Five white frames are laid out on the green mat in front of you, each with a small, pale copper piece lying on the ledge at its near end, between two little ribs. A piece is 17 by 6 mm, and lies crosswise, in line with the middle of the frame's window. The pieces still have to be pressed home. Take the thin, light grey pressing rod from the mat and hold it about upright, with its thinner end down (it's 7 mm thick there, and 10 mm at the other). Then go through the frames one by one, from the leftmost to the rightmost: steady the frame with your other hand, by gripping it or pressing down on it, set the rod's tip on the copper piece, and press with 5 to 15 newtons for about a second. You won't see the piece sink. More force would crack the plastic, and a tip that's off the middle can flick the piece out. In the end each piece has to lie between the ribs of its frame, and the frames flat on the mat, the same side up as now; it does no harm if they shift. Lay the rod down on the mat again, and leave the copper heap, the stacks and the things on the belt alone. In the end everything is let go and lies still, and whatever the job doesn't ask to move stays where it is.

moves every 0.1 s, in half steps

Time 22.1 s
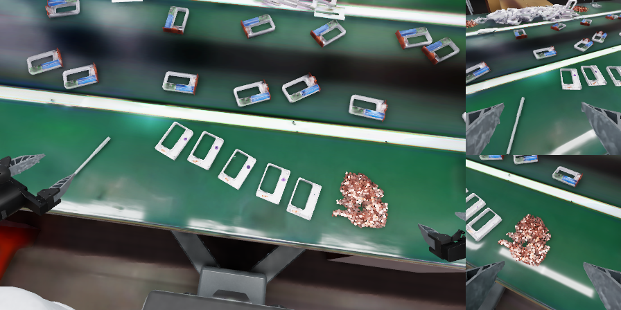C570 R603662276483582555596502527082e603568176 L411661304542557571587499450083e389578196

L501506504500502502500e497504505
L502520512503504506500e488512516
L504540526508508511500e479524534
L510556537511516517500e472536553
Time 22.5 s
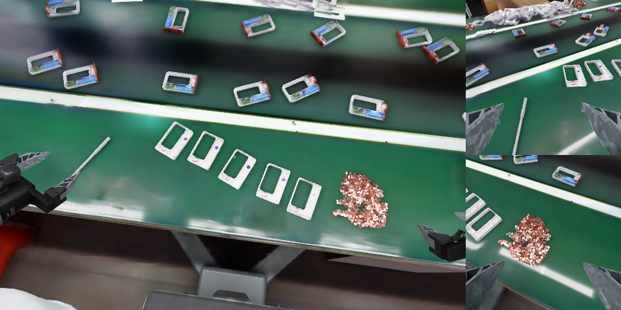C570 R603662276483582555596502527082e603568176 L411665306541557571585505447083e387580199

L519566548514522522500e467542572
L529570556518530526500e467542590
L540570561523538529500e470538608
L544564564526544534500e478528619
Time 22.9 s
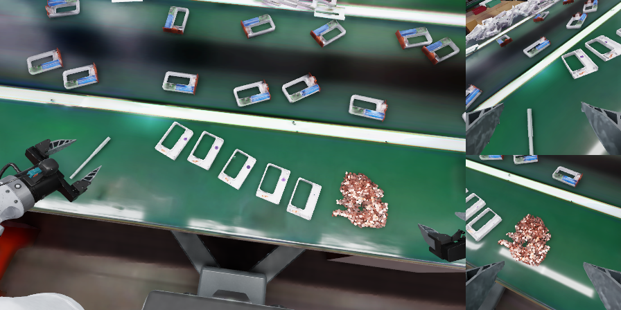C570 R603662276483582555596502527082e603568176 L417681319546555570565533431083e381588220

L550554561528554538500e487516627
L545538558530560538500e498502632
L534524551530564538500e510484630
L521512541528566540500e521470622
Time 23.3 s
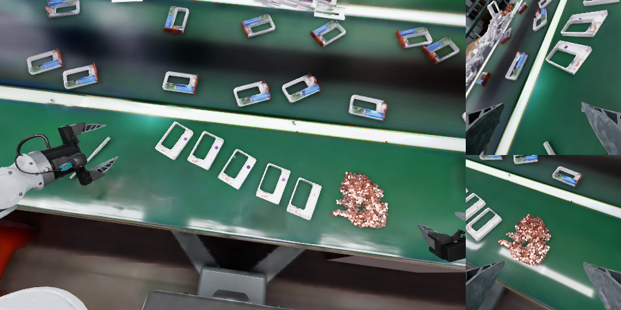C570 R603662276483582555596502527082e603568176 L426687329560555558518562424083e381588245

L505504532523566541500e530458613
L479484534521564541500e536444602
L465470538518556538500e539442585
L455470525511548535500e538446565
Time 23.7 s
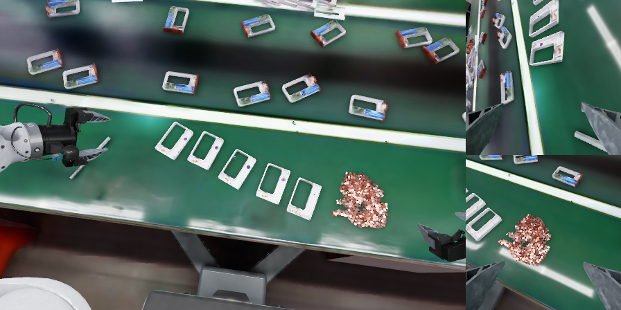C570 R603662276483582555596502527082e603568176 L422685334565565538467570436083e388578264

L455466521507538529500e536450549
L460470518504526524500e528460534
L474480512502514516500e517476518
L489492506501506506500e507490507
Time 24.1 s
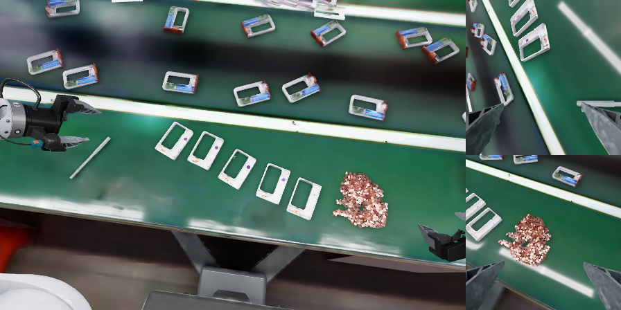C570 R603662276483582555596502527082e603568176 L416680337561573529448565445083e392571270

L496498501
hold
hold
hold
L493504497499502504500e503500506
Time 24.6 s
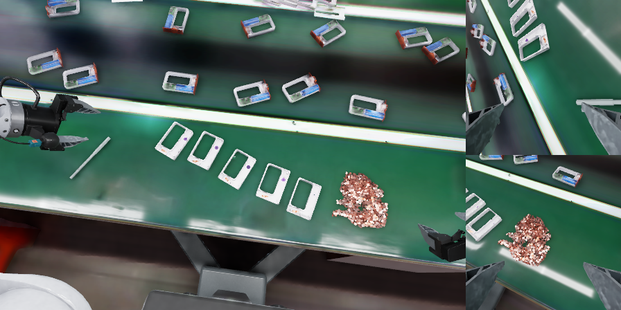C570 R603662276483582555596502527082e603568176 L415680337561574529447565445083e393571272

L476520492496512515500e516498522
L453536483494524527500e533498543
L436546476490536538500e550502561
L425550473485550545500e568512574
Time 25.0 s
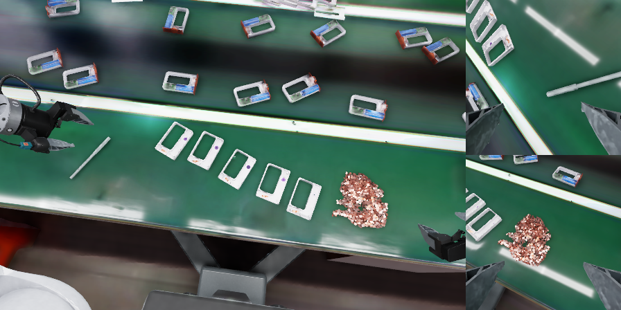C570 R603662276483582555596502527082e603568176 L405687333549586513424549456083e401572280

L430546478479562548500e586526582
L441542483475572548500e600542582
L465534493471578545500e611556576
L488530502466580542500e617570563
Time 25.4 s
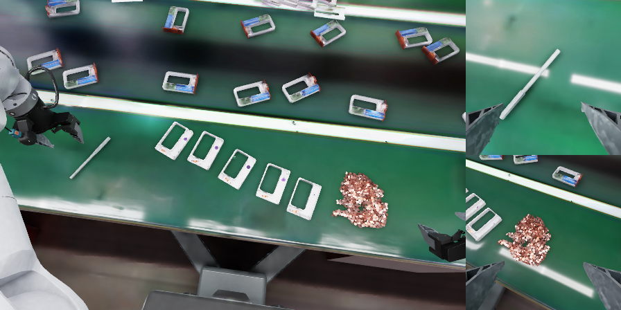C570 R603662276483582555596502527082e603568176 L395693330520596482402519492083e418579294

L516528510465580538500e618578546
L539530514466576532500e612580529
L557528515469568525500e601578515
L563526513475556520500e585568503
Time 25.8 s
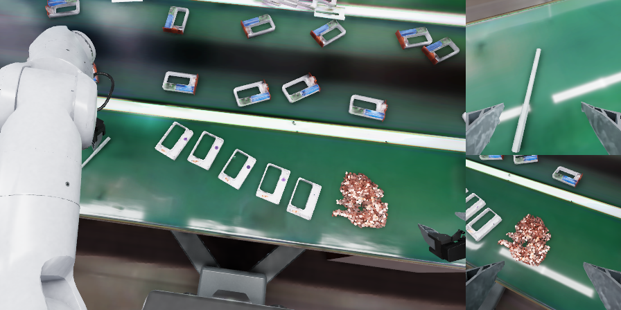C570 R603662276483582555596502527082e603568176 L403699333478588457412500547083e442595301

L556522508480542513500e564552496
L535514505489524508500e536534494
L510508500497510505500e514512498
L500500500
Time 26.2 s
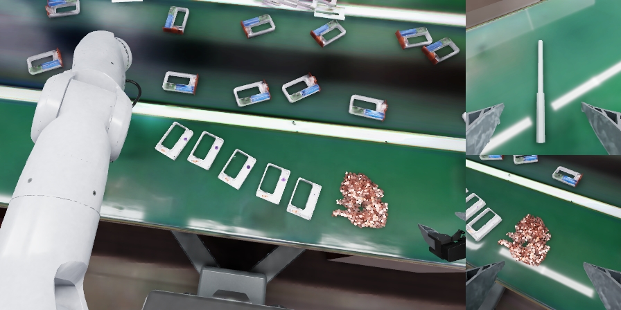C570 R603662276483582555596502527082e603568176 L409701334466583456420500560083e450601301

hold
hold
hold
hold
R500500500500500500460 L497510496500500500460
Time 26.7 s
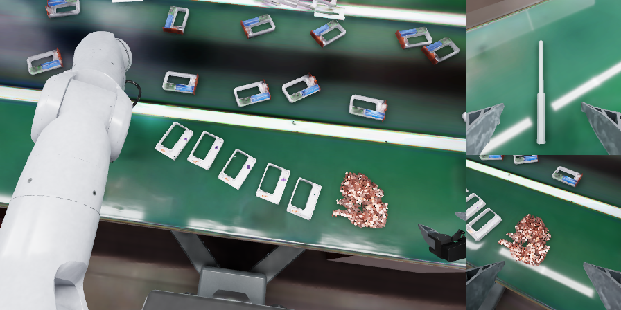C570 R603662276483582555596502527075e603568176 L409701333466583456420500560076e450602301

R500500500500500500460 L497522492500500500460
R500500500500500500460 L494530487500500500460
R500500500500500500468 L492530485500500500477
R500500500500500500481 L494528487500498498490
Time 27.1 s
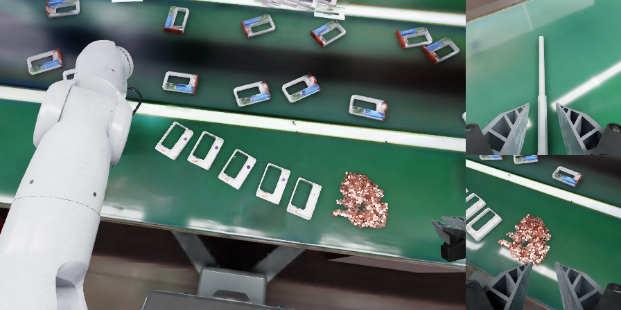C570 R603662276483582555596502527020e603568176 L408707332466583456420499560028e449604300

R500500500500500500493 L496520490
L497508494498500500474
L498502498500500500474
L498502498500500500488
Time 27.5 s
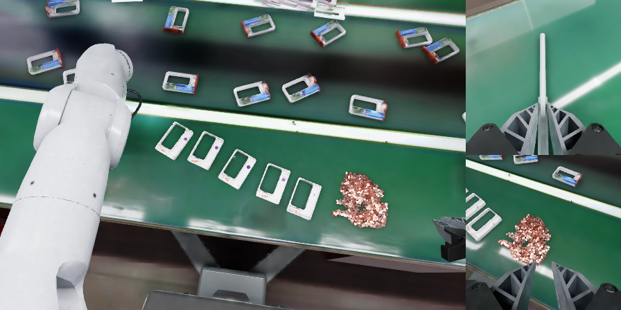C570 R603662276483582555596502527016e603568176 L408708331466583456420500560010e448606300

L499502496500500500491
L500502498500500500491
L500502498500500500491
L500492498
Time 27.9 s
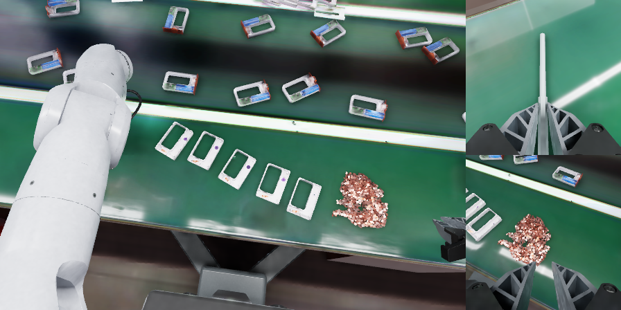C570 R603662276483582555596502527016e603568176 L408708331466583456420500560010e448605300

L500484498
L502478502
L503476506
L501478506e517486503
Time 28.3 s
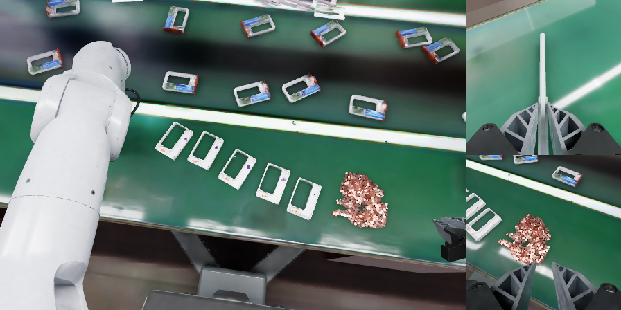C570 R603662276483582555596502527016e603568176 L408705330467583455420500560010e450601301

L501480506e516490502
L494480503
L497482505
L497484505
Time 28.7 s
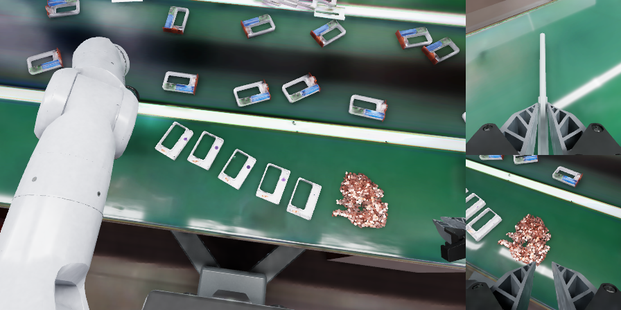C570 R603662276483582555596502527016e603568176 L408702330467583455420500560010e452599301

L499486504
L499486504
L499486506
L497488505
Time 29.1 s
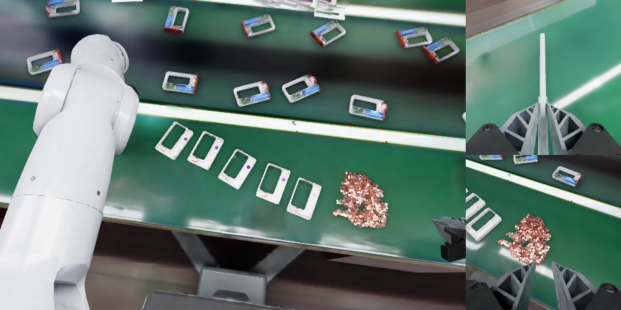C570 R603662276483582555596502527016e603568176 L408700330467583455420500560010e453597302

L497488505
L497490505
L497490505e510500500
L498490502e512500500
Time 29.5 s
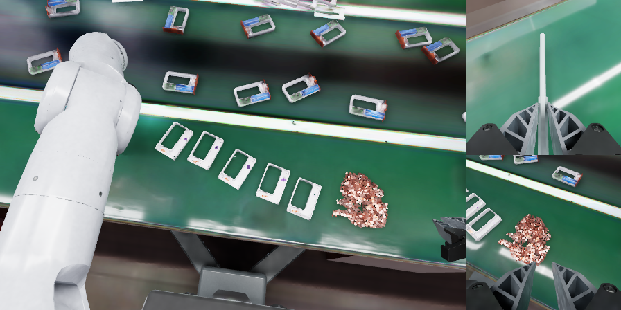C570 R603662276483582555596502527016e603568176 L408699330467583456420500560010e454596302

L496490501
L498490502
L499488504
L497488505
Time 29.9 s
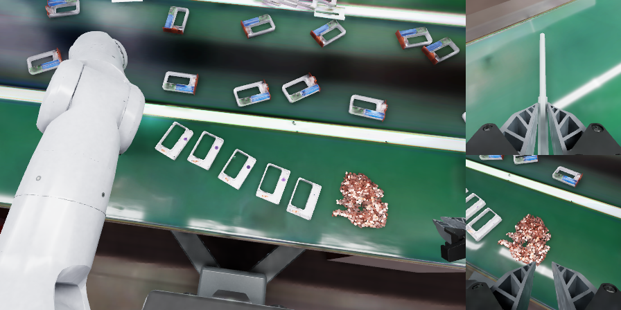C570 R603662276483582555596502527016e603568176 L408698330467583455420500560010e455595302

L497490505
L497490505
L498490502
L498492502
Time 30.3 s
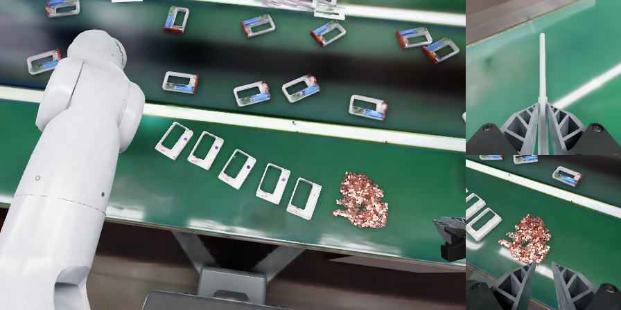C570 R603662276483582555596502527016e603568176 L408697330467583455420500560010e455594302

L499494504
L497496505
L497496505
L499496504
hold
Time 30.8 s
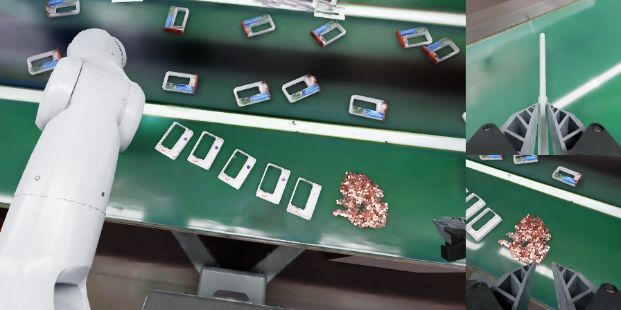C570 R603662276483582555596502527016e603568176 L408696331466583456420500560010e455594302

hold
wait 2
L493496497499500496491e490496502
L478488489498500488491e468478503
L466480477498498474491e436456504
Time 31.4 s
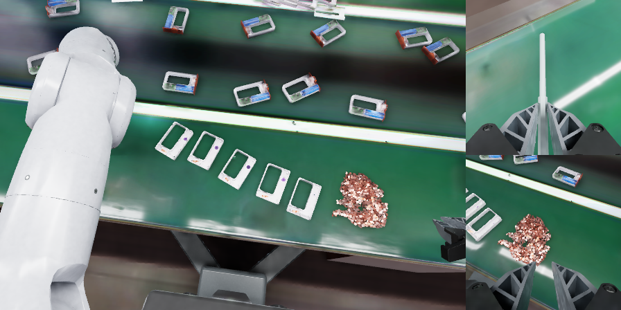C570 R603662276483582555596502527016e603568176 L405694329470584455421505562010e450590302

L471474470500500458491e411434498
L493470469503504443491e391420487
L531464475509512430491e378414468
L571454491520520420491e373414451
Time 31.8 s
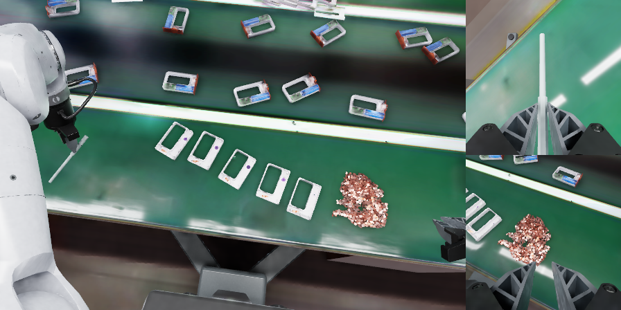C570 R603662276483582555596502527016e603568176 L405688323503591459437534570010e429575298

L607438512532530416491e376424434
L622416528540538419491e385440423
L624400540545540426491e399460421
L607396538545536440491e418478426
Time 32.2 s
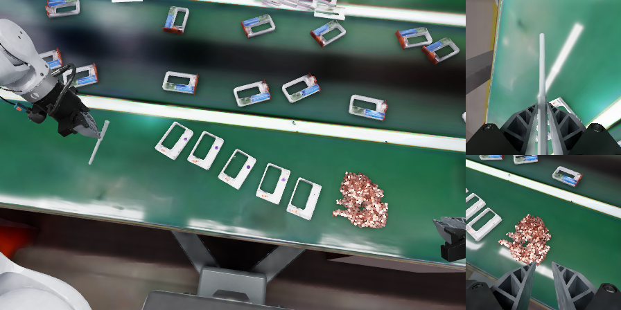C570 R603662276483582555596502527016e603568176 L427671328543587477481534592010e408564284

L580408530540530455491e440490440
L548438521526518472491e464498463
L520474509508506489491e486502486
L506494501
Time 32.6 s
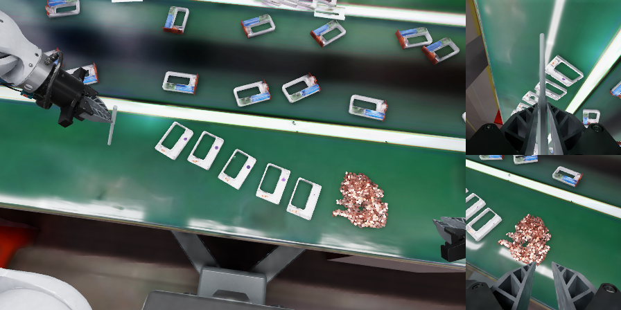C570 R603662276483582555596502527016e603568176 L436661331554582484497521598010e401563277

hold
hold
hold
L508512497503500495491e493510497
L531538493508500487491e483532495
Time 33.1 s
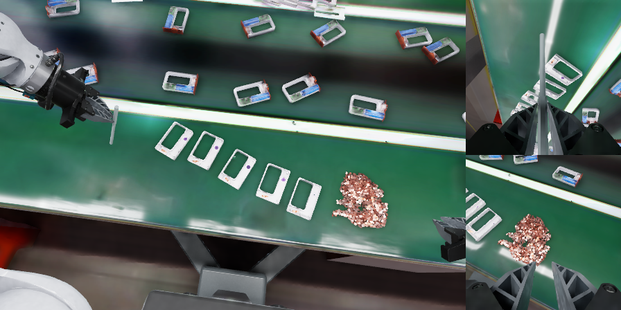C570 R603662276483582555596502527016e603568176 L437663332556581486497519598010e399565276

L558566485514498474491e470562490
L572576479519494463491e460580480
L569566477522486458491e456586464
L554546484524476458491e456578452
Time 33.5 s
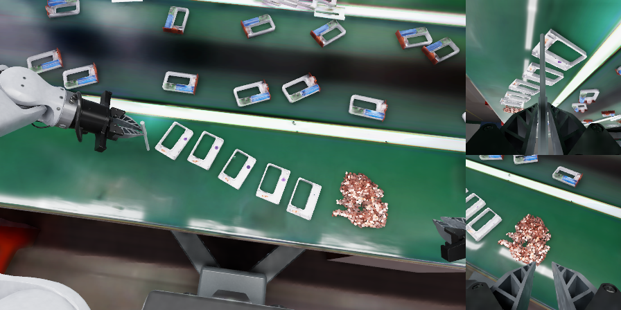C570 R603662276483582555596502527016e603568176 L449675330573568500495505600010e393578273

L531522489523474464491e461562445
L509508493518476473491e470544450
L502500498509484482491e483524466
L499502496503494493491e494510485
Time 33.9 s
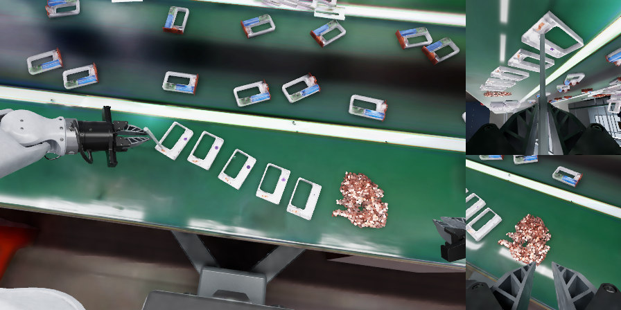C570 R603662276483582555596502527016e603568176 L453678329584551521479494598010e387588264

hold
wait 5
R500502502e502502502
R497506509e507506509
R495514519500498502500e517512520
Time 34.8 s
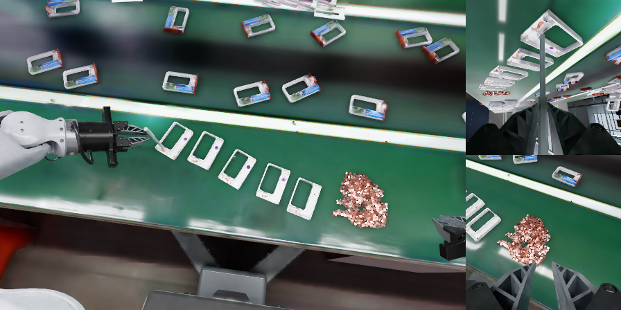C570 R603663277483582554596502527016e604569177 L453678329584550522479493598010e387588263

R490520530499494506500e527520530
R486526539499494506500e533526541
R479532548501492506500e536530551
R472538557501490506500e540536563
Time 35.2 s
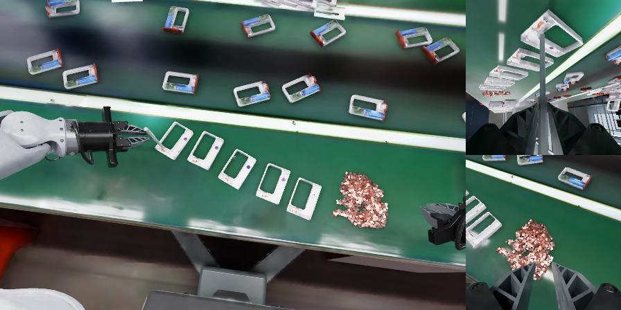C570 R601669285477581553595506532016e610574186 L453678329584550522479493598010e387588263

R466544566499490506500e540542573
R454548572499488508500e537546585
R443550578499486508500e533550596
R434552583497484507500e526552605
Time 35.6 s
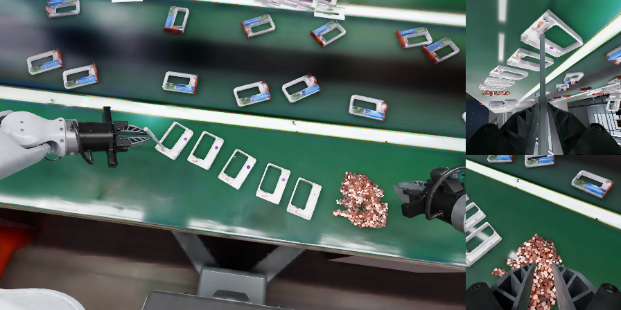C570 R592678300470581551592510539016e617583203 L453678329584550522479493598010e387588263

R422554587497482507500e518554615
R409556589499482506500e506556620
R396556587499480504500e495554624
R387548592500478502500e481550628
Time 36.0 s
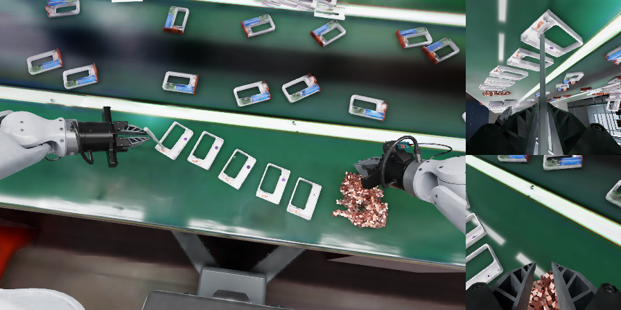C570 R575690317461580545586514549016e617594226 L453678329584550522479493598010e387588263

R377542592500480502500e468548630
R363540584500478502500e455546628
R354536579502476500500e440542625
R347530572504478497500e429536618
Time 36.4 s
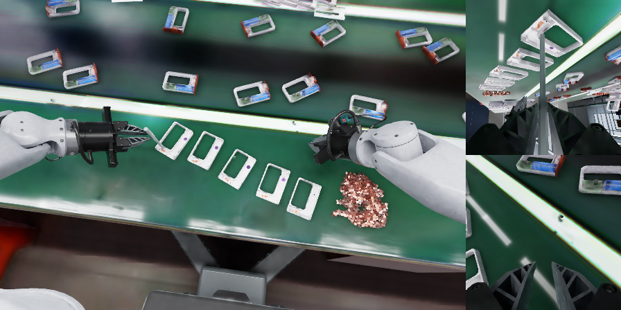C570 R549698334456580540578513561016e608603251 L453678329584550522479493598010e387588263

R342524565504478497500e418532610
R339516555506476497500e410526601
R338508549508478497500e403520592
R336502540508480499500e399516580
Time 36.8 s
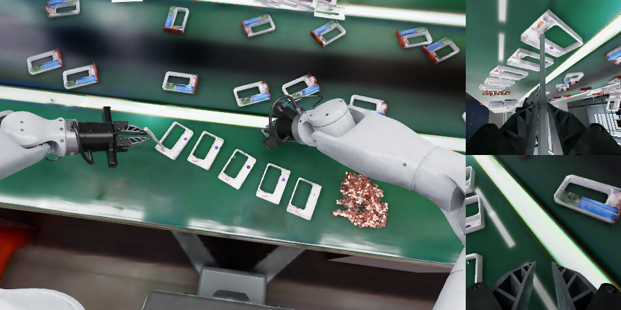C570 R518701346452580537569509572016e591608270 L453678329584550522479493598010e387588263

R339496533508480499500e397512569
R346492524508480497500e398506558
R355486516510482496500e402502548
R363482507510484498500e408500536
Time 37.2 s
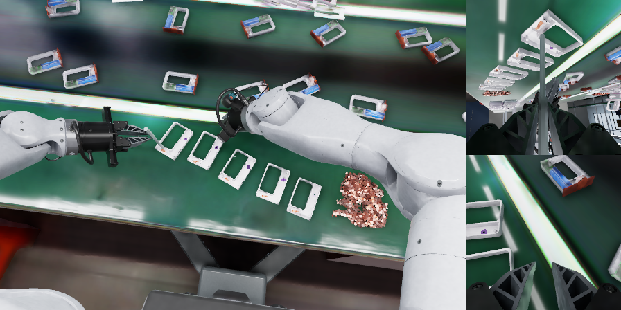C570 R492700350450579535561503579016e573609281 L453678329584550522479493598010e387588263

R377482503508486499500e415498527
R391482501508486499500e424498520
R409482498508488499500e435496514
R428486495506492499500e449496510
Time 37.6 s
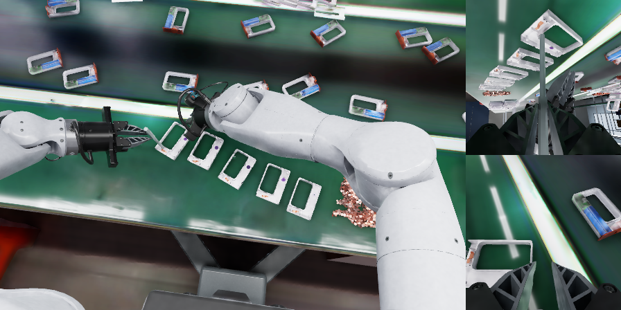C570 R469697350447577535553498585016e557609285 L453678329584550522479493598010e387588263

R447488496504494499500e462496506
R469492499e478498503
R488496500e492500501
hold
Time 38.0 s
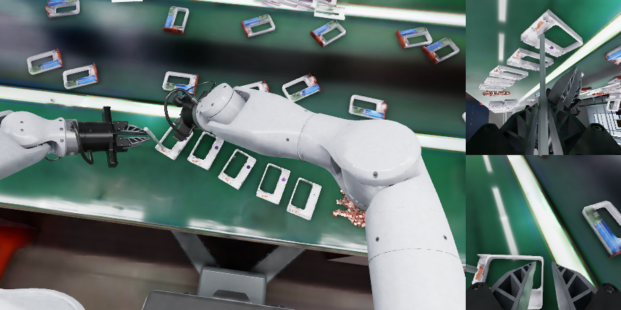C570 R464695350446577535551497586016e553609286 L453678329584550522479493598010e387588263

hold
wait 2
R500510500 L500500498500500500507
R500518500 L500502498
R500522498
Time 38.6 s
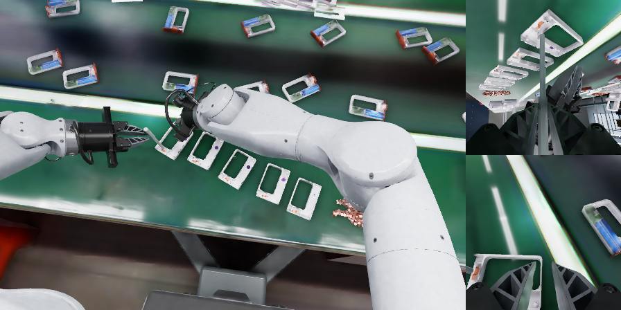C570 R464697350446577535552497586016e552610285 L453678329584550522479493597010e387588263

R497520496498500502500 L500504498
R497518496
R500518498 L500504498
R500516498 L500504498
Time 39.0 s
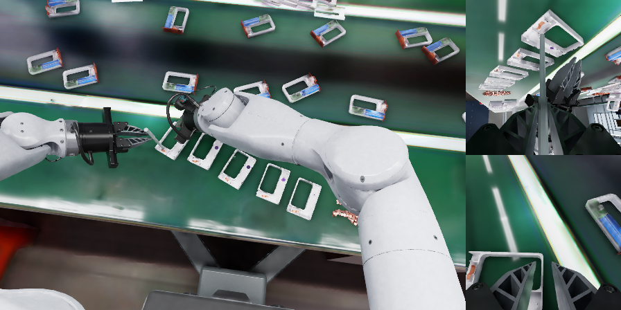C570 R464700350446576535552498586016e551612285 L453678329584550522479493597010e387588263

R500514498 L500504498
R500512498498500500500 L500504500
R500512498 L500504498
R500510498
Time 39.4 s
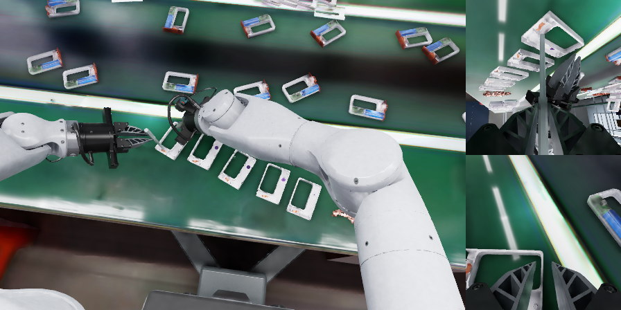C570 R464703350446577534552499585016e549613284 L453678329584550522479493597010e387588263

R499510496
R500508498 L500502500
R500508498
R498508498 L500502500
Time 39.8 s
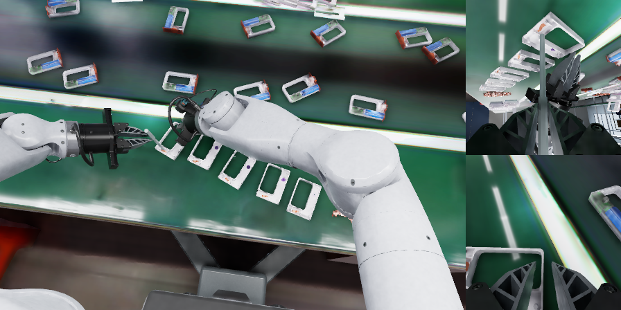C570 R464704350446577534552499585016e549614284 L453679329584550522479493598010e387588263

R498508498
R500508498498500500500
R500508498
R500508498 L500502500
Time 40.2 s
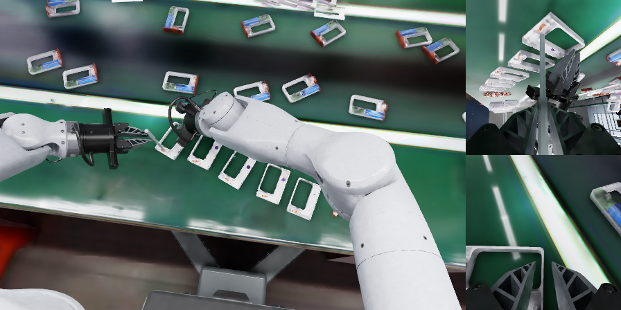C570 R464705350446577534552499585016e548615284 L453679329584550522479493598010e387588264

R500506498 L500502500500500502500
R500506498
R500508498
R498506498 L500500500
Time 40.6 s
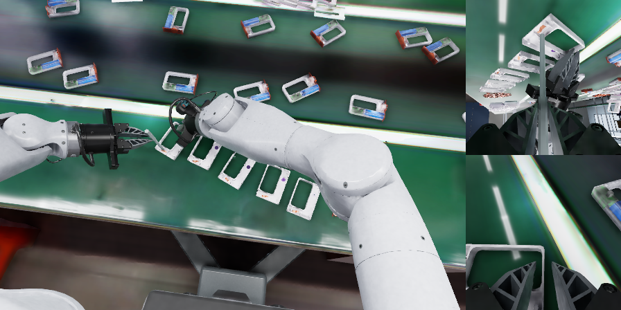C570 R464706350446577534552499585016e547615283 L453679328584551522479493598010e387588264

R498504498498500502495
R500504498498500502495
R500502500500500500495
R500500500500500500495
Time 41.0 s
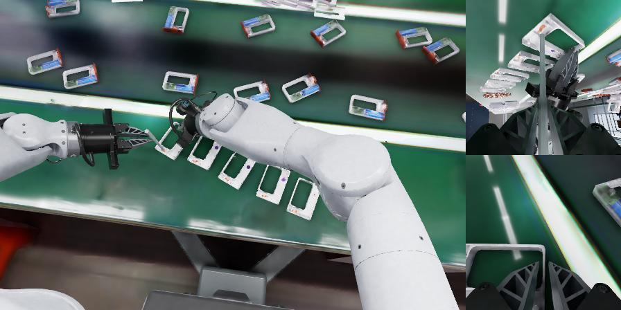C570 R463707350445577533552500585008e547616283 L453679328584551522479493598010e387588264

R500500500500500500495
R500500500500500500495
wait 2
L500502500
R500500500500500500507 L500506498
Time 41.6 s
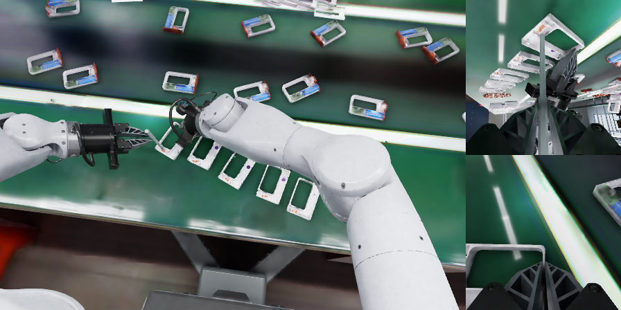C570 R463707350445577533552500585002e547616283 L453679328583551522479493597010e387588264

L500510498
L500510498
L500510498
L500510500
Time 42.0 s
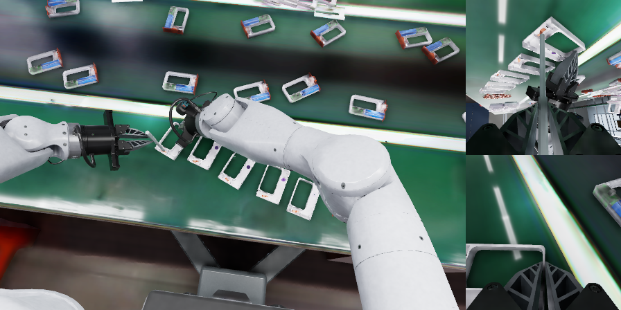C570 R463707350445577533552500585002e547616283 L453681328583551522479493597010e387589264

L500510500
L500508500
L498508498
L498508498
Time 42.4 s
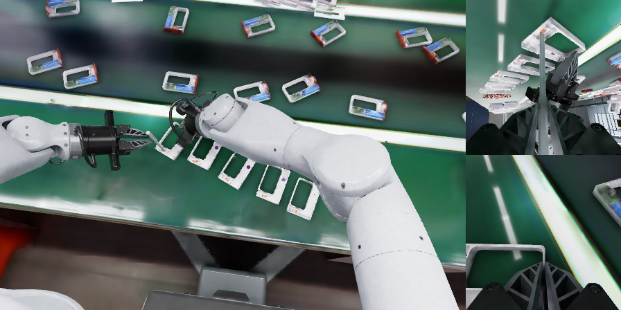C570 R463707350445577533552500585002e547616283 L453681328584550522479493597010e388589265

L498506498
L498506498
L498506498
L498506498
L498506498
L498506498
L498506498
L497506496
L497506496
L497506496
L497506496
R500500500500500500514 L500496498
R500500500500500500514 L500488502
R504488497500500500508 L504482499
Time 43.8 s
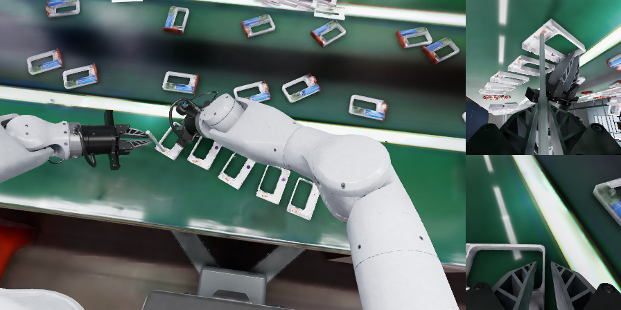C570 R463707349445577533552500585015e547615283 L453681328583551522479494597010e387589265

R507478495 L510476498
R508476499 L510478498
R518488499 L518486497
R523496494500498500500 L527490494
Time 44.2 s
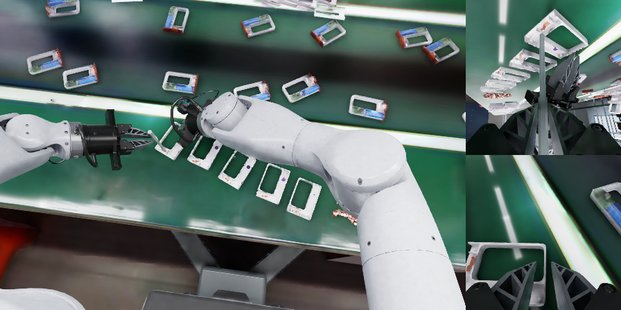C570 R465704348445577533552500586015e552613284 L456679327583552522479494597010e386588263

R529500493500496500500 L531492491
R529498493 L529492491
R531500493500496500500 L529494491
R529500493 L531494491
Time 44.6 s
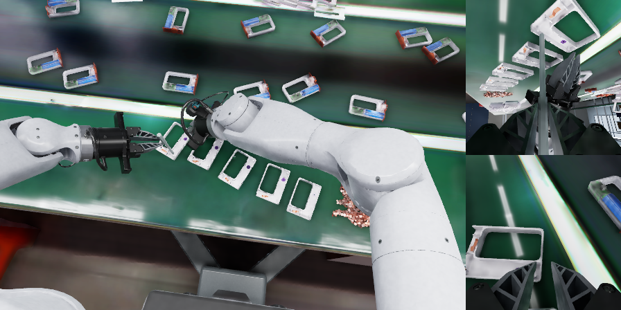C570 R471704346444577531549501587015e557612284 L461679326583551522478493597010e386588263

R530500495 L531494491
R526498496502498500500 L527494492
R524500496 L525494494
R521500495500498500500 L523494494
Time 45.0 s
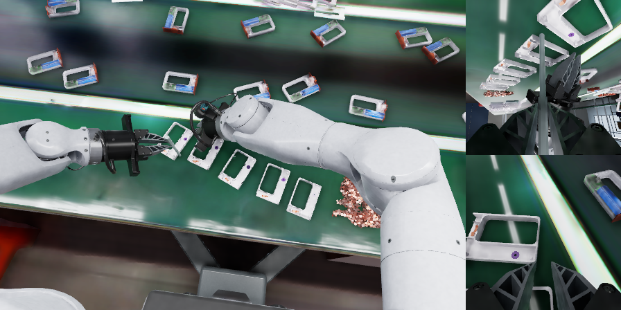C570 R475704345444577531548500588015e561611284 L466679324583551522478493597010e387588263

R519500495 L523494492
R518498497500498500500 L521494495
R516498496 L519494495
R516500496500498500500 L517496495
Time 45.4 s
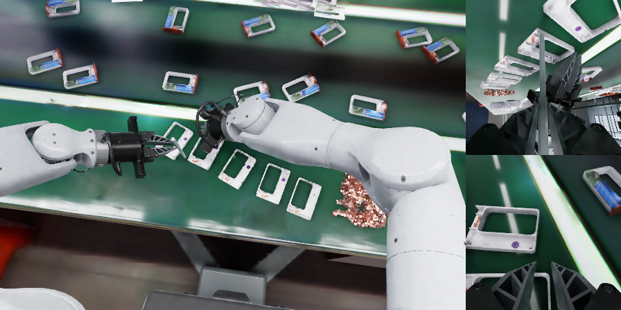C570 R478704344443577530547500588015e564610284 L469678323583551522478493597010e387588264

R514500496 L517496495
R512500498 L517496495
R510498498500498500500 L515496494
R510500498 L514496496
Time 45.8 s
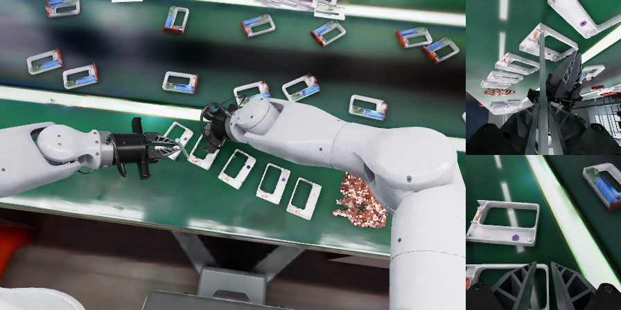C570 R480704344443577529546501589015e566609283 L471678322583551522478493597010e387588264

R510498498 L512496496
R510500496 L512496496
R508500499502498500500 L512496496
R508500499 L510496496
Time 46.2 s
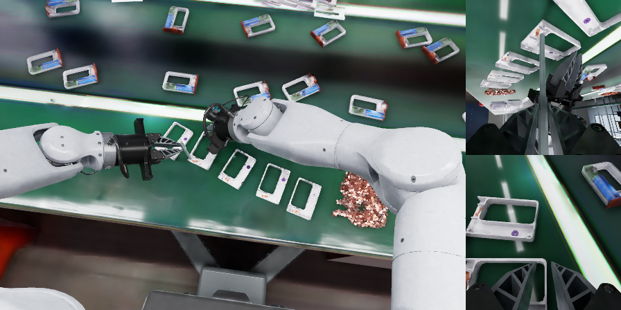C570 R482704343443577529545500589015e567609283 L473678322583551522478493597010e387588264

R506498497 L510496496
R506498499 L510496498
R508500499 L510496498
R508500499 L510496498
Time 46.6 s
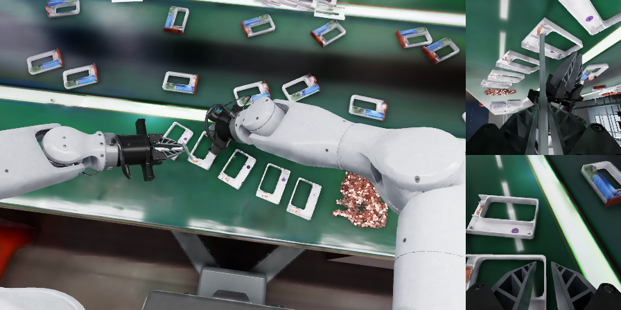C570 R483704343443577529545500589015e568609283 L474678321583551522479493597010e388588265

R506500499 L510496496
R506498499500498500500 L512496496
R506498497 L510496498
R508498499 L510496498
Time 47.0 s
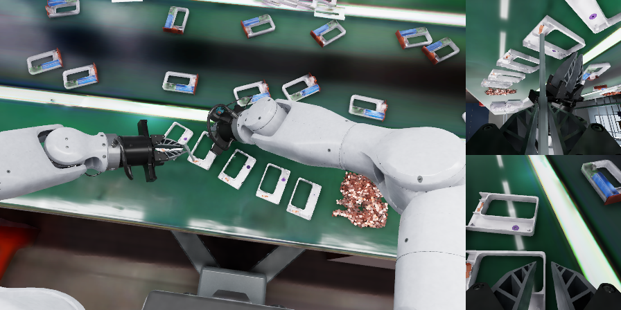C570 R484703343443577528545500590015e568608283 L475679321583551522479493597010e388588265

R506500499 L510494498
R504500499 L508494499
L506494499
L504494501
L504494501
L504494501
L504494501
L504496501
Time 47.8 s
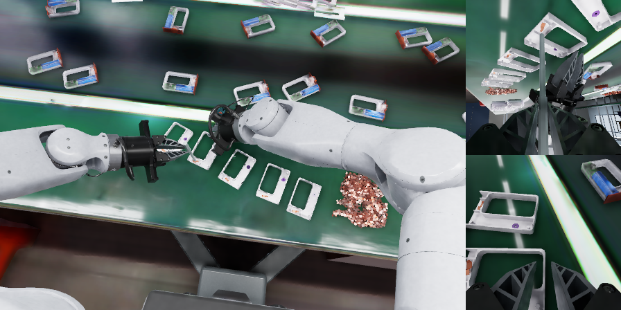C570 R485704343443577528544500590015e569608283 L476678320583551522479493597010e388588265

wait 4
R500502500
R500506500 L498502500
R500508500
R500510498 L498504500
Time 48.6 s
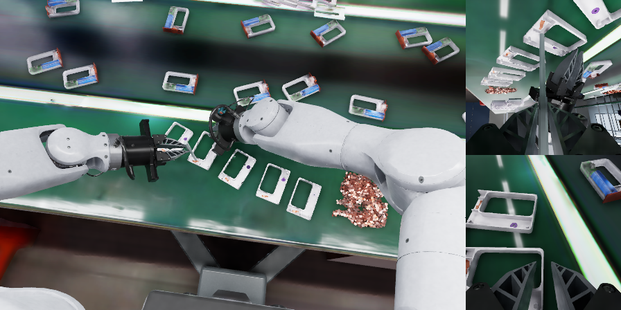C570 R485704343443577529545500590015e569608283 L476678321584551522479493598010e388588265

R498508498 L498506500
R498508498 L498504500
R498508498 L498504500
R500510498 L498504500
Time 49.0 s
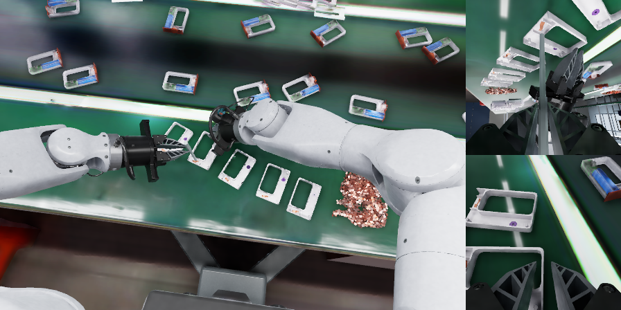C570 R485705343443577529544500590015e568609283 L476678321584551522479493598010e388588266

R500510498 L498504500
R498510498 L498504500
R497508496 L498504500
R497506496500498500495 L498504500
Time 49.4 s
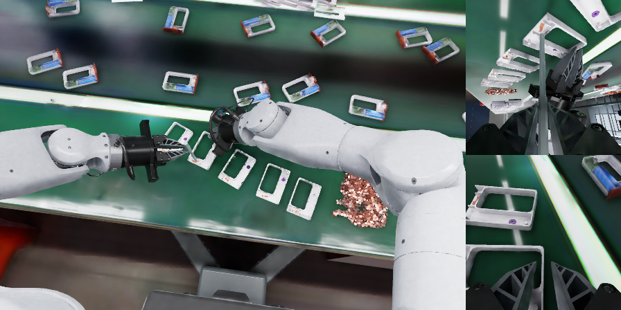C570 R485706343443577529544500590014e568610282 L476679321583551522479493598010e388588266

R498506498500498500495
R500504498500500500495
R500504498500500500495
R500504498498500500495
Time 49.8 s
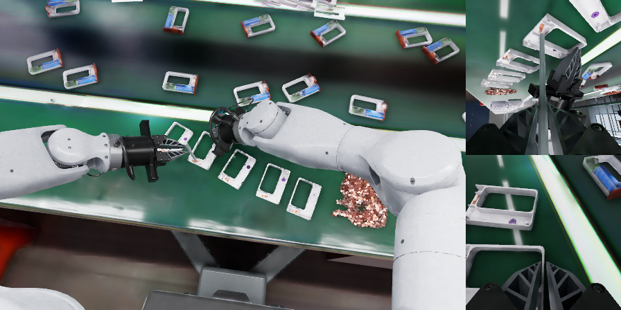C570 R485707343442577528544500590004e567610282 L476679321583551522479493597010e388588266

R500504498498500500495
hold
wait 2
R500502498500500500507 L498504500
L498506500
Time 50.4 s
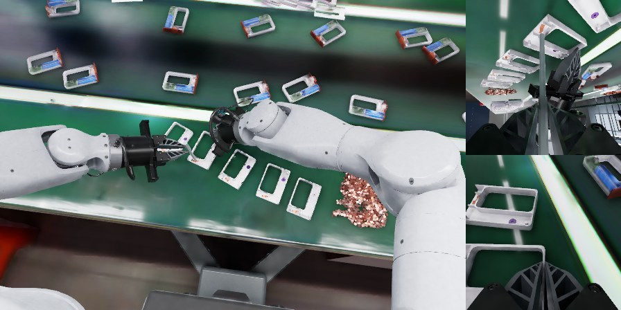C570 R485707343442576528544500590002e567610282 L476679321584550522479493597010e388588266

L498508500
L500508500
L500508500
L500508498
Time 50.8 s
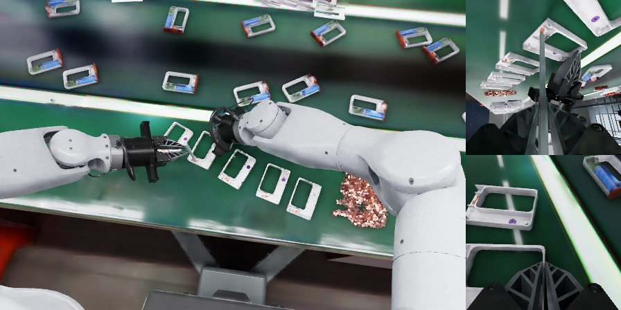C570 R485707343442576528544500590002e567610282 L475681321584551522479493597010e389589267

L500510498
L500508500
L498508498
L496506499
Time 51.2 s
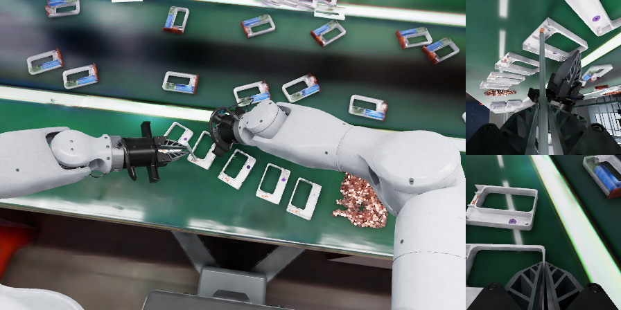C570 R485707343442576528544500590002e567610282 L476681321584550522479493597010e390589268

L496506499
L496506499
L496506499
L496506499
L498506498
hold
hold
L498502498
L497502496
L497502496
L498502498
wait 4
R500502498500500500514 L500494500
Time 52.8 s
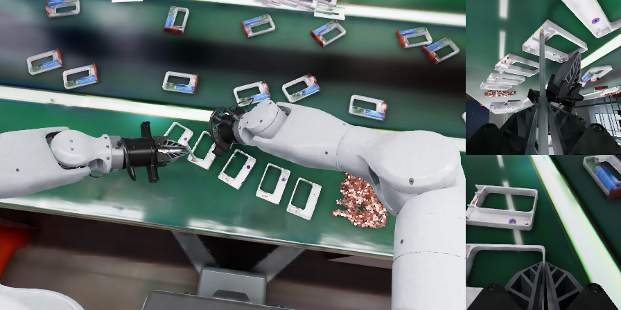C570 R485707343442577528544500590005e567610282 L475682321584550522479493597010e389589268

R500502498500500500514 L502486502
R504486497500500500508 L506480501
R506474499 L512474500
R509472505 L512474498
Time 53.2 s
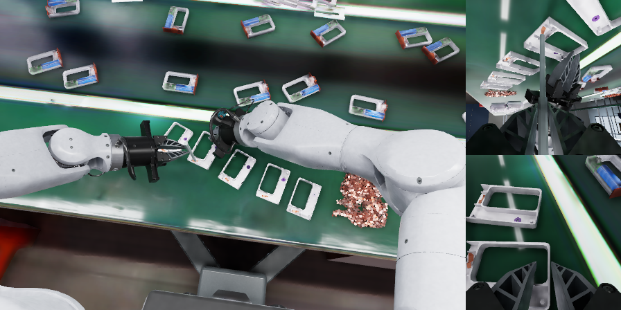C570 R485705341442577528544500590015e569609282 L476680321583552521479494597010e389588267

R516482500 L517482495
R523492492500504500500 L525488490
R527496492 L530490485
R527496490 L532492483
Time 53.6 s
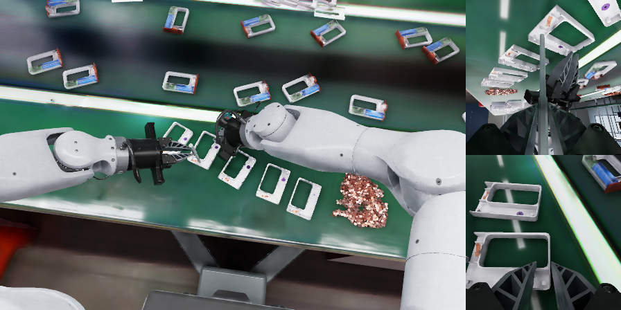C570 R489704339443577528545501589015e574607281 L479679319583552522478493597010e388588266

R529496489502504502500 L530492483
R525496492 L526492486
R525496490500504500500 L526492486
R525496492 L530494483
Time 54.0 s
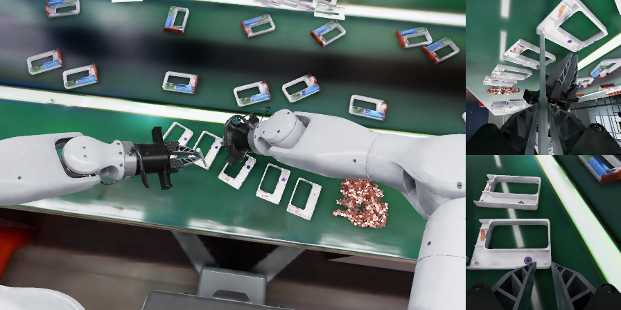C570 R494704336443577530547501588015e579606279 L484679316583552522478493597010e389588267

R527496490500504500500 L529492481
R527496492 L528492484
R523496492 L526492486
R521496495502504500500 L524492486
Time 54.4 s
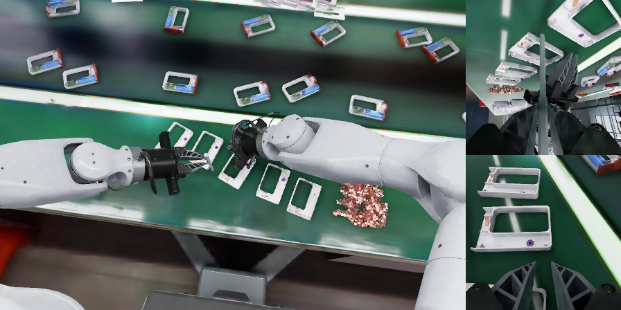C570 R498704334444577530548501588015e583606277 L488679314583552522478493597010e390589268

R517496495 L521492489
R516496496 L519492491
R516494498 L519492491
R514494498 L519492491
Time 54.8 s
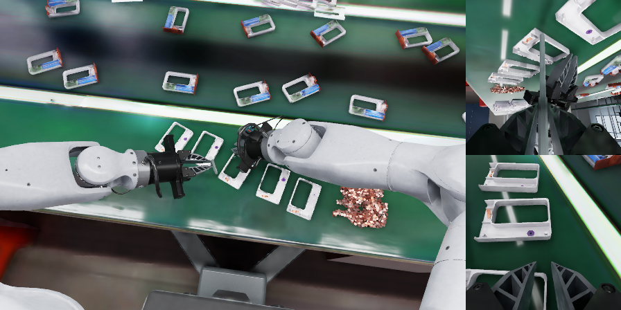C570 R502704332444577531549500587015e586605276 L490679311583552522478493597010e390589269

R512496498502502502500 L519492493
R512496498 L517492493
R512498496500502500500 L515490494
R510498498 L516490496
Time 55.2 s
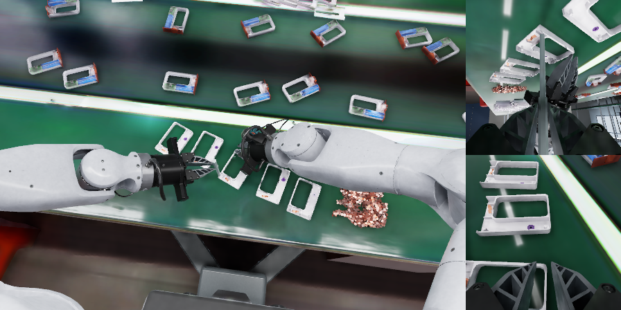C570 R503704331444577532550500586015e587605275 L492679310583552522479493597010e391589270

R508496501 L514490496
R508496501 L514490496
R508496501500502500500 L514492498
R506496501 L514492498
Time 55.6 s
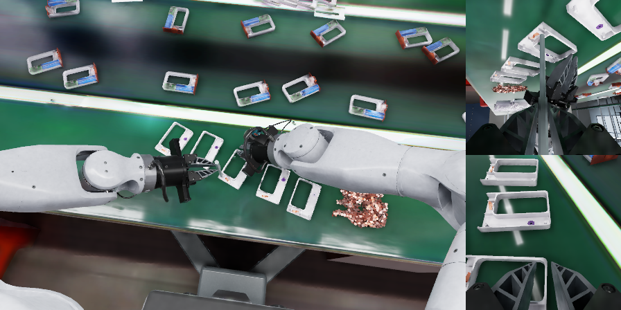C570 R505704330445577532551501586015e589604274 L494679309583552522479493597010e391590271

R506496501 L512490496
R506496501 L512490496
R506496501 L512490498
R506496501 L512490498
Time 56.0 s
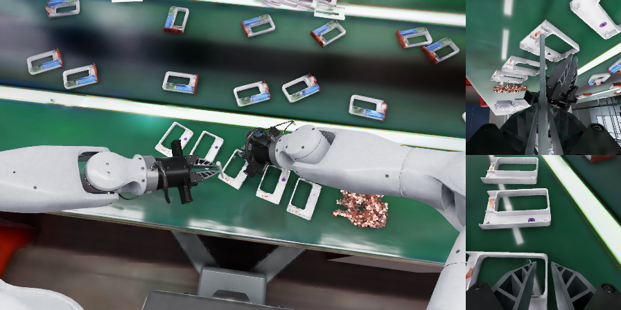C570 R506704329445577532551501586015e589604273 L494679309583552522479493597010e391590271

R507496503502502500500 L512490498
R507494503 L512492496
R506494501 L512492496
R506496501 L512490498
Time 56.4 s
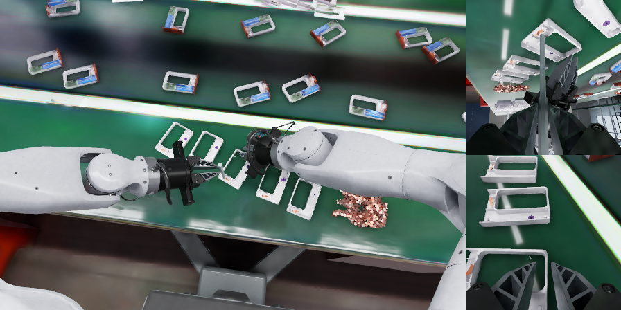C570 R507704328445577532552501586015e590604273 L496679308583552522479493597010e392590272

R506496501 L512490498
R505496503 L510490498
R503496506 L508490499
R501496506 L506490501
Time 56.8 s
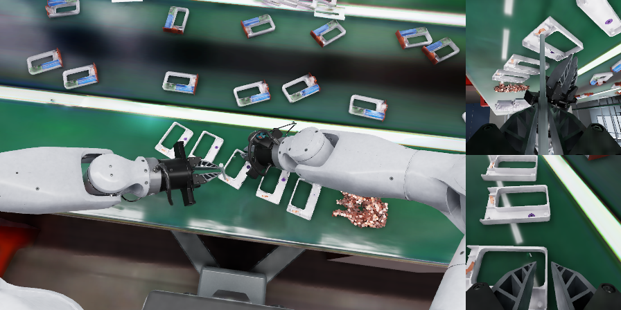C570 R507704328445577532552501586015e591604272 L496679308583552522479493598010e392590272

R501496504 L506490501
R501496504 L504492501
R501496504 L502494502
L502496502
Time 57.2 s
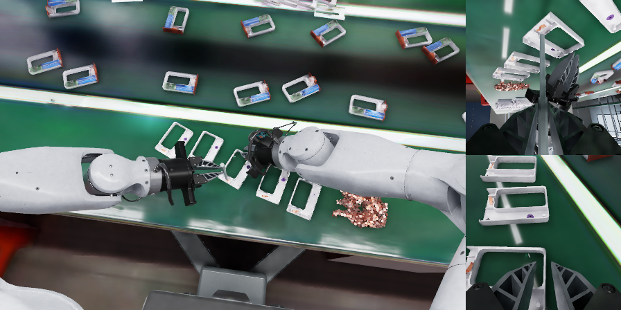C570 R508704329445577533552500586015e591603272 L497678308583551522479493598010e392590272

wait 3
R500502500 L500502500
R500506500
R500508500 L500504500
R498508500 L500506500
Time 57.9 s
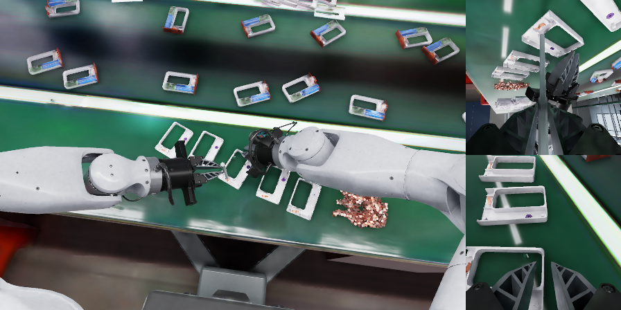C570 R508704329445577533552500585015e591604272 L497678308584551522479493597010e392590272

R498508498 L500506498
R498510498 L502506498
R498510498 L502506498
R500510498 L500504498
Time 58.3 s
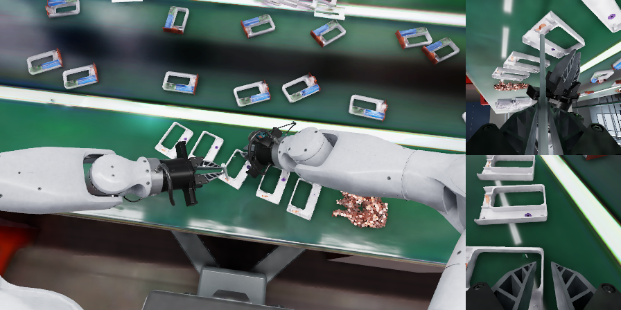C570 R507705329445577533552500585015e590604273 L497679308584551522479493597010e392590272

R500510498 L500504498
R499510496 L500506500
R497508496 L500506498
R498508498500500500495
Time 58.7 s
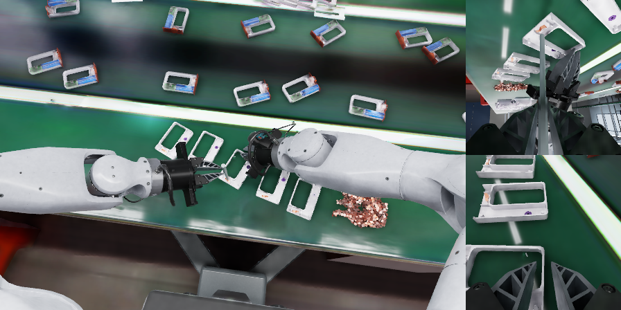C570 R507706329445577533552500585015e590605273 L497679307583551522479493597010e393590273

R500506498500500500495
R500506498500500500495
R500504498500500500495
R500504498500500500495
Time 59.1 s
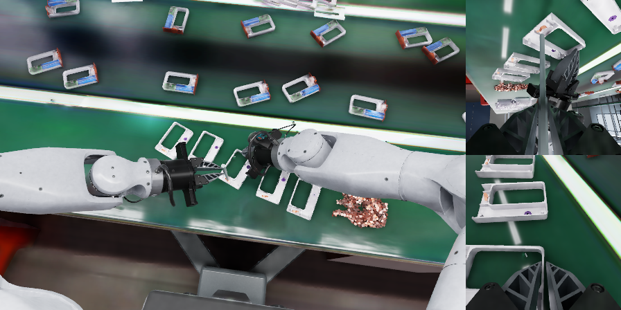C570 R507707329445576534552500585004e589605273 L497679307583551522479493597010e393591273

R500504498498500500495
R500504498
R500504498
R502504498
R502502498500500500507
R502502498
R502502498
R502502498
R502502498
R502502498
R502502498 L500504500
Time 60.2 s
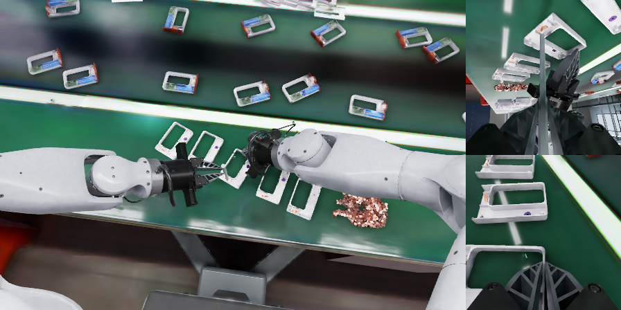C570 R507707329445576534552500585002e589605273 L497679307583551522479493597010e393591273

R502502498 L500506502
L498508502
R502502498 L498508502
L500506500
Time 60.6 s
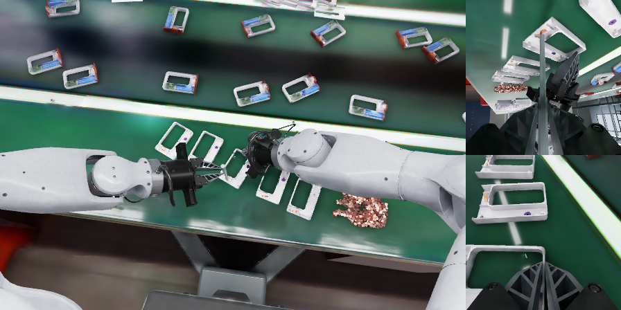C570 R507707329445576534552500585002e589605273 L497681308583551522479493597010e393591274

L500504500
R502502498 L500506500
L500508500
L500510500
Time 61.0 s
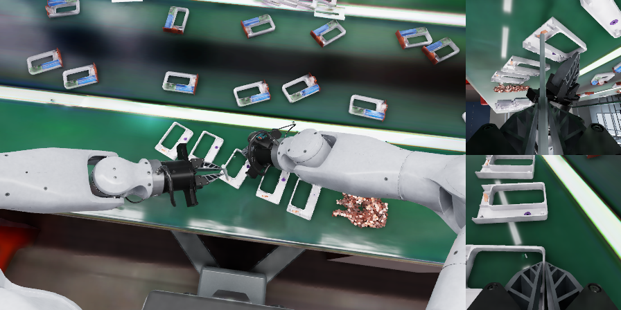C570 R507707329445576534552500585002e589606273 L498681308584550522479493597010e394592274

L498508498
L496508499
L496508499
L496508499
L496506499
L496506499
L496506499
L496506499
L496506499
L496506499
L496506499
L496506499
L496506499
L496504499
L496504499
R502502498500500498514 L498496500
R502502498500500498514 L500488502
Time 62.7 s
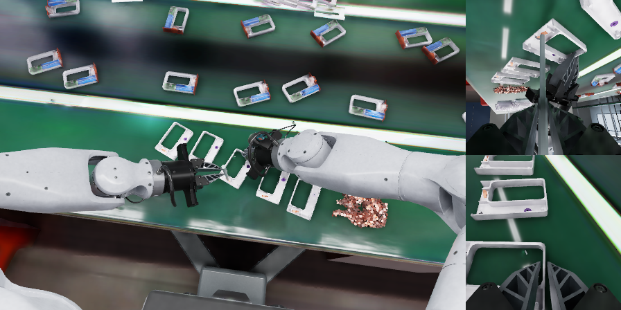C570 R508708329446577533552500585011e590605273 L497682308583551522479493597010e394592274

R500486498500498502508 L506480501
R504472499 L512474498
R509472503 L512474498
R514484500 L520480497
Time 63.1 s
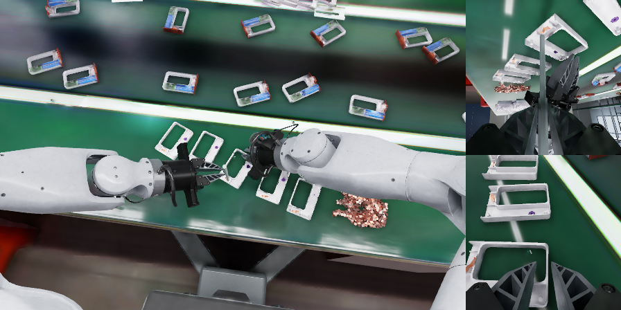C570 R508704328444577532551501586015e592604272 L498680307583552522479493597010e393591274

R522492497502498500500 L529486493
R525496494502496500500 L534488487
R526496496502496500500 L534490485
R525494494500496500500 L534490487
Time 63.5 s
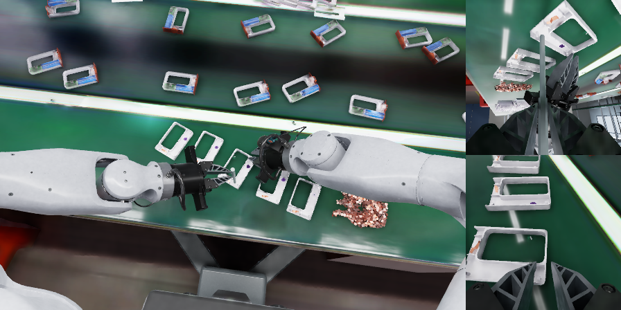C570 R513704325444577531549501587015e594602270 L503679305583552522478493597010e395592276

R524494496500496500500 L532490487
R524494496502496500500 L532490487
R526496496502496500500 L532490487
R526496496 L534488487
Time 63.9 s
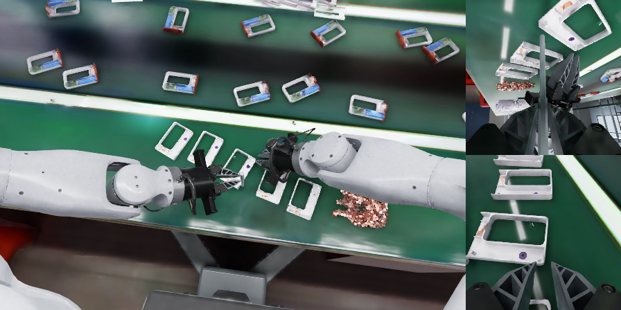C570 R518704323443577529546501589015e597601268 L508679303583552522478493597010e398593279

R524496496502496500500 L532490487
R519494495 L530490487
R520494499500498500500 L526490488
R516494500 L523488490
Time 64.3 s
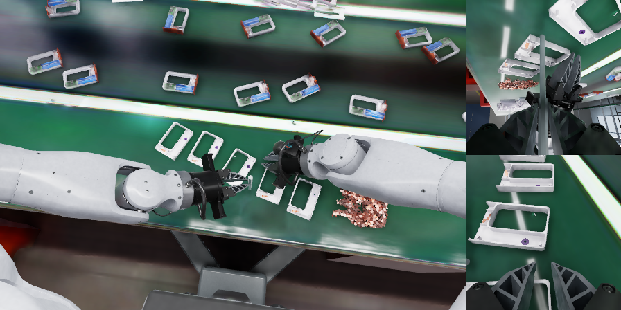C570 R522704321442577527543501590015e599600266 L512679301583552522479493597010e401594281

R516496502502498500500 L523490492
R514496500 L523490492
R514496502502498498500 L521490493
R512496502 L519490493
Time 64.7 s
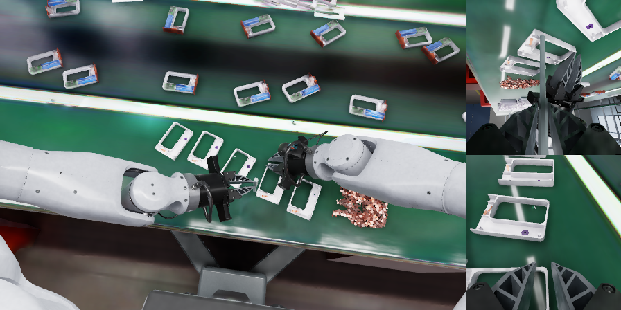C570 R524704321442577526542501591015e600599265 L515679299583552522479493597010e402595283

R510494502 L517490493
R508496501502498502500 L517490493
R508496501 L516488496
R510496502 L516488496
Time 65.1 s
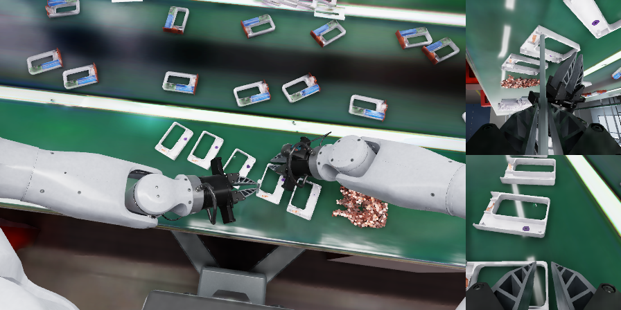C570 R526704320441576526541500591015e601598264 L517679298583552522479493597010e404596284

R510496502500500498500 L514490496
R507496503 L514490496
R505496503 L514490496
R506496501502498500500 L514490496
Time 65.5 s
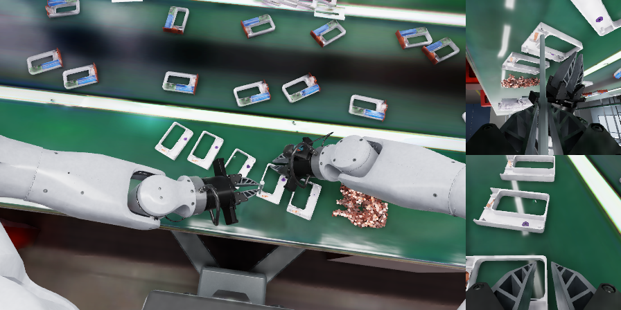C570 R527704319441577525540501592015e601598264 L519679298583552522479493597010e405596285

R506496501 L512490496
R505496503 L512490498
R505494503 L512490498
R505494503 L512490496
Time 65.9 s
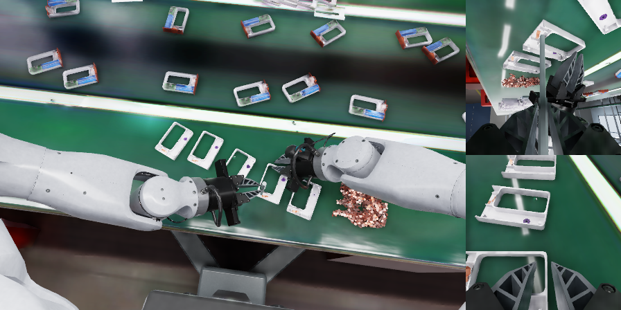C570 R528704319441577525540500592015e602598263 L520679297583552522479493597010e405597285

R505496503500498502500 L512490496
R504496501 L514490496
R509498505 L514490498
R507496503 L512490498
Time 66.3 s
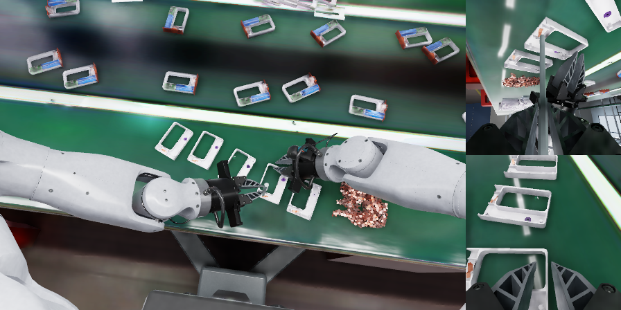C570 R529704318440577524539501592015e602598263 L521679297583552522479493597010e406597286

R505496503 L510490498
R503496504 L508490499
R501496504 L506490499
R499496504 L506490499
R501496504 L506490501
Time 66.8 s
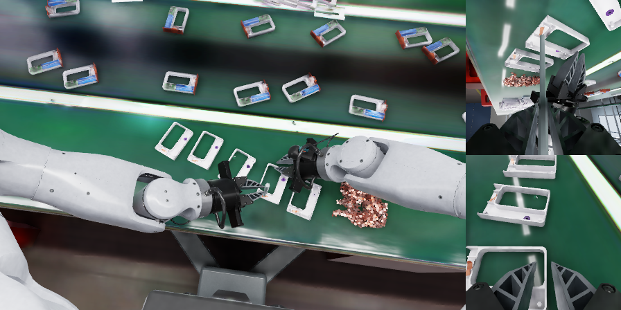C570 R530704319441577524539501592015e602598263 L521679296583552522479493598010e406597286

R500498502 L504492501
L502494502
L502496502
hold
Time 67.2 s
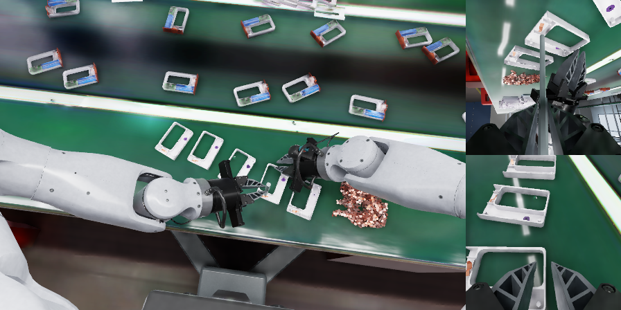C570 R530704319440576525539501592015e602598263 L522678296583551522479493597010e406597286

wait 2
R498502500 L500500500
R498504500 L500502500
R498506500
R500508502 L500504500
R500508502500498498500 L500506498
R498508500 L500506498
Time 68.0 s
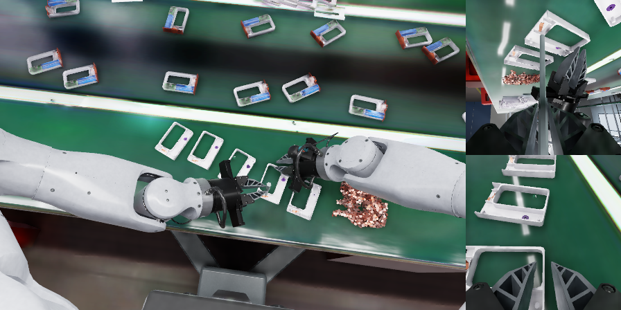C570 R530705319441577525538500592015e602598263 L522678297584551522479493598010e407598286

R498508500 L498504498
R500508500 L498504500
R500508500 L498506500
R500508500 L498506498
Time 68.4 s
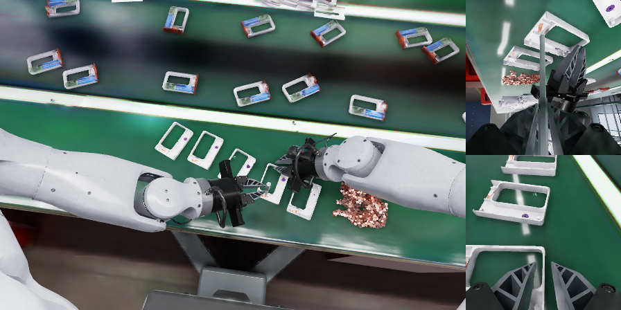C570 R529706319441577524538500592015e601599264 L522679297584550522479493597010e407598286

R500508500 L500506498
R500506500500500500495 L500506498
R500506498500500500495 L498504498
R500504500500500500495
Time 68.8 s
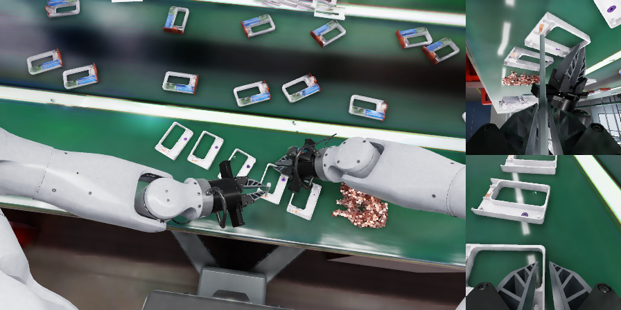C570 R529707319441577524538500592010e601599264 L522679297584550522479493598010e407598286

R500504500500500500495
R500502500500500500495
R500502500500500500495
hold
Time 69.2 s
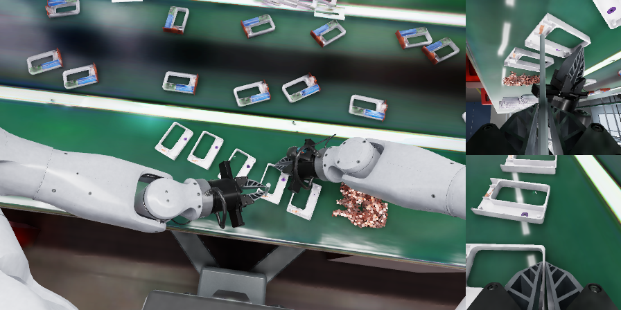C570 R529707319440577524538500592002e601599264 L522679296584551522479493597010e407598286

hold
L500504500
R500502498500500500507 L500506500
L500510500
L500510498
L500510498
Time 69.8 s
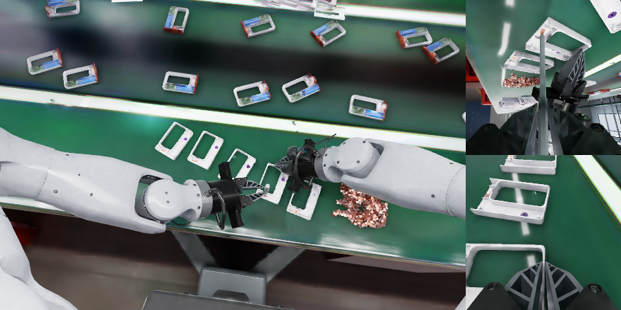C570 R529707319440576525538500592002e601600264 L521681296583551522479493597010e407599286

L500508500
L502508500
L500510500
L500508500
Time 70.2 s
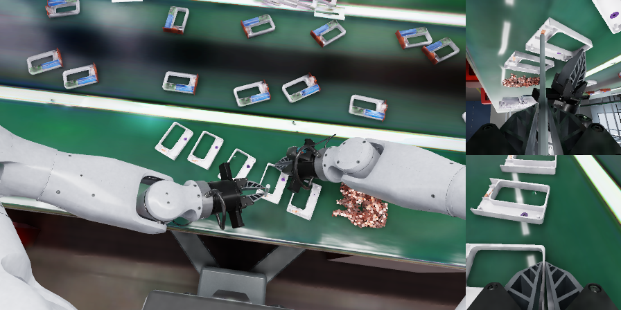C570 R529707319440576525538500592002e601600264 L522682296584550522479493597010e408600287

L498508500
L498508500
L498508500
L498506500
L498506500
L496506499
L496506499
L496506499
L496506499
L498506500
L498506500
L496504499
R500500500500500500514 L498496500
R500500500500500500514 L502486502
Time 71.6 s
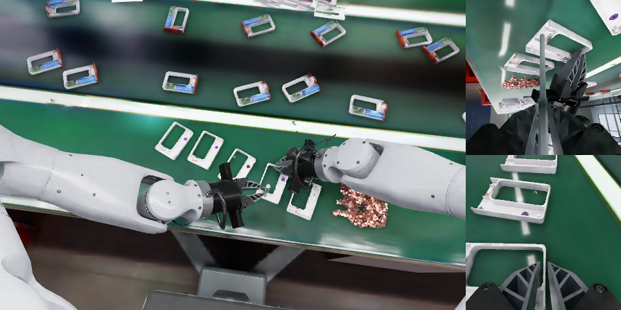C570 R529707319440576525538500592011e601599264 L522682296583551522479493597010e408599287

R504488499500500500508 L508478501
R508476499 L512474498
R508474501 L512472500
R516484498 L520480497
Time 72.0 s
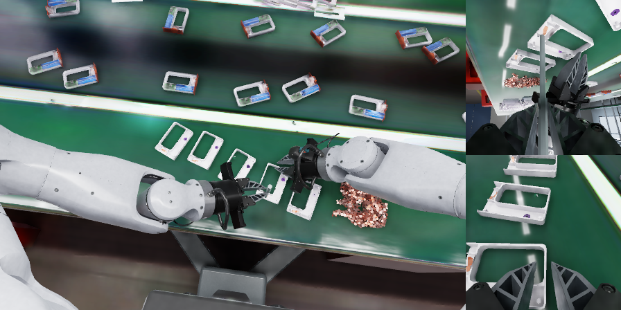C570 R530704318441577524538500593015e603598262 L523680296583552522479493597010e408599287

R523494490 L527484492
R527496490 L534488483
R527496490 L534488483
R527494490 L534488483
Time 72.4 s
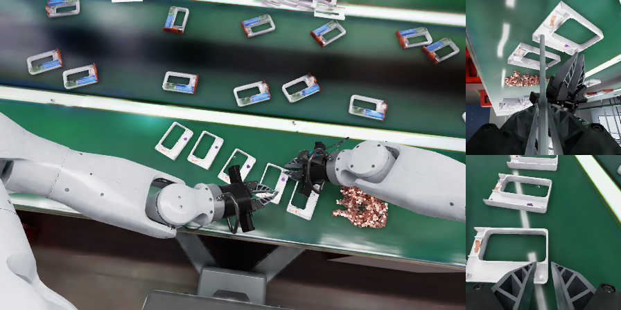C570 R536704316441577524538500593015e605597259 L527680294582552522478493597010e412600289

R527496490 L532488483
R525496492 L530488485
R517496493 L524488488
R515494494 L523488490
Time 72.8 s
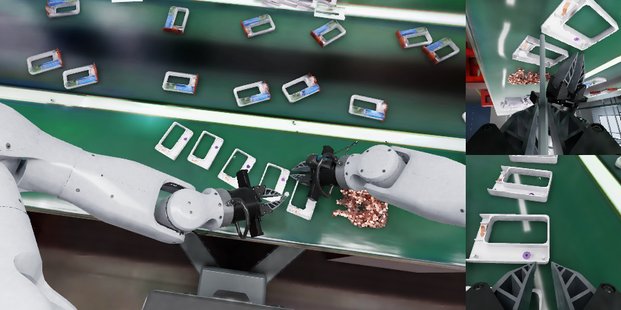C570 R540704313441577524538500593015e607596257 L532680291583552522479493597010e415602291

R515494494 L523490490
R517496495 L523488490
R516496496 L519490493
R514494496 L519490493
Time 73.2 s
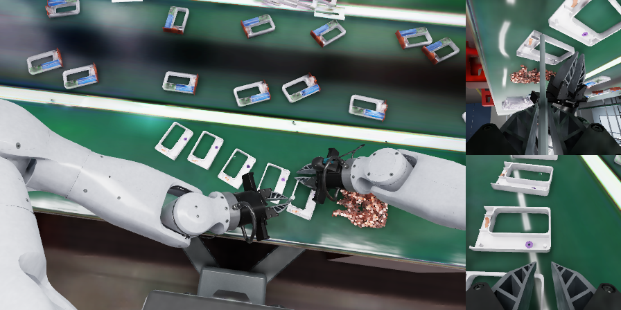C570 R543704312441577524538500593015e608595255 L535680289583552522479493597010e418604292

R512494498 L517490493
R510496498 L517488493
R510496498 L516490496
R510496498 L516490496
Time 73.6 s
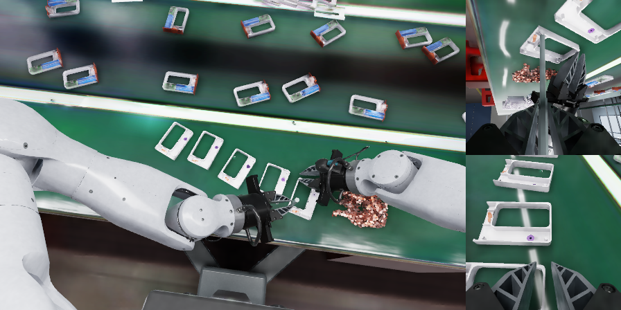C570 R545704311441577524538500593015e609595253 L536680288583552522479493598010e419605292

R510496498 L514490498
R508496499 L514490498
R506494501 L512490498
R506494501 L512490498
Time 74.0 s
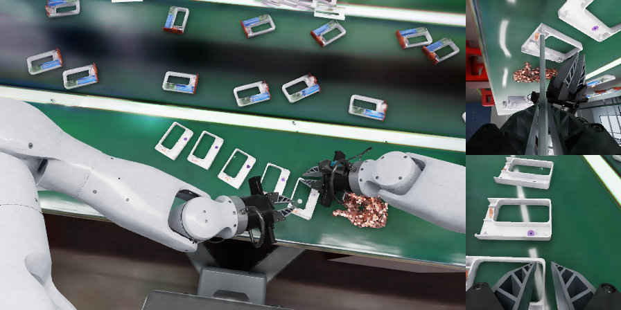C570 R547704310441577524538500592015e610594252 L538680288583552522479493598010e421606293

R506496501 L512490498
R504496499 L510490498
R506496499 L510490498
R506496499 L512490498
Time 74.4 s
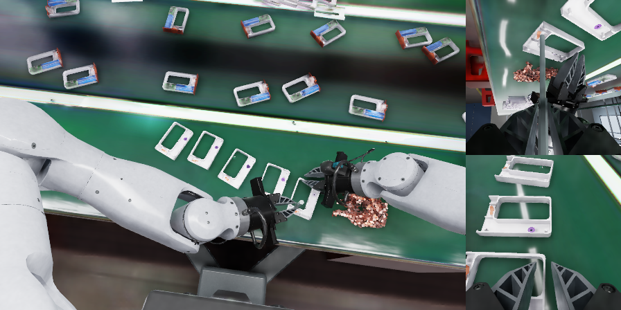C570 R548704309441577524538500592015e610594252 L539680287583552522479493598010e422606293

R504496499 L512490498
R504496501 L510490498
R504494501 L510490498
R506496501 L512490498
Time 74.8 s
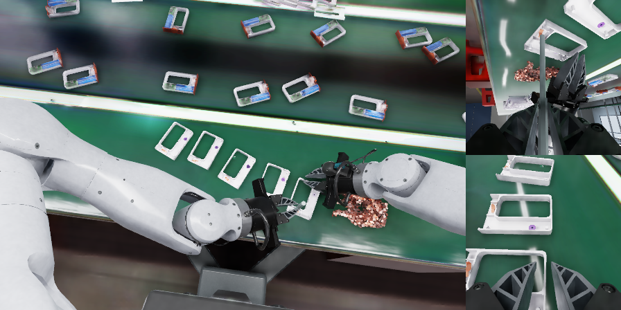C570 R549704309441577524538500593015e611594251 L540680286583552522479493598010e423607293

R506496501 L512490498
R504496501 L510488498
R502496502 L506490501
R502496502 L506490501
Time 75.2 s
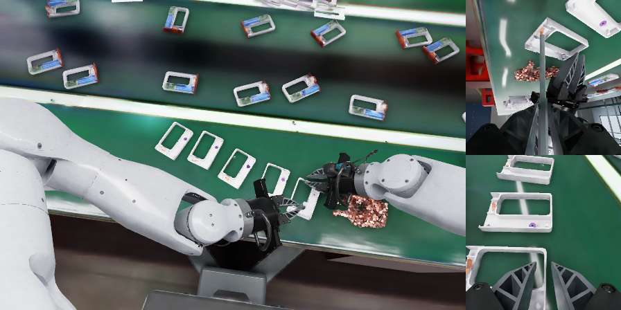C570 R549704309441577524538500592015e611594251 L541680286583552522479493597010e423607294

R501496504 L506490501
L506490501
L504492499
L504494499
L502494500
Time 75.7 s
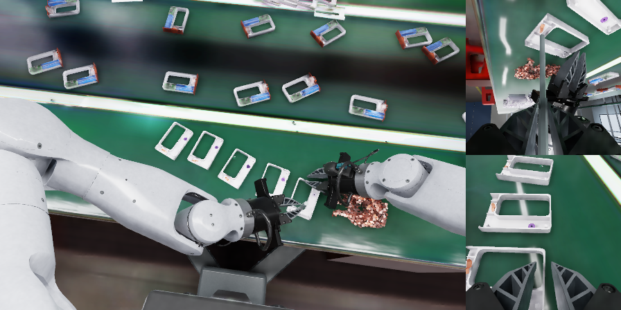C570 R549704309441577524538500592015e611594250 L541679286583551522479493598010e423607294

hold
hold
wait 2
R500502500500502500500 L500502500
R500504500
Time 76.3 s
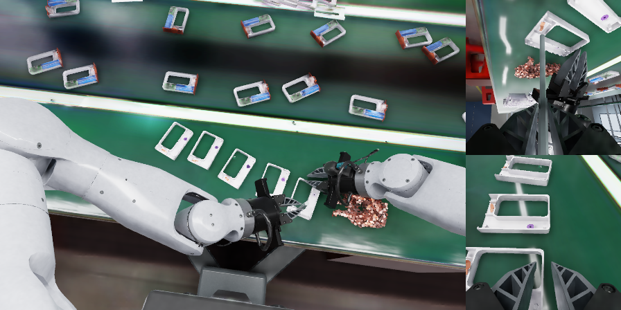C570 R549704309441576525539500592015e611594250 L541678286584551522479493598010e423607294

R500506498 L500504500
R500508498 L500504500
R500508498 L500504500
R500508498 L500506500
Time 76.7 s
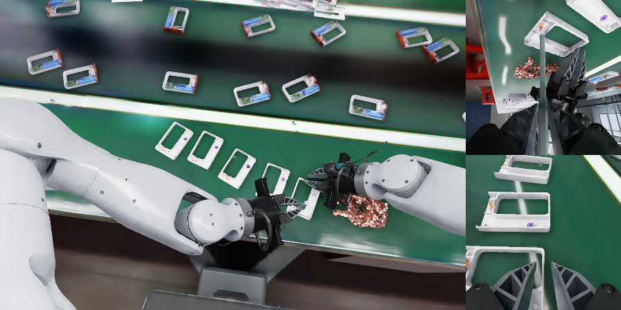C570 R549705309441576525539500592015e611595251 L541678287583550522479493597010e423607294

R500508498 L500506498
R498510498 L500504498
R498508498 L500506498
R500508498 L500506498
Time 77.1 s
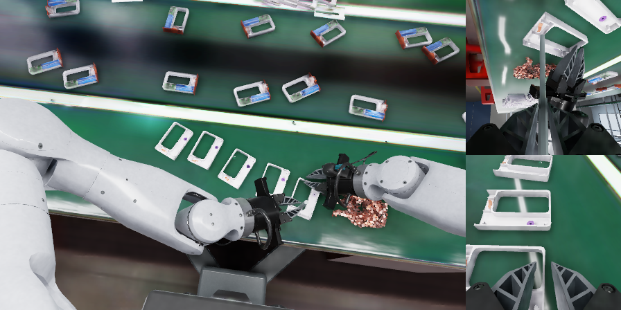C570 R549706309441576525539500592015e610595251 L541679287584550522478493597010e423607294

R500508500 L499506496
R500506500500500500495
R500504498500500500495
R500504498500500500495
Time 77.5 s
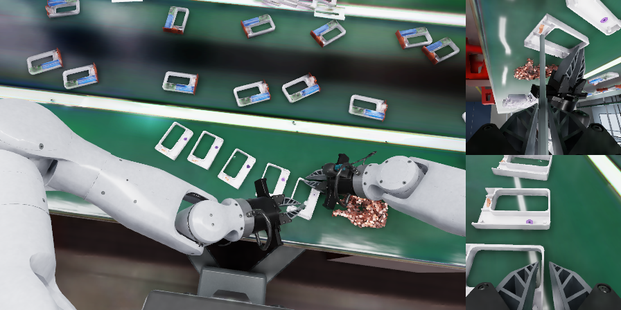C570 R549707309440576525539500592010e610596252 L541679287583551522479493597010e423607294

R500504498500500500495
R500502498500500498495
hold
hold
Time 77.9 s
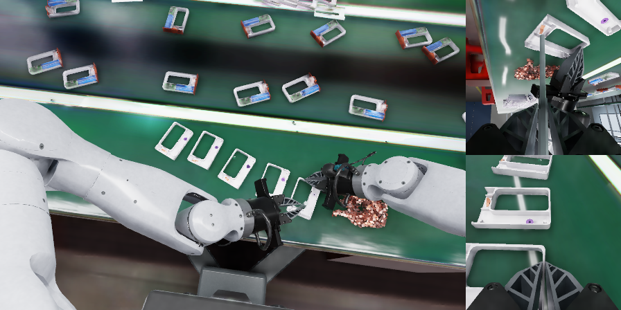C570 R549707309441577525539500592002e610596252 L541680286583551522479493597010e424607294

hold
hold
L500504500
L498506500
L498508500
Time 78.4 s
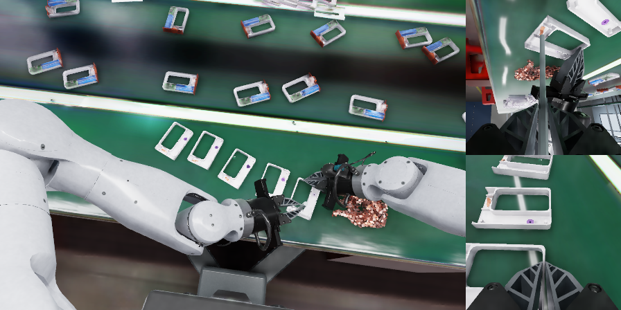C570 R549707309441577525539500592002e610596252 L541680286584551522479493597010e424608294

L498508502
L500506500
L500506500
L500506500
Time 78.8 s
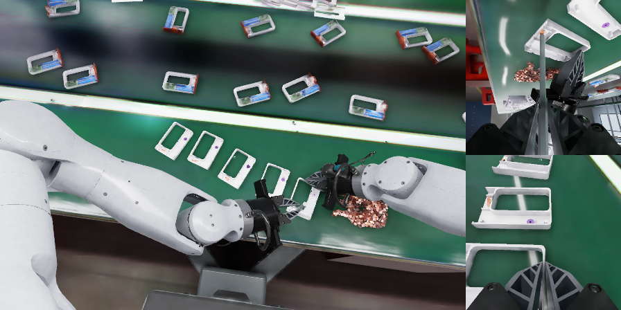C570 R549707309441577525539500592002e610596252 L541681287584550522479493598010e424608293

L500508500
L498510500
L496510501
L496508501
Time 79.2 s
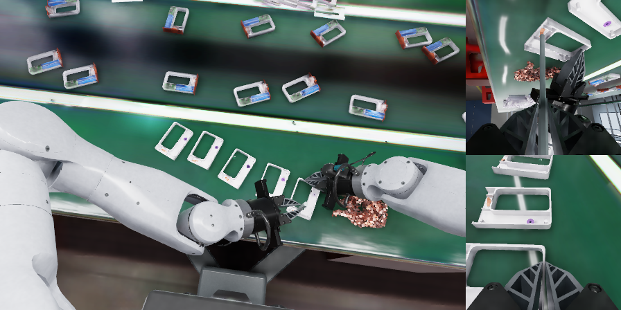C570 R549707309441577525539500592002e610596252 L542682287584550522479493598010e424609293

L496508499
L496508499
L496508501
L496506501
L496506501
L496506501
L496506501
L496506501
L496506501
L496506501
L496506501
L496504501
L496504501
R500502500500500500514 L498496500
R500502500500500500514 L502488502
R498488502500500502509 L503482504
R498476502 L503476504
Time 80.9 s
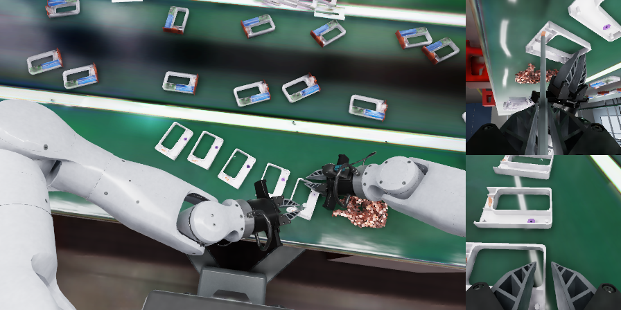C570 R549706309441577525539500592016e610595251 L541682286583552521479494598010e424608294

R498468502 L505472503
R498478502 L507476505
R503482506 L507482505461474486500
R509482507 L507486505423450475500
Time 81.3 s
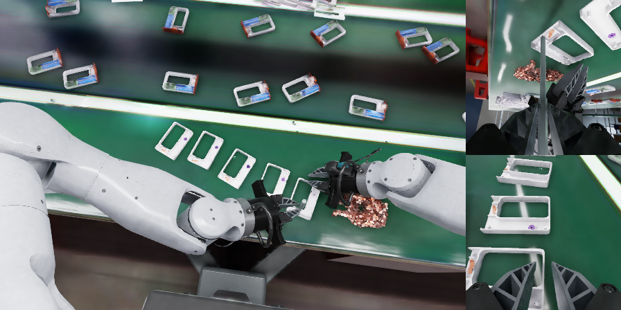C570 R550702309441577525539500592016e612593249 L541680286582552521466515593010e422610292

R512478510 L507486503413444471500
R512478510 L507486503411444473500
R510476511 L505484505413444473500
R510478511 L507482505417444472500
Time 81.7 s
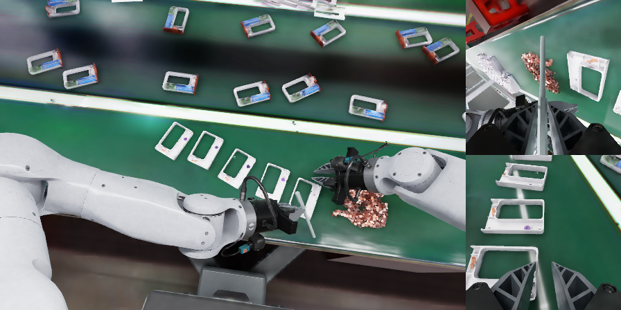C570 R553698310441577524539500592016e613591248 L541680286583552521444572541010e416618284

R505484509 L503486508453466483500
R505486509 L505486507457470484500
R505484509 L503488508438460481500
R505484509 L503488508449464484500
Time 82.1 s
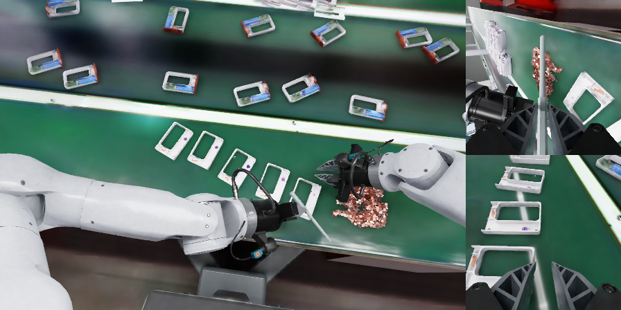C570 R554696311441577524539500592016e613590247 L541680286583552521448585494010e413624278

R507484509 L502488510453466485500
R505484507 L503488508451466483500
R505486509 L502490510455468485500
R503488508 L501492508464476489500
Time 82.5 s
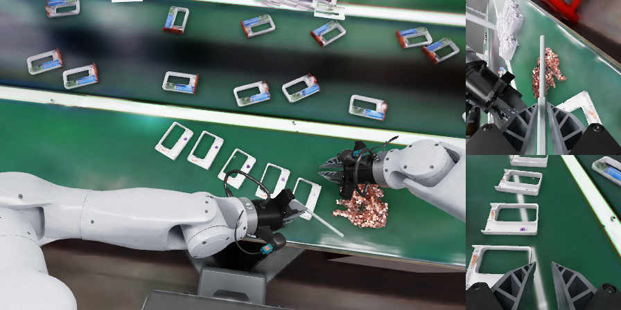C570 R555694312441577524538500592016e614589246 L542679285583551520462580453010e412629273

R503488508 L500492510468476491500
R505488507 L500490512468476489500
R503488508 L501492508468478489500
R503490506 L500492510472480492500
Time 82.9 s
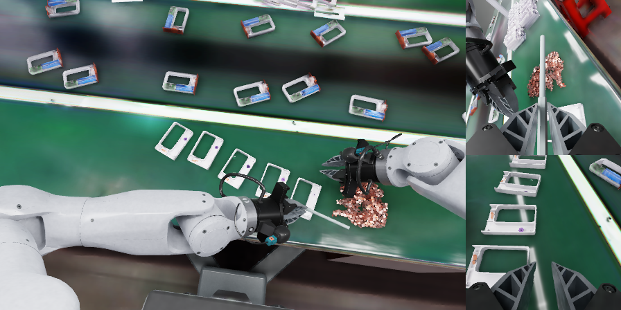C570 R556692313441577525539500592016e614588245 L542679285583551520476567429010e411632268

R503490506 L500494510477482493500
R503492506 L502490510479484493500
R501494506 L501492508487490496500
R499484504 L502480510500494498500
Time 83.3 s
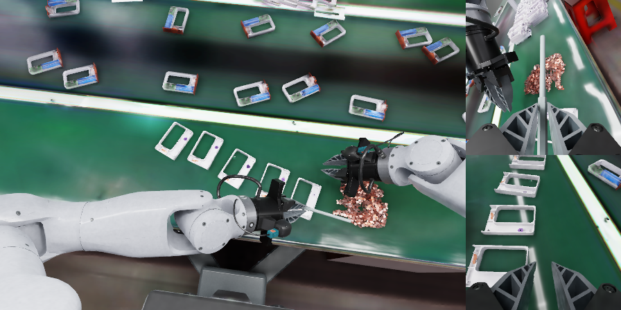C570 R557691313441577525539500592016e614588244 L541679286583552521485557419010e411634266

R499474504 L502470510
R497480505 L503472508
R499490504 L502484510
R498496502 L499492508
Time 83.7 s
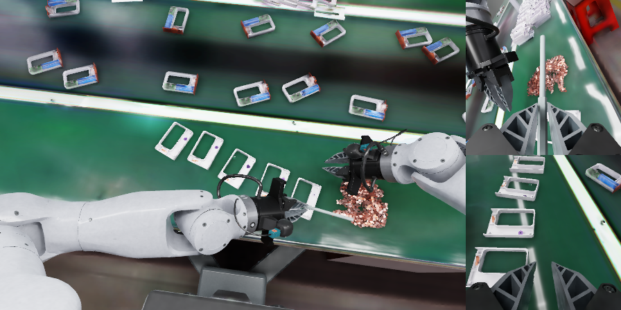C570 R557688313441577525539500592016e615587243 L542677286583551522486557419010e411634266

R498496502 L499492508
R496496503 L499490508
R496496503 L501490508
L501494506
L501496504
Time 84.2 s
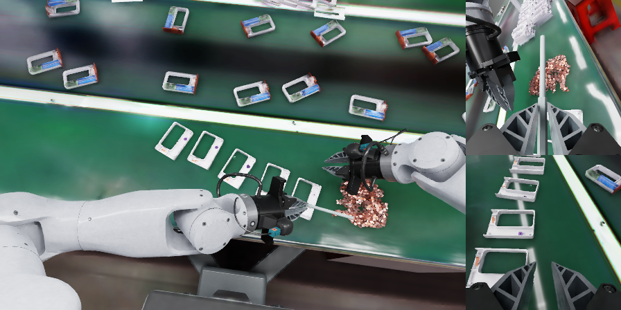C570 R557688314441577525539500592016e615587243 L542676286583551522486558420010e411633266

hold
hold
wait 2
L482522503493500507500e492492501
L434574508475500524500e476476504
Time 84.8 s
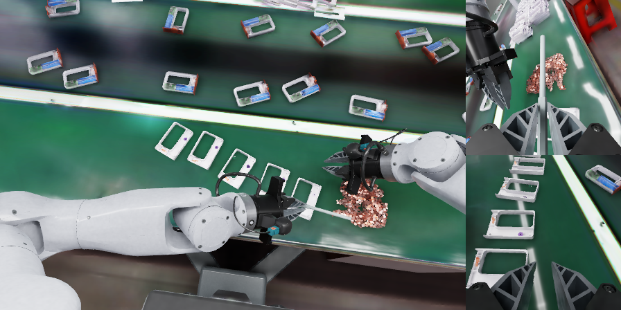C570 R557688314441576525539500592016e615587243 L539679286581556518483553417010e409632267

L371622518458496543500e458456504
L326628525447490549500e448442502
L317598522444484545500e447438498
L341560519453482534500e457444495
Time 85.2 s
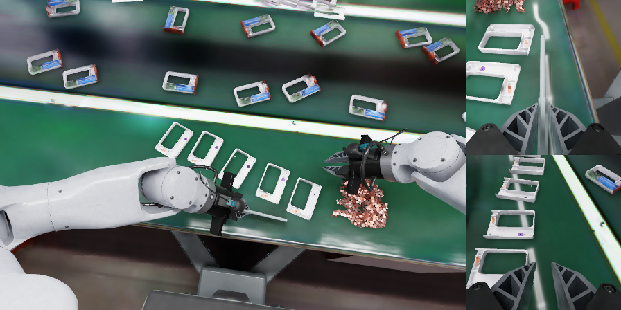C570 R557688314441576525539500592016e615587243 L506701288559581495479510403010e401622267

L399526514471486519500e471462494
L455510509489494508500e488484498
L490504502
L498504498
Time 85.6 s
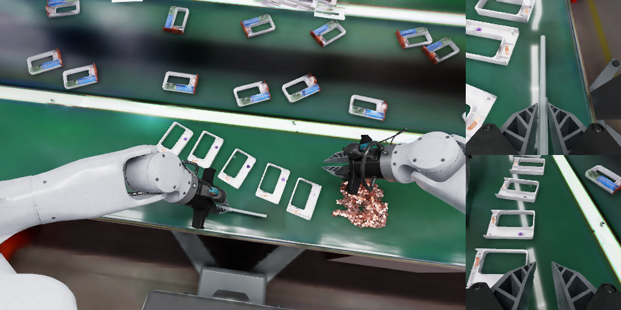C570 R557688314441576525539500592016e615587243 L498703289555583490483500402010e398618266

hold
hold
R510494496500500500524 L498512500
R517486493500500500524 L500518500
R525482490500502498512 L500522498
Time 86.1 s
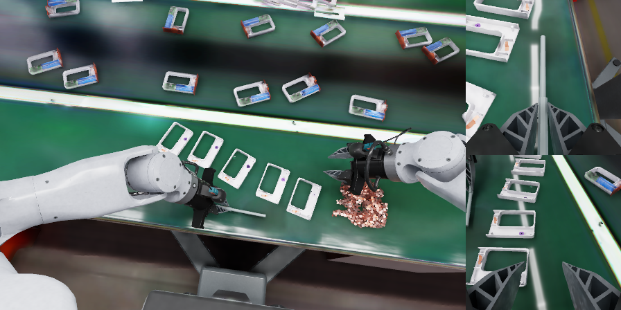C570 R559686313441577525538500592039e615586241 L497705290555583490483500402010e398619267

R517490493 L499516496
R515490494 L499512496
R519488491 L502510498
R523484490 L500508498500500500527
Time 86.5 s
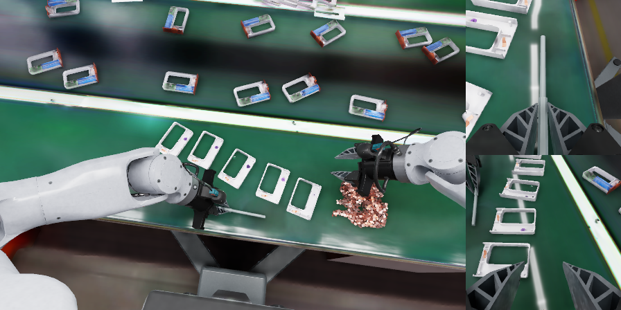C570 R562683312441577525539500592039e616585237 L497707289555583490483500402016e399619267

R523484490 L500504498500500500527
R516492496 L500502498500500500515
R516492496 L496492499500498500506
R521488491 L492480499500498500505
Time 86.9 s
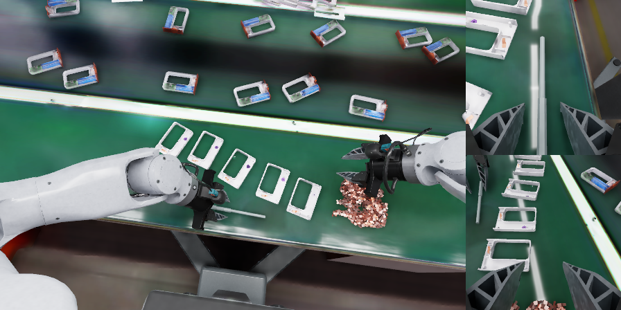C570 R565681310441577525539500592039e617585234 L497706289555583490483500401039e398619266

R525484490 L490474502
R523482490 L490472504
R523482490 L488470504
R523484492 L488470504
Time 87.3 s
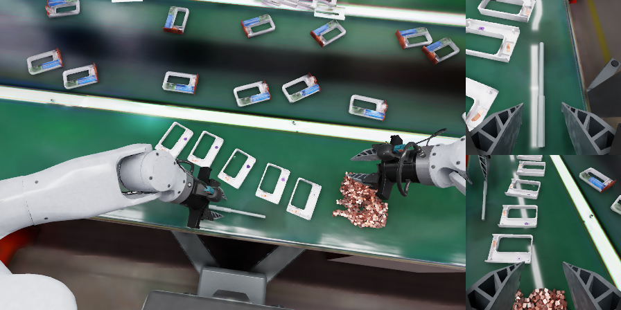C570 R569677308441577525539500592039e618585229 L495700289555583490483500401040e395616265

R523484492 L490472504
R523484492 L490474504
R514490496 L494484503
R506496499 L496494503
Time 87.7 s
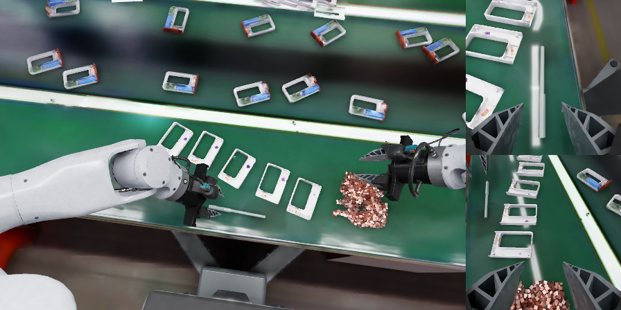C570 R572675307441577525539500592039e619585226 L494697290555583491483500401040e394613265

hold
hold
hold
hold
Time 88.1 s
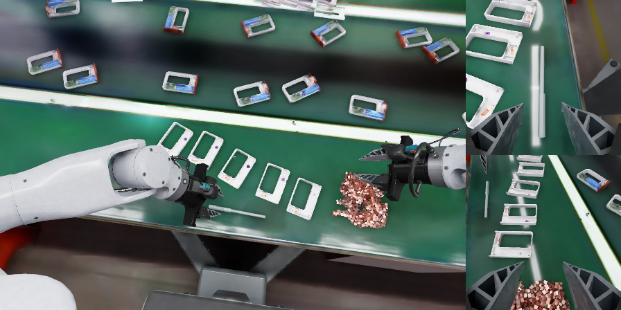C570 R572674307441577525539500592039e619585226 L494696290555583491483500401040e394613264

hold
hold
hold
hold
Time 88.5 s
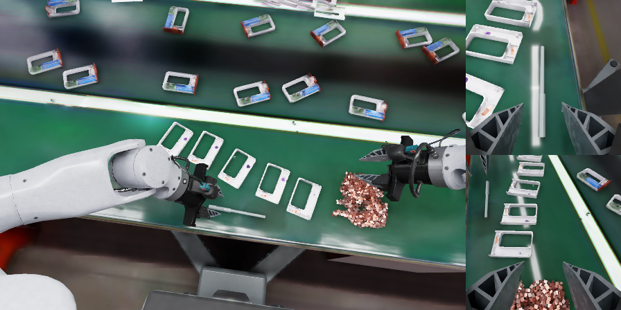C570 R572675307441577525539500592039e619585226 L494696290555583491483500401040e394613264

hold
hold
hold
hold
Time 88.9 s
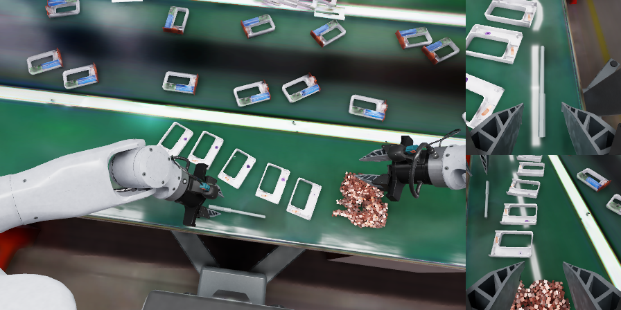C570 R572675307441577525539500592039e619585226 L494696290555583491483500401040e394613264

done
